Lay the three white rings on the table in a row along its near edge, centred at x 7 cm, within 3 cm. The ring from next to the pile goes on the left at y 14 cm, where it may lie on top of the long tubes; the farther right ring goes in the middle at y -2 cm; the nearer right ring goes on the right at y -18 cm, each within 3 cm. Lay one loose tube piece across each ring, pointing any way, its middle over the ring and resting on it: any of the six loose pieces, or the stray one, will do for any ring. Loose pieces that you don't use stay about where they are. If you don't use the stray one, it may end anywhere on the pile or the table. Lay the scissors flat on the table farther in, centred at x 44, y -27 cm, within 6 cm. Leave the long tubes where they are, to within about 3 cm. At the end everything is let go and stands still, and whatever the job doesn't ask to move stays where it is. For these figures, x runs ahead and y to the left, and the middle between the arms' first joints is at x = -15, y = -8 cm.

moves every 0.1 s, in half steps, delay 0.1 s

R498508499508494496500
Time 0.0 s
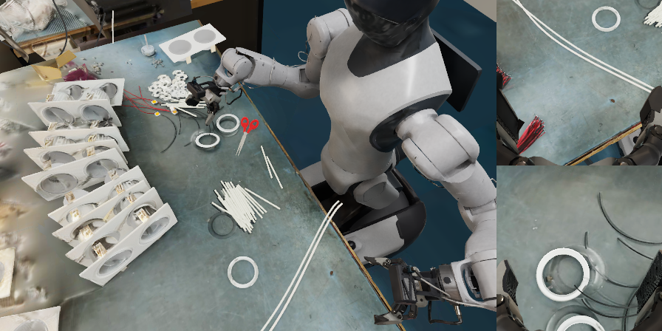C559 R450725441438559448437502578121e560718485 L567688284418558503503500600121e662691333

R498516499516488490500
R495522496531474482460
R493526496544464477460e392452565
R488524498550460475460e371432569
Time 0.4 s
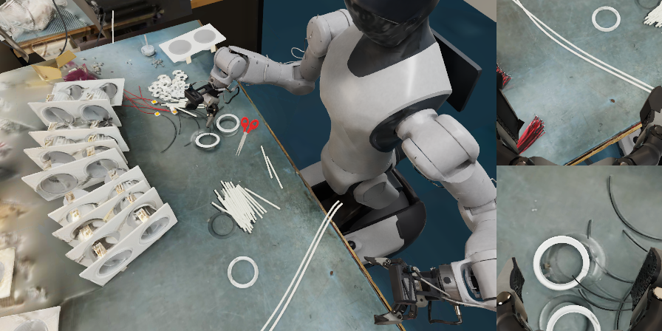C559 R450731439455575452425497566091e548712490 L567688284418558503503500600121e662691333

R489528507557458473460
R486526507559456471460
R485524511559458471467e350344543
R484524525555464476482e369342515
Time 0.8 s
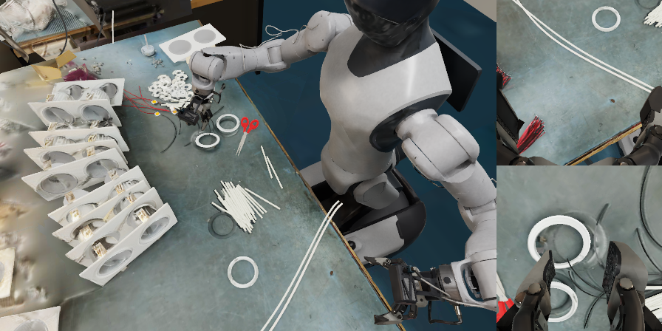C559 R451737437485595473408496538039e523694499 L567688284418558503503500600121e662691333

R484524525553466477493e385356478
R482520524544474482500e414390466
R481512523534480487500e437418460
R481500513518490497500
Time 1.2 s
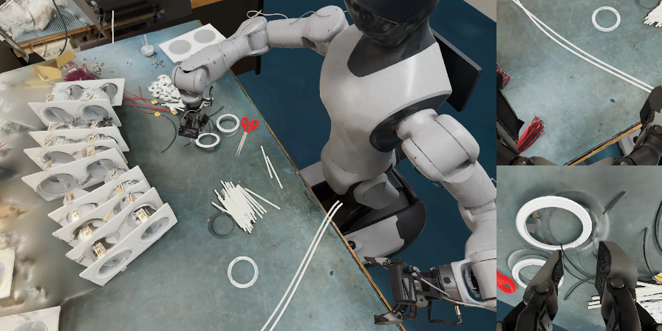C559 R450742440501600498402501520032e507676497 L567688284418558503503500600121e662691333

R490496499
hold
hold
hold
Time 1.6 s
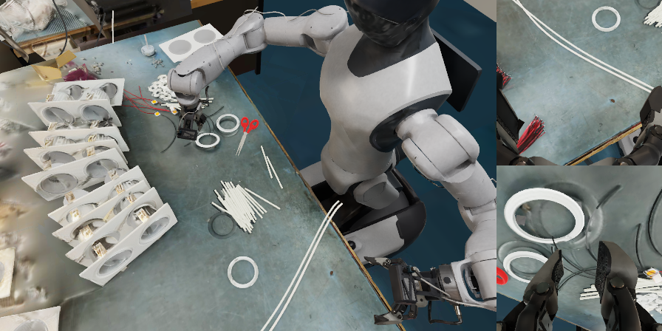C559 R449742440500600500402500519032e504672495 L567688284418558503503500600121e662691333

hold
R501522496500490500500
R502544491500478500500
R508568491500478497500
R508576494500482497500e494506482
R507562498503490497500e493498486
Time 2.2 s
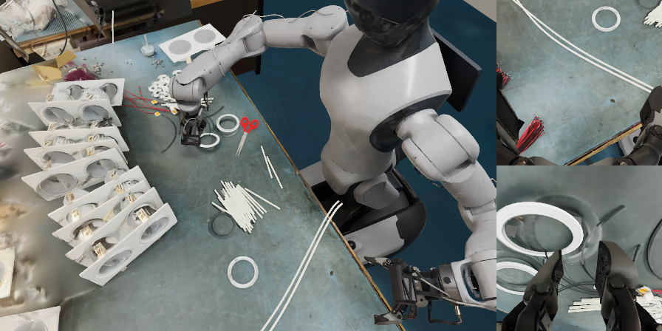C559 R449753438500600499400500505032e504674493 L567688284418558503503500600121e662691333

R502538504
R498514499500500500468
R503506500500500500468
R503504503500500500480
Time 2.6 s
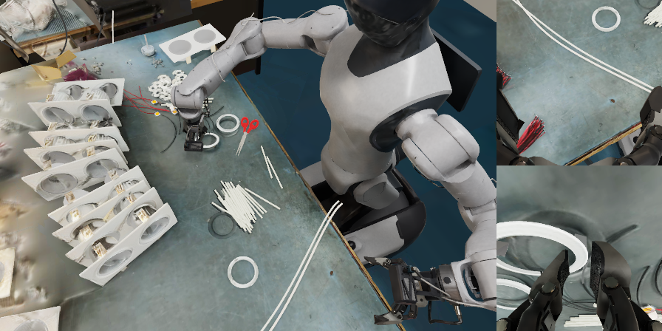C559 R449757438501600500400501503015e503674491 L567688284418558503503500600121e662691333

R503504503500500500485e496490502
R503500503500500500485e496486502
R503496503501500498485
R505496488
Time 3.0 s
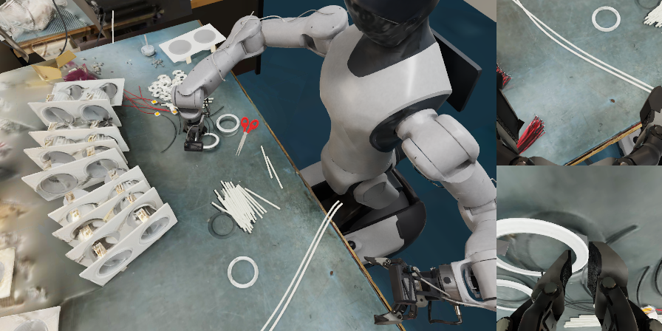C559 R449757438501600500400501503015e502673491 L567688284418558503503500600121e662691333

R504498474
R507498461
R507496458
R504468464e486476486
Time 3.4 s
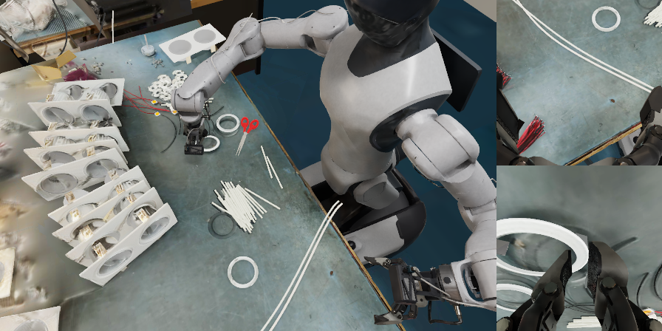C559 R450757432501600501400501504015e501672488 L567688284418558503503500600121e662691333

R504440474e486460498
R495436490
R494450500
R499476504
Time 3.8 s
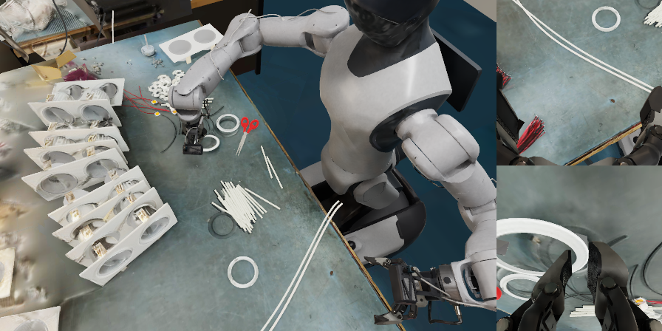C559 R450747429501600501400501503015e499668487 L567688284418558503503500600121e662691333

R499490502
hold
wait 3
R520500486
R540500474500502500490
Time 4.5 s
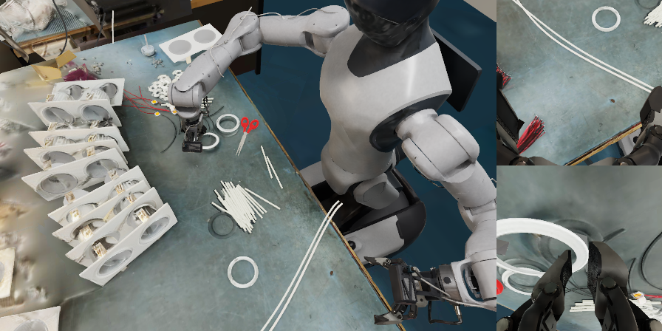C559 R451745428501600501400501504015e499667488 L567688284418558503503500600121e662691333

R581500448500504500490
R610500433500508500490e497492497
R631502417498506499490e493492484
R631498417500506500490
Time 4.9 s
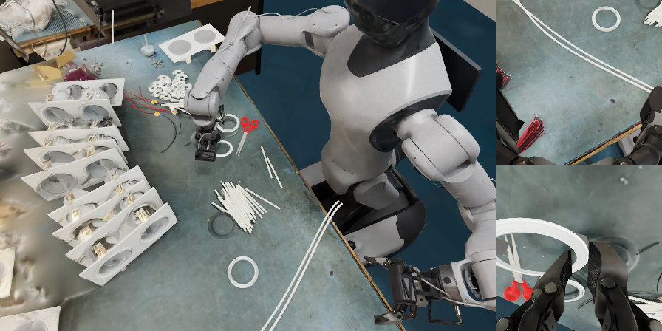C559 R470745416500600500401500512015e499667486 L567688284418558503503500600121e662691333

R634496414500506500490
R635500413498506499490
R638502412500506497490e485504425
R639500414500508497490e486500412
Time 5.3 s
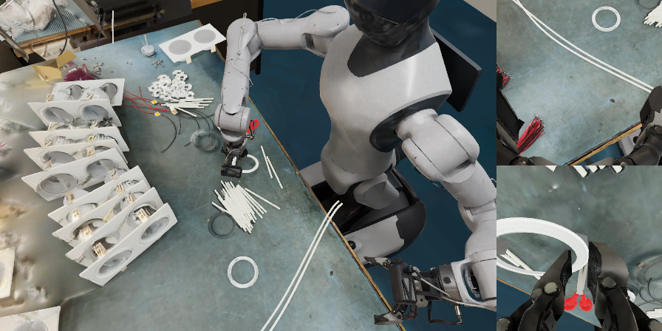C559 R496745400501600500402501522015e497669476 L567688284418558503503500600121e662691333

R632496413500506500490
R633498411499504502490
R635510415500504500490
R635520418501502498490e520512378
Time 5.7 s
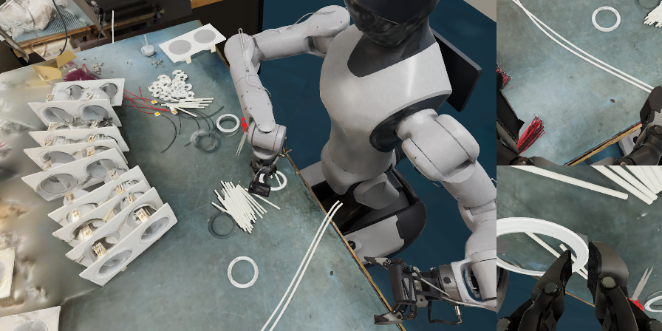C559 R521744383500600500404500529015e497671458 L567688284418558503503500600121e662691333

R591548446e521514413
R546568468
R516562493
R511544499
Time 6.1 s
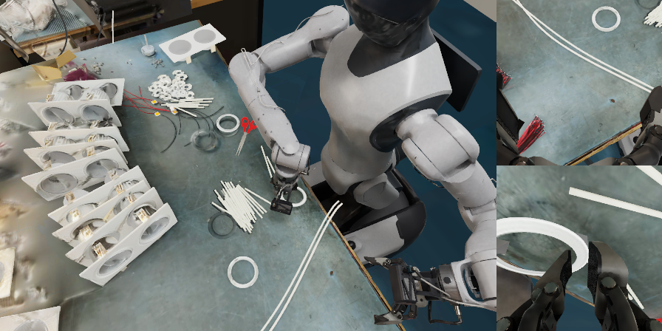C559 R533755376501600501404500529015e500674445 L567688284418558503503500600121e662691333

R503522500500500500514e499492492
R501512498500500500513e495482490
R496504499499498502511
R497500497
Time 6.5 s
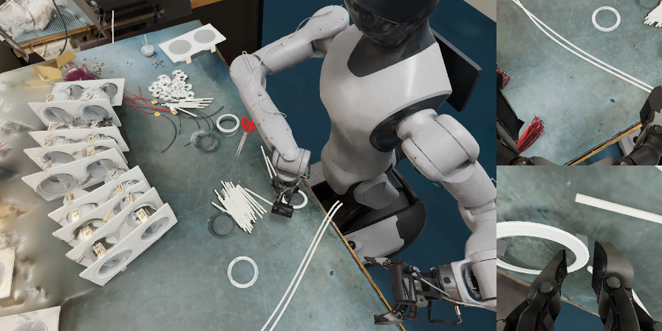C559 R534757375501600500404501529027e501674444 L567688284418558503503500600121e662691333

hold
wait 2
R500484500
R500466500
R493440520500482500485
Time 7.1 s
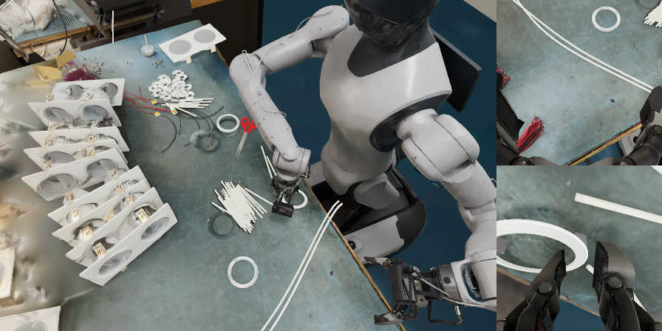C559 R534755376501600500404501528027e499671445 L567688284418558503503500600121e662691333

R486424544500464500485
R476448571499446502490e468418557
R472478589499434502500e473422572
R471498596502442504500
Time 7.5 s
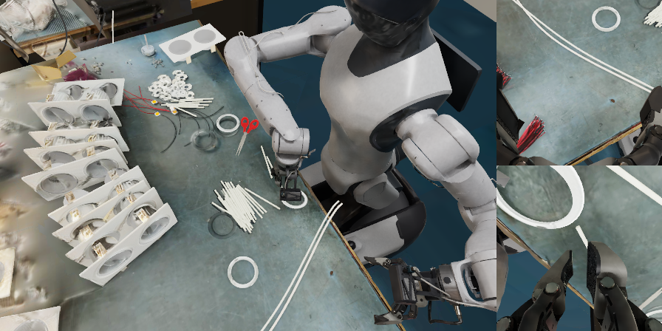C559 R531745388502600500400502491013e495661454 L567688284418558503503500600121e662691333

R473502587500452503500
R482502564500466500500
R485502548500482500500
R492500522500492500500e499480517
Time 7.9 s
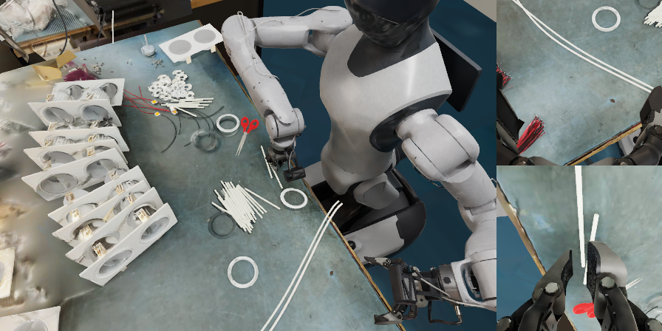C559 R528745401500600500406500465013e493654464 L567688284418558503503500600121e662691333

R498500509e499484502
hold
hold
hold
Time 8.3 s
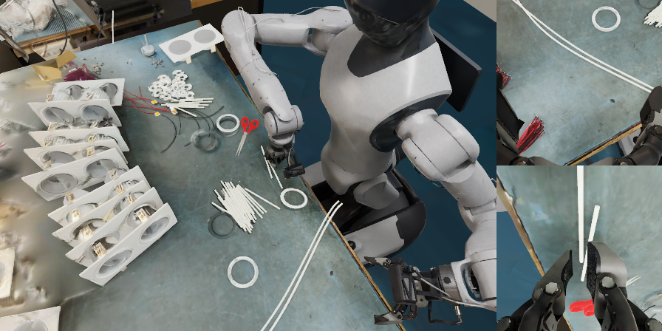C559 R527745402500600501407501464013e493653466 L567688284418558503503500600121e661691332

hold
R500522500 L480512504
R499542502 L459522508
R500562506 L419542521500504497500e489498472
R502568504 L392560529498508493500e483492449
R503554505 L380576539492520475460
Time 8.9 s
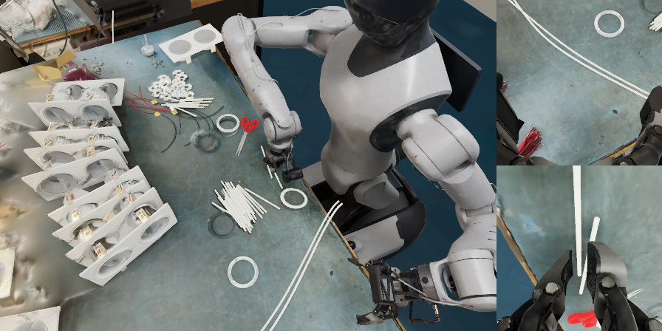C559 R526755402500600500407500464013e493656464 L553697285420560502504502600121e657690324

R505536504 L374578537487528463460
R502518501500502500487 L372578536482534453460
R502510501500502500487 L378582533480536449460e374354309
R500504500500500500494 L383584526479538445460e321398356
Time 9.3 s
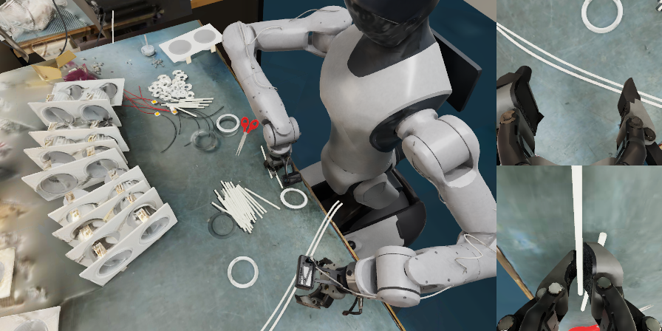C559 R527760403500600501407501465005e494659463 L528712293441580510525506597066e641683301

L385594518474538438466e269494432
R500490500 L367606518472540434481e222544484
R500478500 L339612529469548429492e184510504
R500456500 L331608535468550433500e184478528
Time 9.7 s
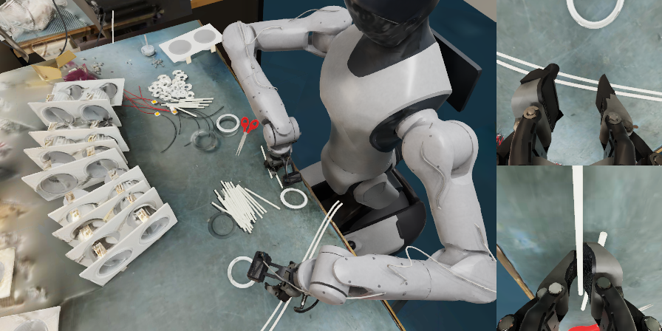C559 R527758403500600501407501464005e494658464 L515730296468594512541502591033e611678291

R498440499 L336600529464548438500e194456560
R497448497 L369570515466538453500e261448567
R495462496 L410540504475524471500e338452564
R497482500 L460510495488506490500
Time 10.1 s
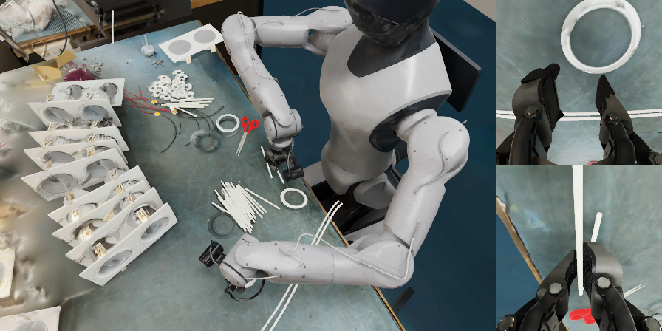C559 R527749403500600501407501464005e493654465 L493745301499600501562500578033e575676297

R498492499 L492504494
hold
hold
hold
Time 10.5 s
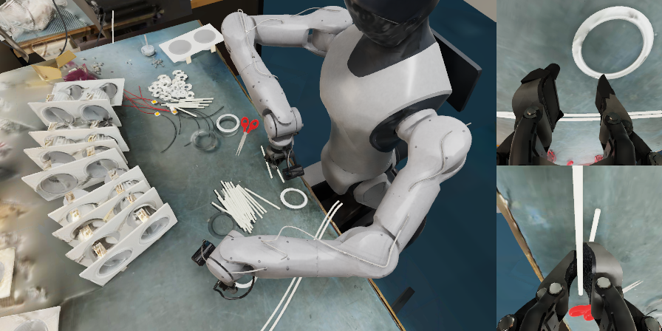C559 R527748403500600501407501464005e493654465 L492746300500600499562500579033e569673300

hold
R510496479496506499496
R521494460493512499496
R542492420480526496496
R558490392470538495496
R568492380467540493496
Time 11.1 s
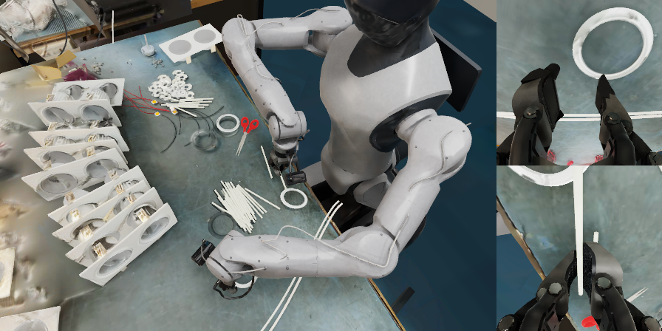C559 R533746388500599488401498483005e494658459 L492746300500600499562500579033e569673300

R572496378467540493496
R557520412478526495496e526580451
R542544444491510495496e529574466
R522548480498504496496
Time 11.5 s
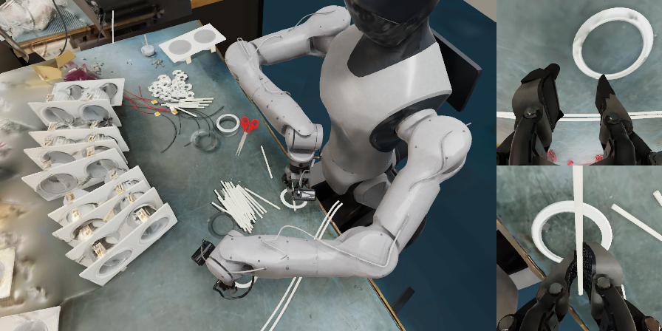C559 R543749370499596472400500503005e497669451 L492746300500600499562500579033e569673300

R511534491
R504520501501500498516
R503510500501500498516
R503504500500500500513
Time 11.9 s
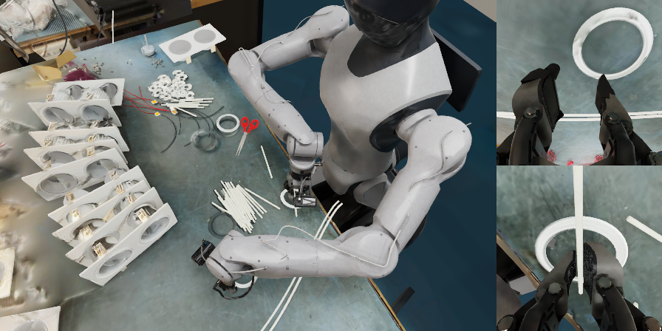C559 R544753369499596472400500503017e499674449 L492746300500600499562500579033e569673300

R503504500
hold
hold
hold
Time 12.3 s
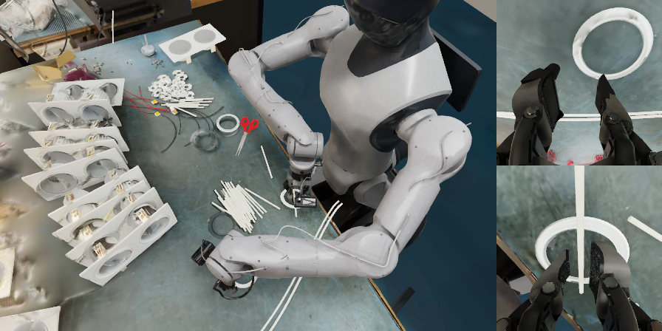C559 R544753369500596472400500503019e499674449 L492746300500600499562500579033e569673301

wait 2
R499478502 L497520500
R496456505 L496538502
R469446542503502500516 L499558504
R443452583506506500516 L502566504e487504515
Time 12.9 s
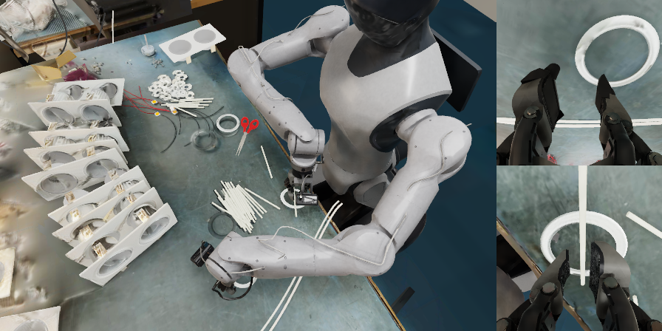C559 R543747372500596473400501503025e498672455 L491752300499600499562501579033e567674302

R423472613511510499511e484474630 L506552502e489498509
R416490623511512499500e499482643 L505532497
R414500629514516499500 L500514497500500500466
R414502632517516499500 L502508501500500500466
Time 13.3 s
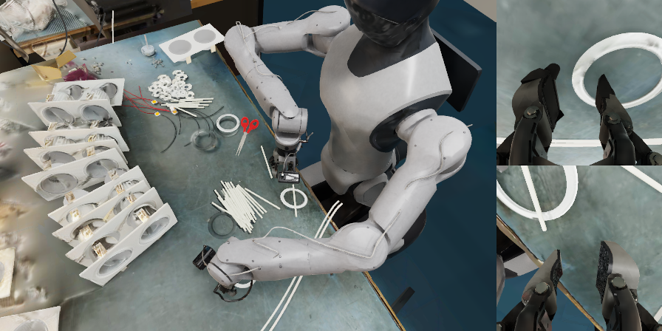C559 R528745395499598481400501510035e497666477 L491759301500600499562501579021e566675304

R414500629517516499500 L503504500500500500479
R414500632517516499500 L503504500500500500489e497488495
R416500633515516497500e556476616 L503490500501500498490e499482489
R417500632515516497500e562482606 L503476500501502498490
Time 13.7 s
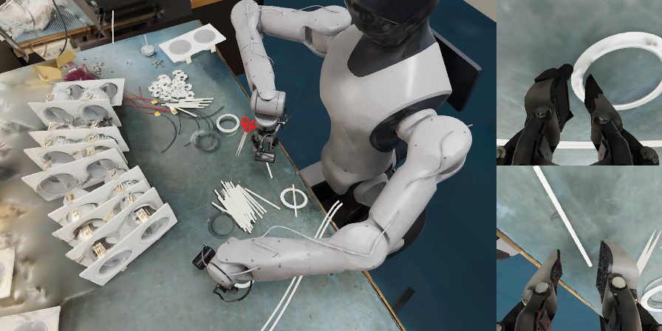C559 R512745421500600492402502518035e504660499 L491759301500600500561500579010e566673303

R422500620513516500500 L503454497
R428500609510512501500 L502440494
R448500579506508500500 L498448496
R463500555506508500500 L498462499
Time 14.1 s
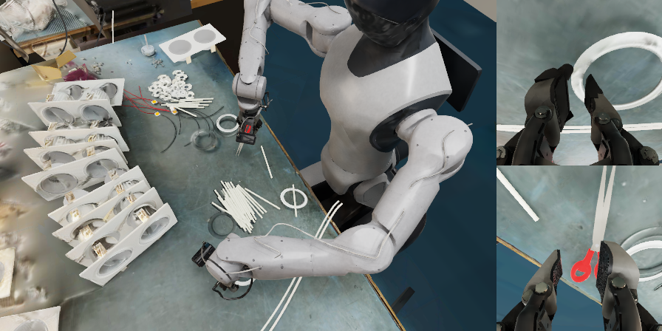C559 R499745441501600499403501525035e513657513 L491749301500600500562500578010e567670300

R482498527 L501482498e502476488
R491498511 L501492496e499480492
L502498491
L503500497
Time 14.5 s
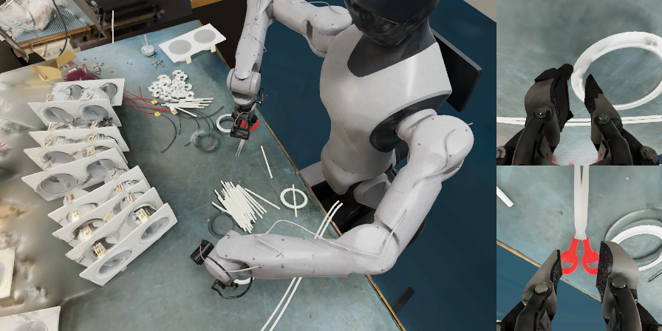C559 R497746444501600501403501526035e515656516 L491747301500600500562500578010e567667299

hold
hold
hold
hold
hold
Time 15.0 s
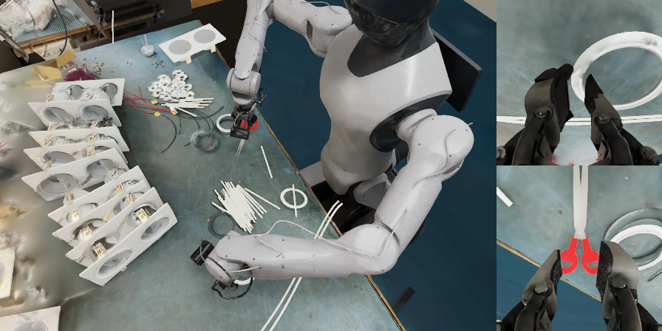C559 R497745444501600501404501526035e515656515 L491747301500600500562500578010e569667298

hold
R500520500 L521498513498504499490
R502540501 L540496524498510499490
R507560501 L579498549500528500490
R507568501500502500500 L607496565500542500490
R507554501 L625496578500554500490e585478449
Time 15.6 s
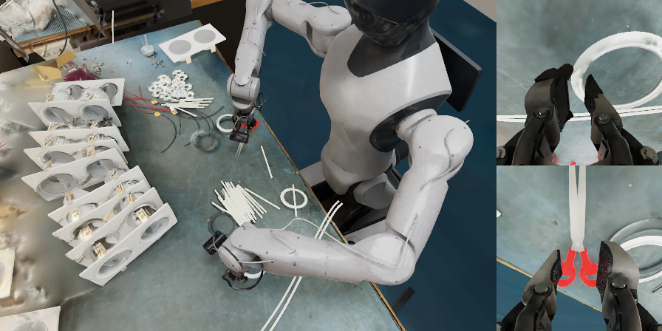C559 R496755445500600500404500527035e514658514 L505746309499600500574501567010e578666291

R507538501 L630494582498558499490e579474460
R503518497501498498464 L631492580498560499490
R504510498501498498464 L629490583500560500490
R503504497498500499477 L626506581501552498490
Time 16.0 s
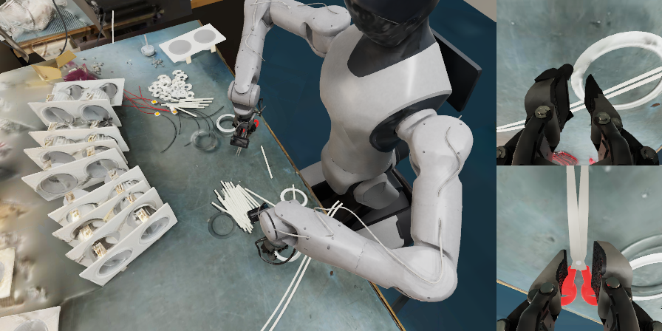C559 R497759445500600501404500527015e513660513 L530744325499600499595501531010e593663284

R504502498498500499486 L623520578501544498490
R504502498500500500486 L581550550501524498490
R504502498500500500486 L543572526501508498490
R504490498 L516562509
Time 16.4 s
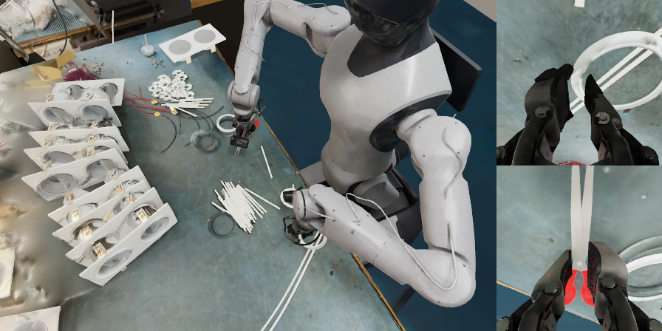C559 R497760445500600501404500527015e513660513 L546752334498600499599502512010e600664283

R504476498 L509542508
R498454499 L500520503501500498518
R493438499 L502510501501500498518
R491446498 L500502503500500500515
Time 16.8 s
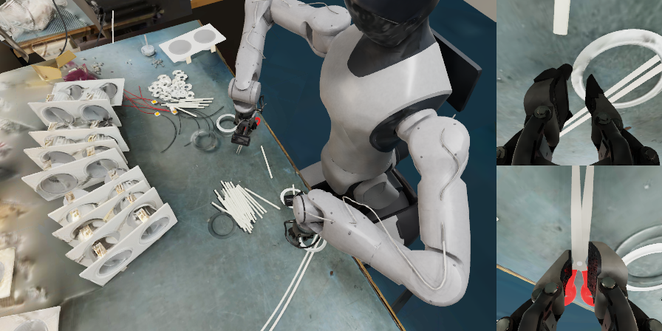C559 R498753445502600501404501527015e514658514 L547758335499600499599501512023e600667284

R493460496
R494478498
R494490498 Le493494499
R497496500 Le493492499
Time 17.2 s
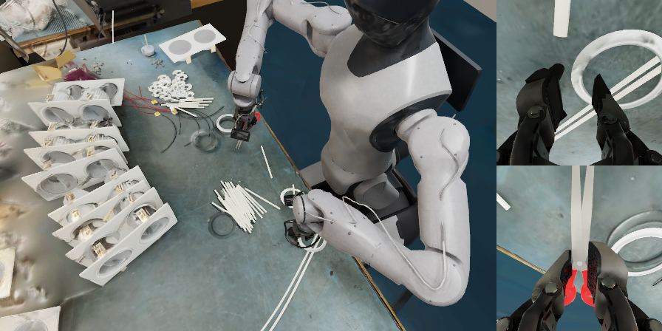C559 R498748445501600501404501527015e515657515 L548758335500600499599500512026e600667284

R497496500
R497496500
R496496499
R496498499
hold
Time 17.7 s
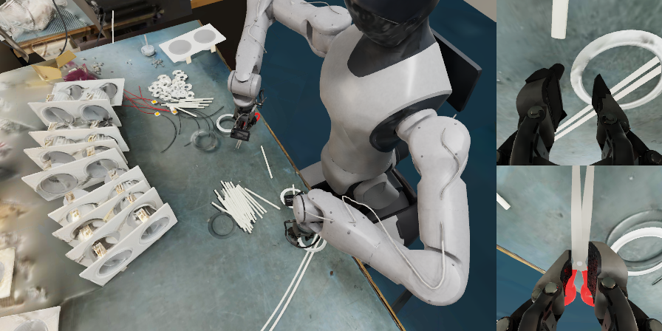C559 R498748445501600500404501527015e515657516 L548758335499600499599501512026e599667284

hold
hold
R480498486500496500490 L500478500
R461496472500490500490 L500454500
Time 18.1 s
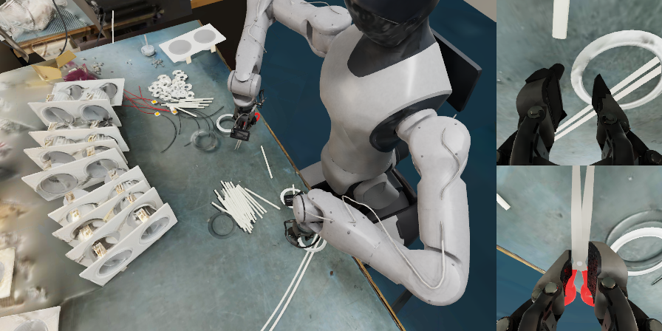C559 R497748444501600501404501526015e513657513 L548757336500600500599500512026e599665284

R424494441499478502490 L490414515
R398492419500470500490 L483388533499496502500
R379490405499462502490 L460424584
R374490401500458503490 L446474622499498504500
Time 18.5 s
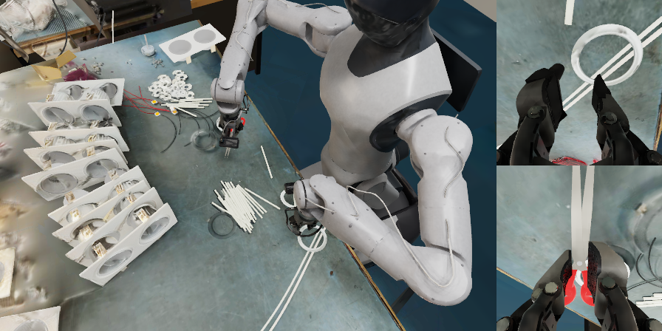C559 R479746431502600501400502506015e504657500 L545740344500600499599500516026e591664286

R376490399500460503490 L449504646502498501500
R378490396499462502490 L451510644500496500500e365532590
R380494398499472502490 L453512644501496498500e373520602
R380500400499482502490 L450512642500496500500
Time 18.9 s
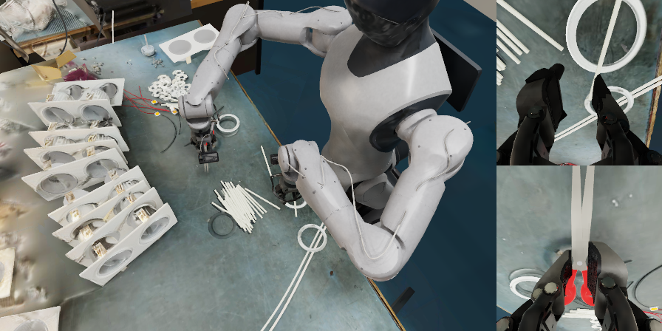C559 R453745412501600501402501479015e496658475 L535741373500600500598500519026e567670302

R417536424500492500490 L450512639497496500500
R452568451 L452512643498496499500
R488570480 L458512632
R502550494 L461512619500496500500e450488618
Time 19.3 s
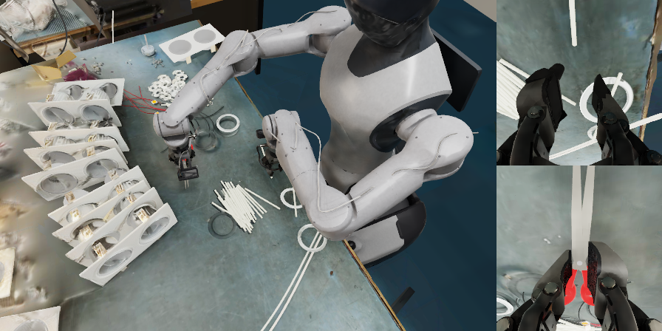C559 R441753402500600500403500476015e495663454 L525743401500600500598501522026e550672325

R504536498 L473510584e463476587
R503532500 L476504553
R506522500501498498518 L486502522
R506512500501498498518 L496502507
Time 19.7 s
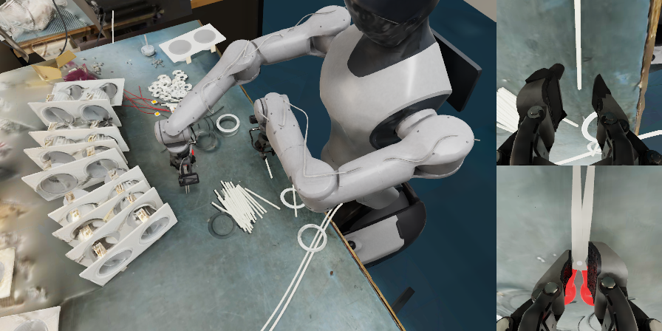C559 R441758402500600500403500475016e497667450 L521744414500600500597500524026e544669339

R503506500500500500515 L498502499e489470501
R503506500 Le489470501
R504504501 L492498494
R503504503 L498500496
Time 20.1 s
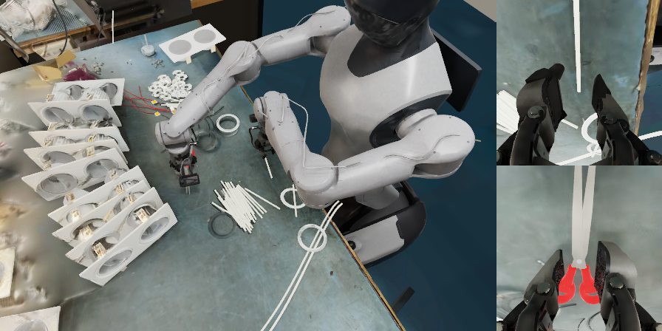C559 R441759401500600500403500475031e497667450 L520745414499600500597501523026e543667340

R500504503
hold
hold
hold
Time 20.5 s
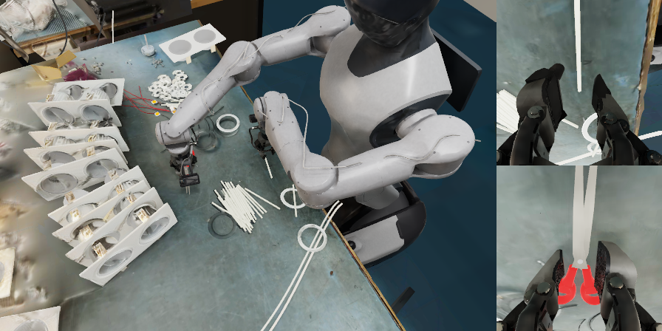C559 R441759402500600500403500476031e497667450 L521745414500600500597500524026e543667340

hold
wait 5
L499522502
L499542502
L500562503
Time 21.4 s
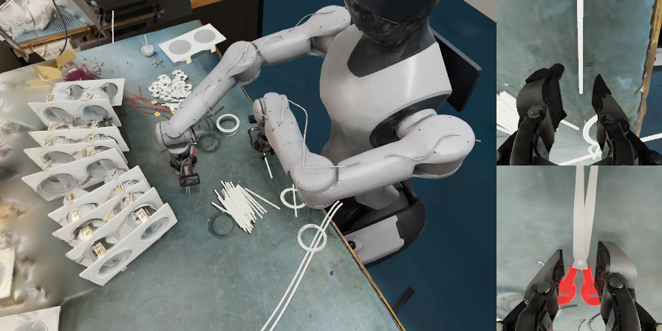C559 R441759402500600500403500475031e497667450 L520748414499600500597501524026e543667341

L503568505e499508523
L505554504e496498520
L500534500
L497516500499498502474
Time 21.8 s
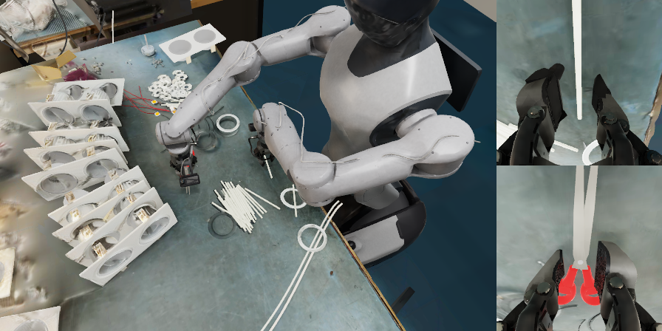C559 R441759402500600500403500475031e497667450 L520759414500600500597500524026e543669344

L502508501500500500474
L502502504500500500484
Le496492505
L500488503
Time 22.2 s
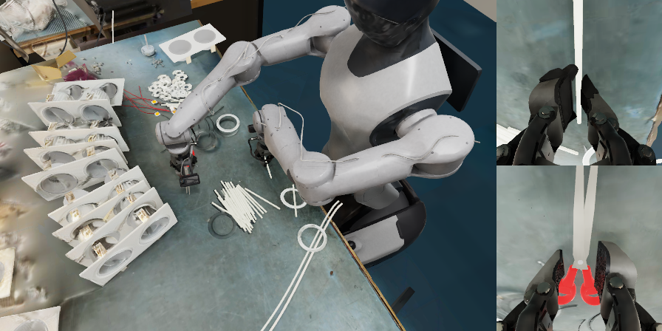C559 R441759402500600500403500475031e497667450 L520760414499600499597501525002e543669344

L502474501
L502454501
L497440500
L496448502
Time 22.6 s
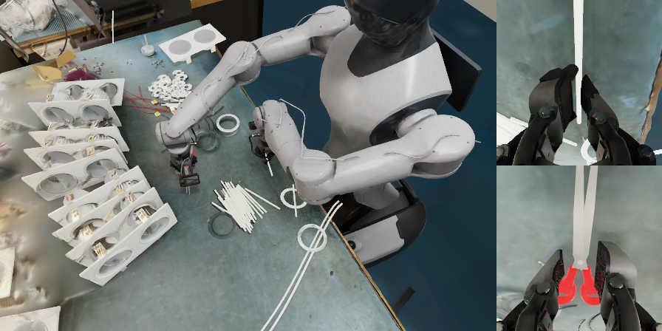C559 R441759402500600500403500475031e497667450 L521752415500600499597500525002e542665343

L497462500e490458497
L498480499e492468501
L494492498
hold
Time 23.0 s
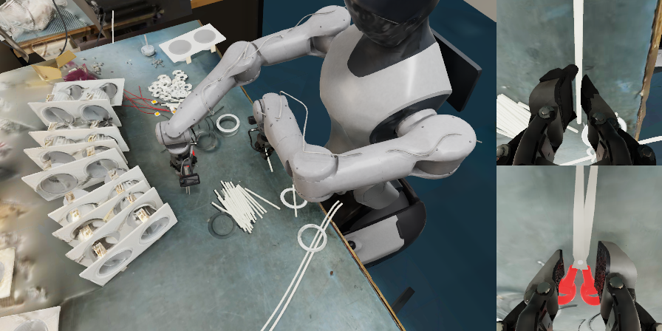C559 R441759402500600500403500475031e497667450 L520747415499600500597501525002e541660342

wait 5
R500478500 L511494481500494500498
R500456500 L520490462500490500498
R508424525 L535480422500474500498
R517406554499504502500 L547472395500460500498e524466392
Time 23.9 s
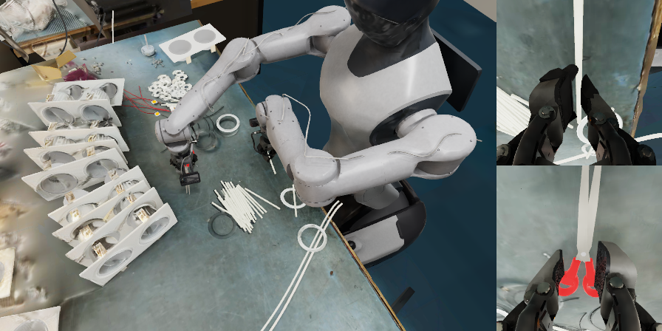C559 R443752403501600501403501475031e496664458 L524745408499600499594501534002e543658333

R534434599499508502500 L557474378501450498498e541464375
R546472625499508502500 L559480372500444500498
R558498644500508500500 L563488367498440499498
R558500644500510500500 L566490370501440498498
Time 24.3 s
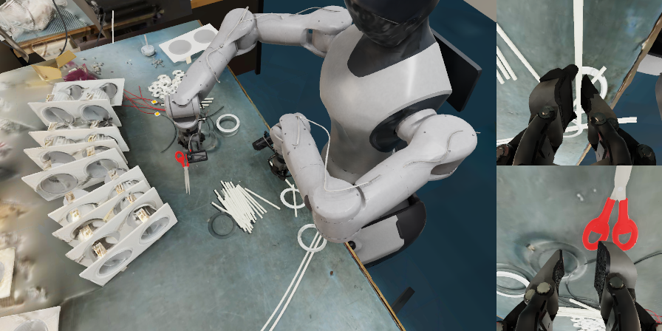C559 R452745424500600501402500479031e497657483 L535741383499600499573501568002e554653310

R560500640500510500500 L566494370501442498498
R558500639500510500500 L567496368501444498498
R554500625500510500500 L568498371501456498498
R549500612500508500500 L568498371501468498498
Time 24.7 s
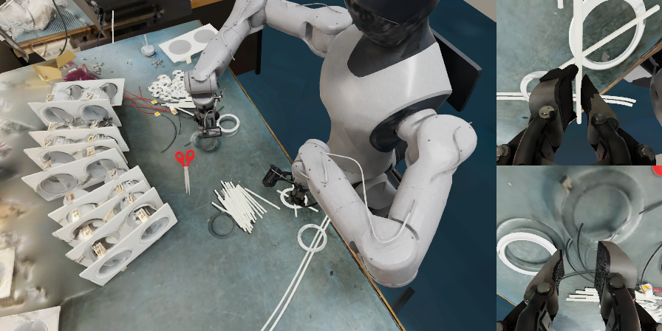C559 R463745450500600501401500485031e508655507 L547740357500600500543500590002e577651289

R536498581 L557526386500482500498
R525498558498504499500 L549554402499492502498
R511498525 L535570446
R502498510 L518572479e512540502
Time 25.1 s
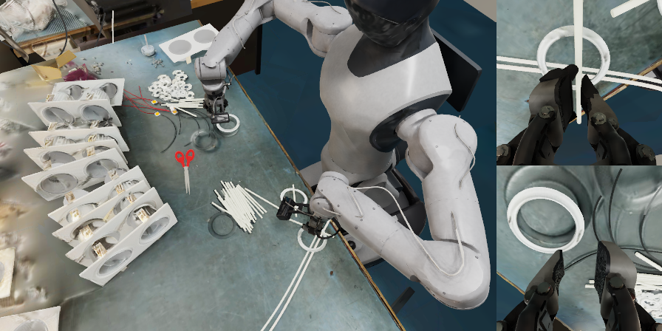C559 R469746462501600501401501487031e516654517 L556749338499600499536501593002e598650281

L507554498e496538505
L506536502
L500518503501500498518
L502508501501500498518
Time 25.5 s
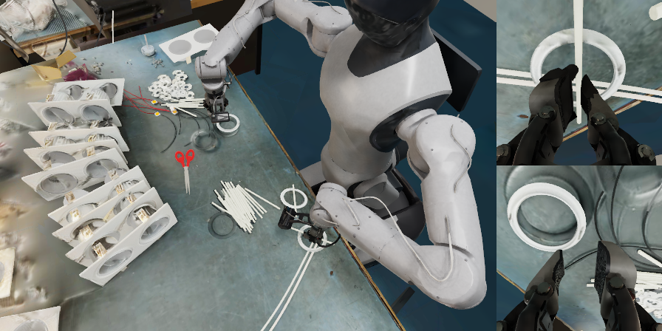C559 R469745462501600501401501487031e517654517 L557757338500600499536501593004e599655281

L502502501500500500514
hold
hold
hold
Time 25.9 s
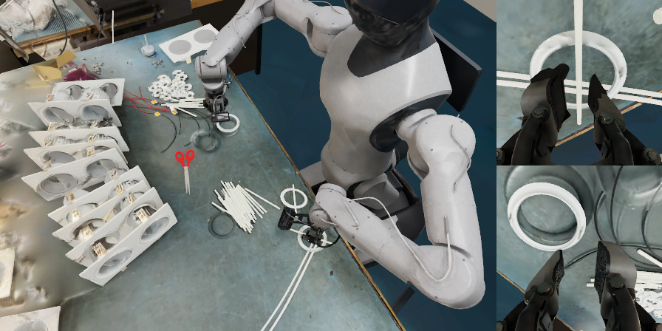C559 R469745462501600501401501487031e517654517 L557757338500600500536500593017e599654281

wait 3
R505504494500486500500 L500480500
R508510488500472500500 L498460499
R514516480500448500500 L489428470
R518522476500428500500 L481410442
R521526476501420498500 L466426398497504503540
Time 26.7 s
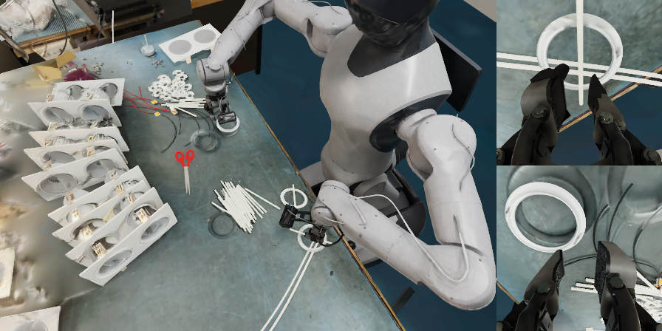C559 R470747459499600500412500453031e515653516 L556745333501600500537499593017e605650280

R519530477501420498500 L460452374497510503540
R510536488503436500500e455440454 L460466358499508502540
R505546494504454501500e461466454 L462468360499510502540e543496502
R499542502504480501500 L462470357497510503540e527500502
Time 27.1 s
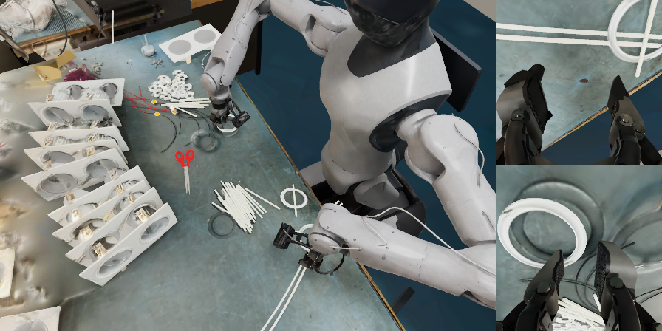C559 R473755455500600500438500421031e510647510 L549737308501600500547500588073e616645280

R500534500 L465472360499510502540
R499522502503500500469 L470474372498508499532
R503512503501500498469e485482477 L471474386497506500519
R499504502500500500480e487472478 L477480422499504502507
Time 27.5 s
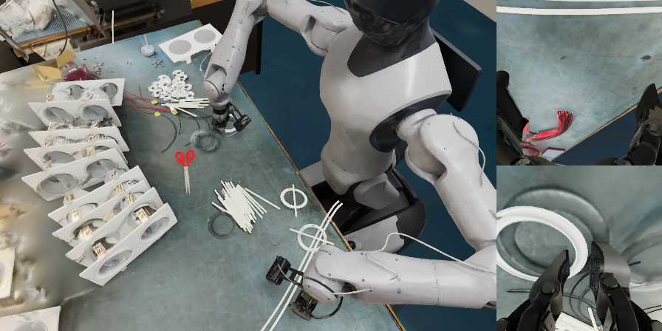C559 R473760455500600500440500420014e507646506 L544732283501600500554500584117e617645280

R499502502502498501486 L483486446
R499490502502498501486 L488492477
R499476502500500500486 L494496492
R498454499e506458500 L496498502
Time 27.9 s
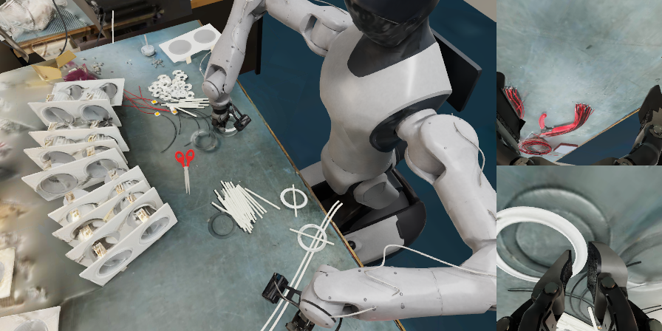C559 R473758455500600501440501420014e506642505 L542731277501600499554500584118e616644280

R497440497e508446499 L497498500
R493446499 L497498500
R494460500 L497498500
R499482502 L497498500
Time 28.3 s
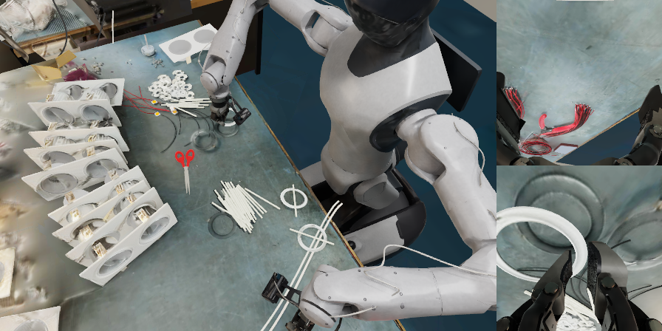C559 R473748455500600501440501420014e508636506 L542731277500600499554500584118e616644280

R500494500e498480490
Re495482488
hold
hold
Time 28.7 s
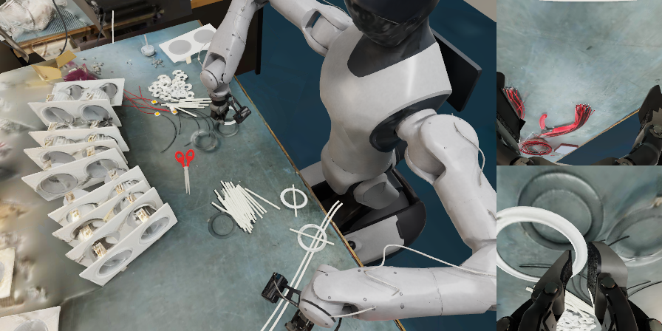C559 R473748455500600501440501420014e508634505 L542731277500600499554500584118e616644280

hold
hold
hold
hold
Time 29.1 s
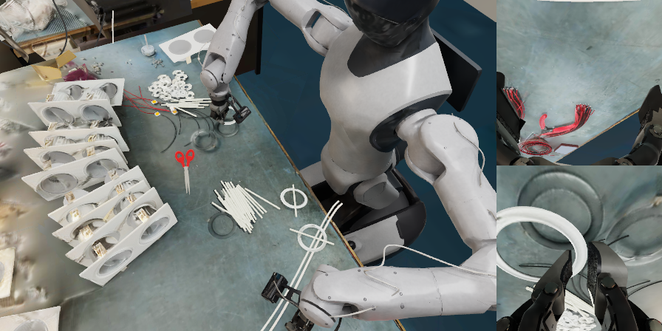C559 R473748455500600501440500420014e508634505 L541731277500600499554500584118e616644280

hold
hold
R514498483500504500490
R530498465500508500490
R561494431500516500490e478478458
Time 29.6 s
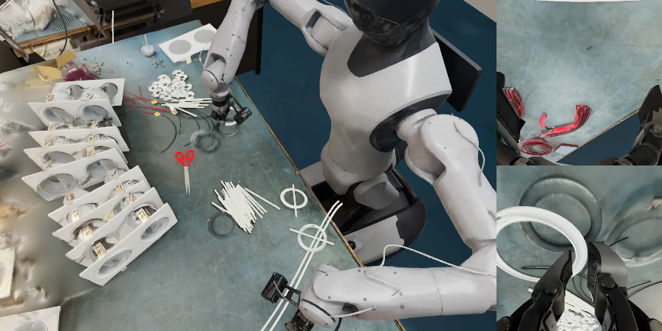C559 R476747452500600500437500422014e507632502 L541731277500600499554500584118e616644280

R583494408502524501490e471476438
R598490397503528500490
R603492391501532498490
R607492389501532498490
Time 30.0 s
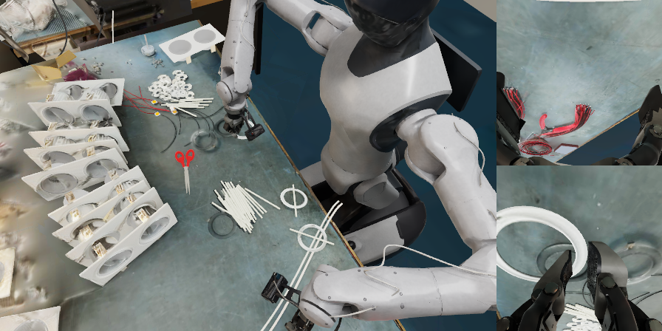C559 R493745432499600500419499441014e501630490 L541731277500600499554500584118e616644280

R607494389501532498490e464526406
R602510392501526498490e465548402
R601528397500520497490
R569556435501508496490
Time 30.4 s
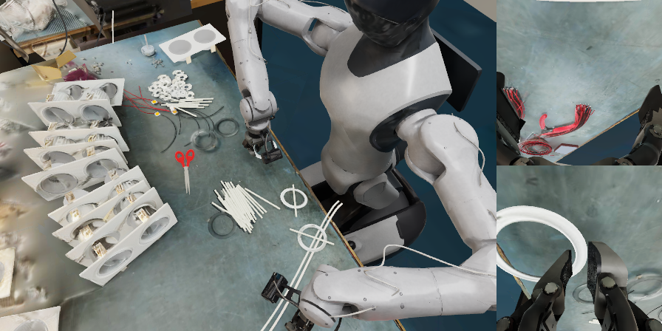C559 R512747411499600500408499461014e495636473 L541731277500600499554500584118e616644280

R534576469
R510566495e493556478
R506544502e498542493
R502522501500502500514
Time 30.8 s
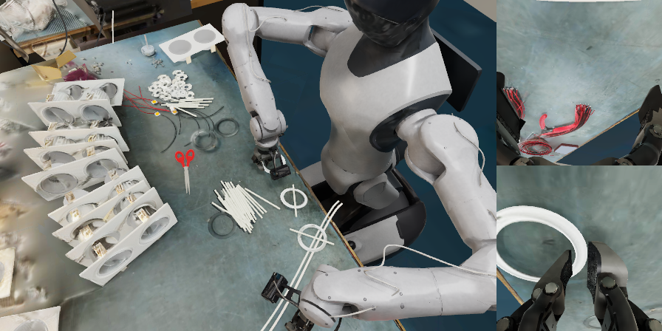C559 R516758407501600501408501460014e493644464 L541731277500600499554500584118e616644280

R498508499500502500514
R500504500500500500512
hold
hold
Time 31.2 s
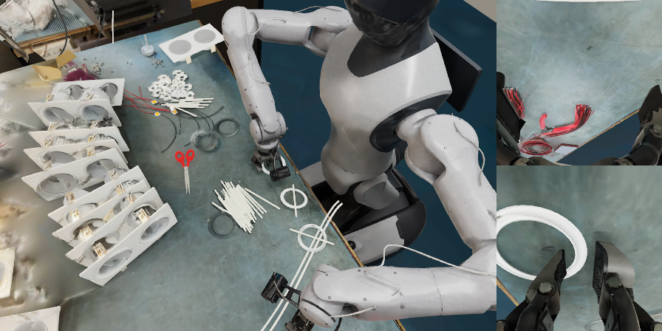C559 R516759407500600501408500460027e493646464 L541731277500600499554500584118e616644280

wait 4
R500480500
R500460500
R498428472500484500488
R497408448499468502488
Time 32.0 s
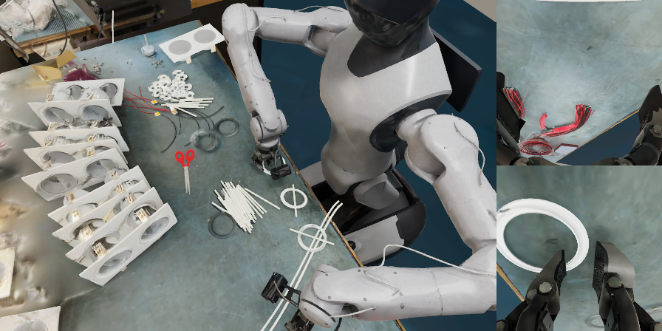C559 R517753406502600502410503457024e493643462 L541731277500600499554500584118e616644280

R495436398496450502491e505482439
R496474368497436503500e509514403
R502500368499442502500
R506504382500452500500
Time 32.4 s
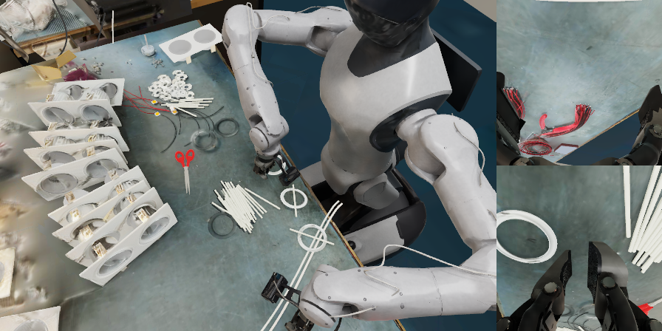C559 R516745384500600501434501425015e495641450 L541731277500600499554500584118e616644280

R504504415500470500500
R504502440497484500500
R503500471498492499500e506516484
R501498490
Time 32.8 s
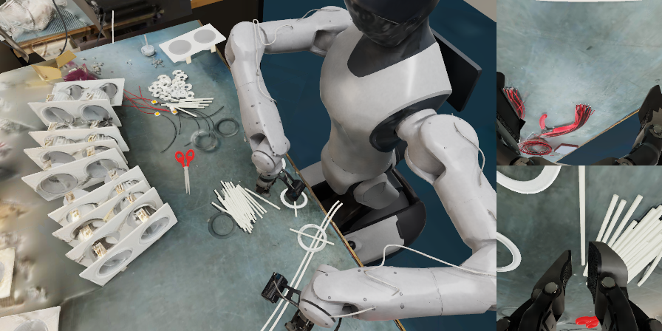C559 R516745372500600501446501416015e498644439 L541731277500600499554500584118e616644280

hold
hold
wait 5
R500522500499500502505
R500542500499502502505
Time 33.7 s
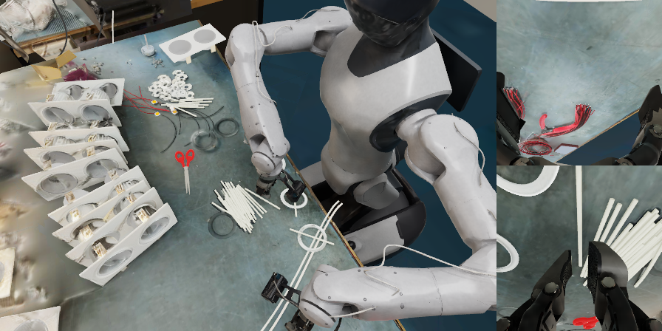C559 R516746371499600500446500416016e498646438 L541731277500600499554500584118e616644280

R506562502
R507570501
R509556502
R507538504
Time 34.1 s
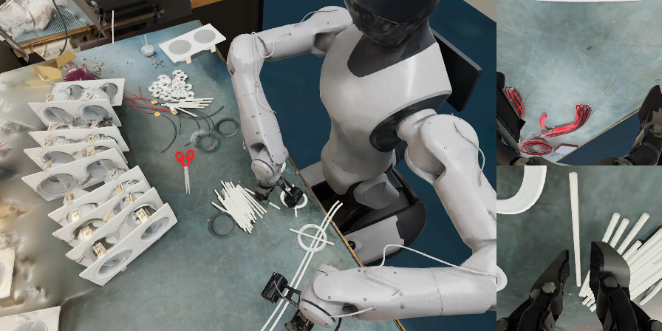C559 R516758372500600500445500416019e498652437 L541731277500600499554500584118e616644280

R506518500501500498480e501522498
R503508500501500498480e502516501
R504502498500500500490
R503502500
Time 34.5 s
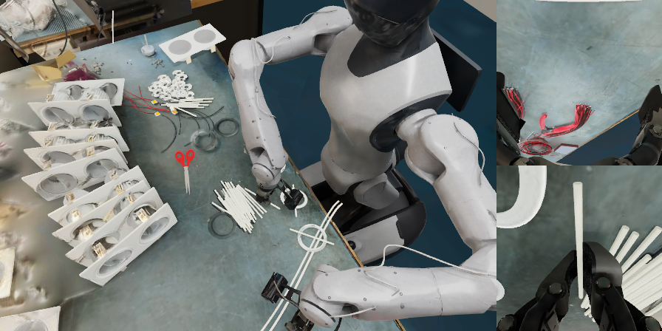C559 R517760372500600501446501416005e499655437 L541731277500600499554500584118e616644280

R503488500
R501476498
R500454497
R498440499
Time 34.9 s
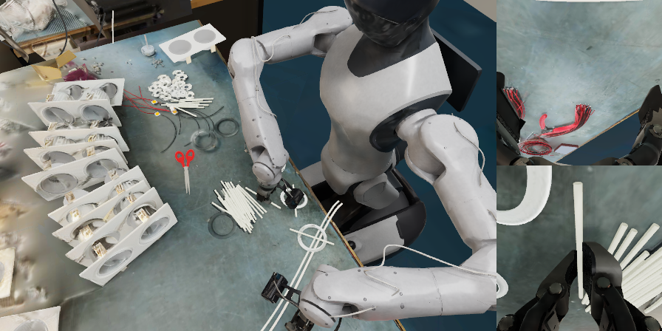C559 R517756372500600501445501416005e498653437 L541731277500600499554500584118e616644280

R498446499
R496460499
R497480500e497496510
R500492500e498504506
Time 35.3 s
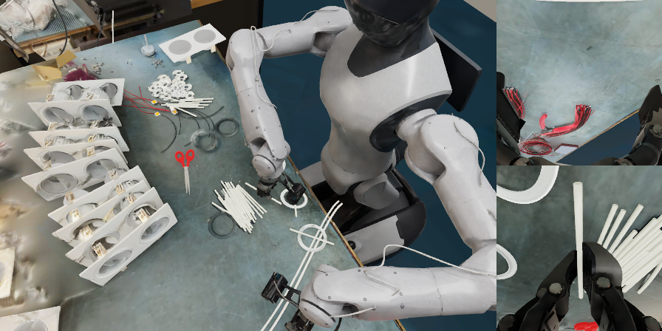C559 R516748372499600501445500416005e498649439 L541731277500600499554500584118e616644280

R504500501
hold
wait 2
R509498523500504500496
R515496547500508500496
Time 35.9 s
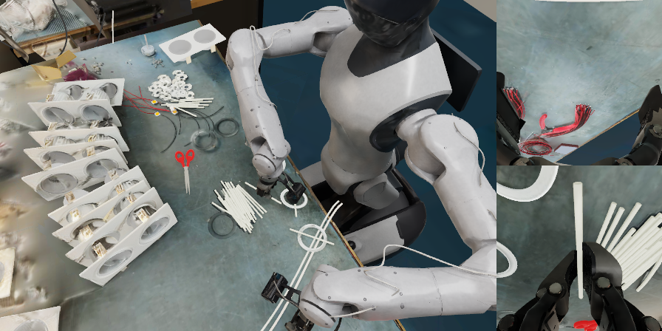C559 R517748373500600500444500417005e497649442 L541731277500600499554500584118e616644280

R526494593501518498496
R533492628500526500496
R540500647501528498496
R542504648501528498496e492520627
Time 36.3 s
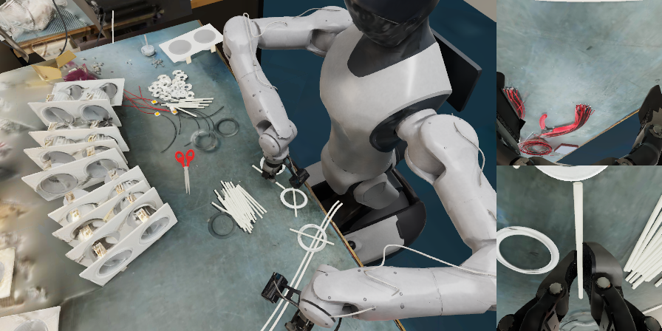C559 R524747394500600500432500427005e494649456 L541731277500600499554500584118e616644280

R530534604501518498496e499542588
R523564562501510496496
R514560527
R507542514
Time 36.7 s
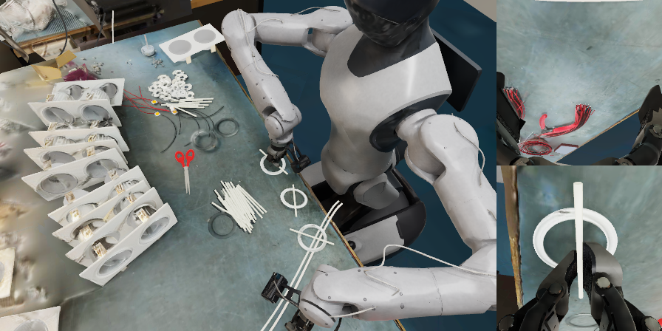C559 R528756409500600501426501433005e493654468 L541731277500600499554500584118e616644280

R499520502500500500516
R500510500500500500516
R500504500500500500513
hold
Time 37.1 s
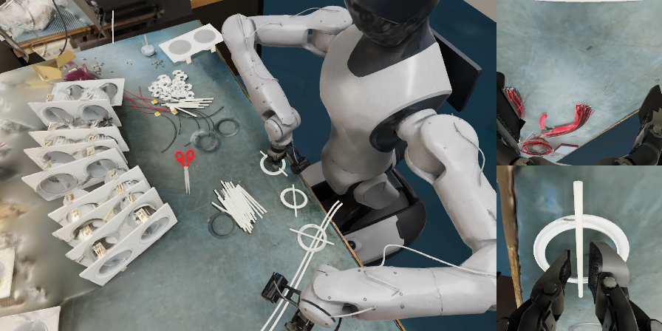C559 R528758409500600500426501433019e493656468 L541731277500600499554500584118e616644280

hold
hold
R500482500
R500460500
R484424513499500502540
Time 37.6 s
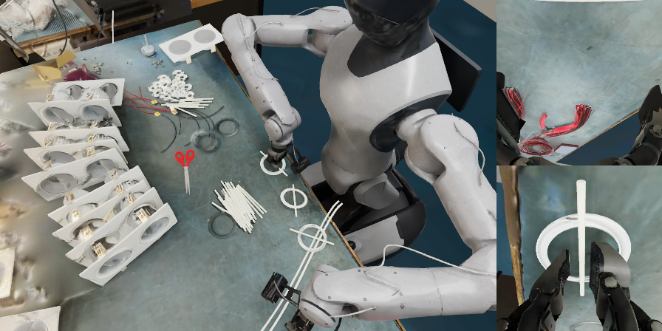C559 R529755410501600501426501433019e494653471 L541731277500600499554500584118e616644280

R468400528499500502540
R439406559499500502540
R417424582497502503540
R418444588499506502540e558478644
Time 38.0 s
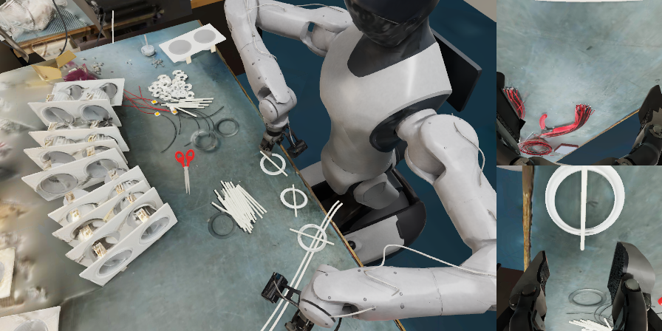C559 R519738421501600502427502431075e498644487 L541731277500600499554500584118e616644280

R427452580499506502540e564496625
R446466557499504502529
R462476536497504503516
R482488519499502502505
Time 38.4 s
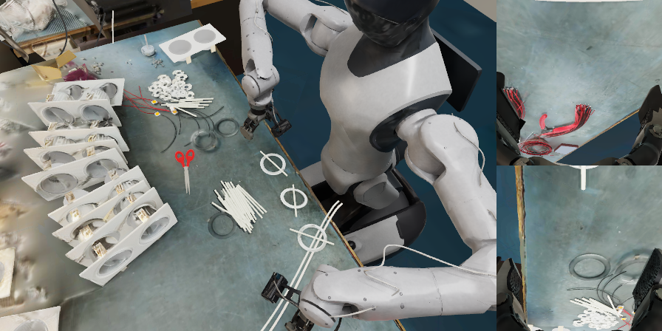C559 R508731432500600501426501433119e506642505 L541731277500600499554500584118e616644280

R494494508
hold
hold
hold
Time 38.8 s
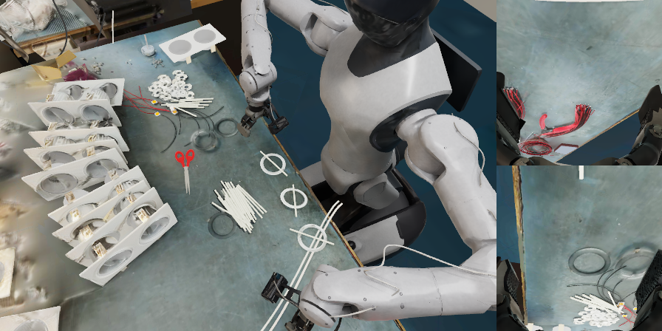C559 R508731433500600501426501433120e508642508 L541731277500600499554500584118e616644280

hold
hold
hold
hold
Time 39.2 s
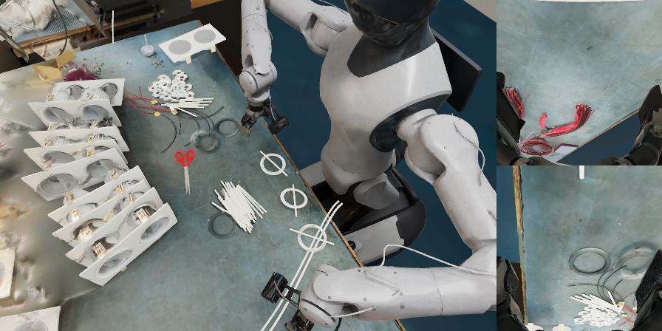C559 R508731433500600501426501433120e508642508 L541731277500600499554500584118e616644280

hold
hold
hold
hold
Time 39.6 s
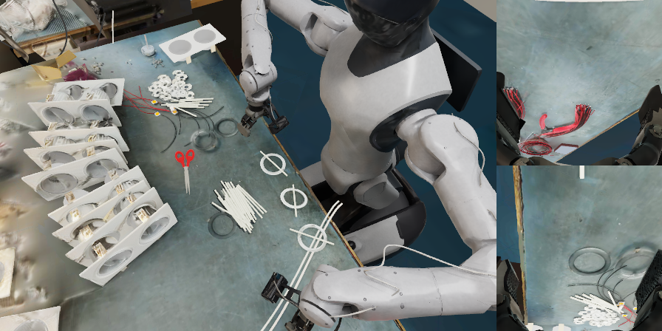C559 R508731433500600501426501433120e508642508 L541731277500600499554500584118e616644280

hold
hold
hold
hold
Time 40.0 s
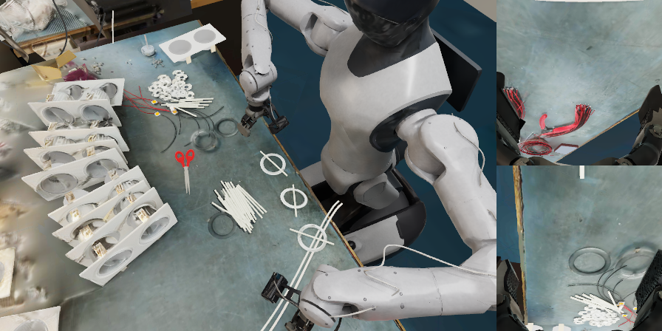C559 R508731433500600501426501433120e508642508 L541731277500600499554500584118e616644280

done
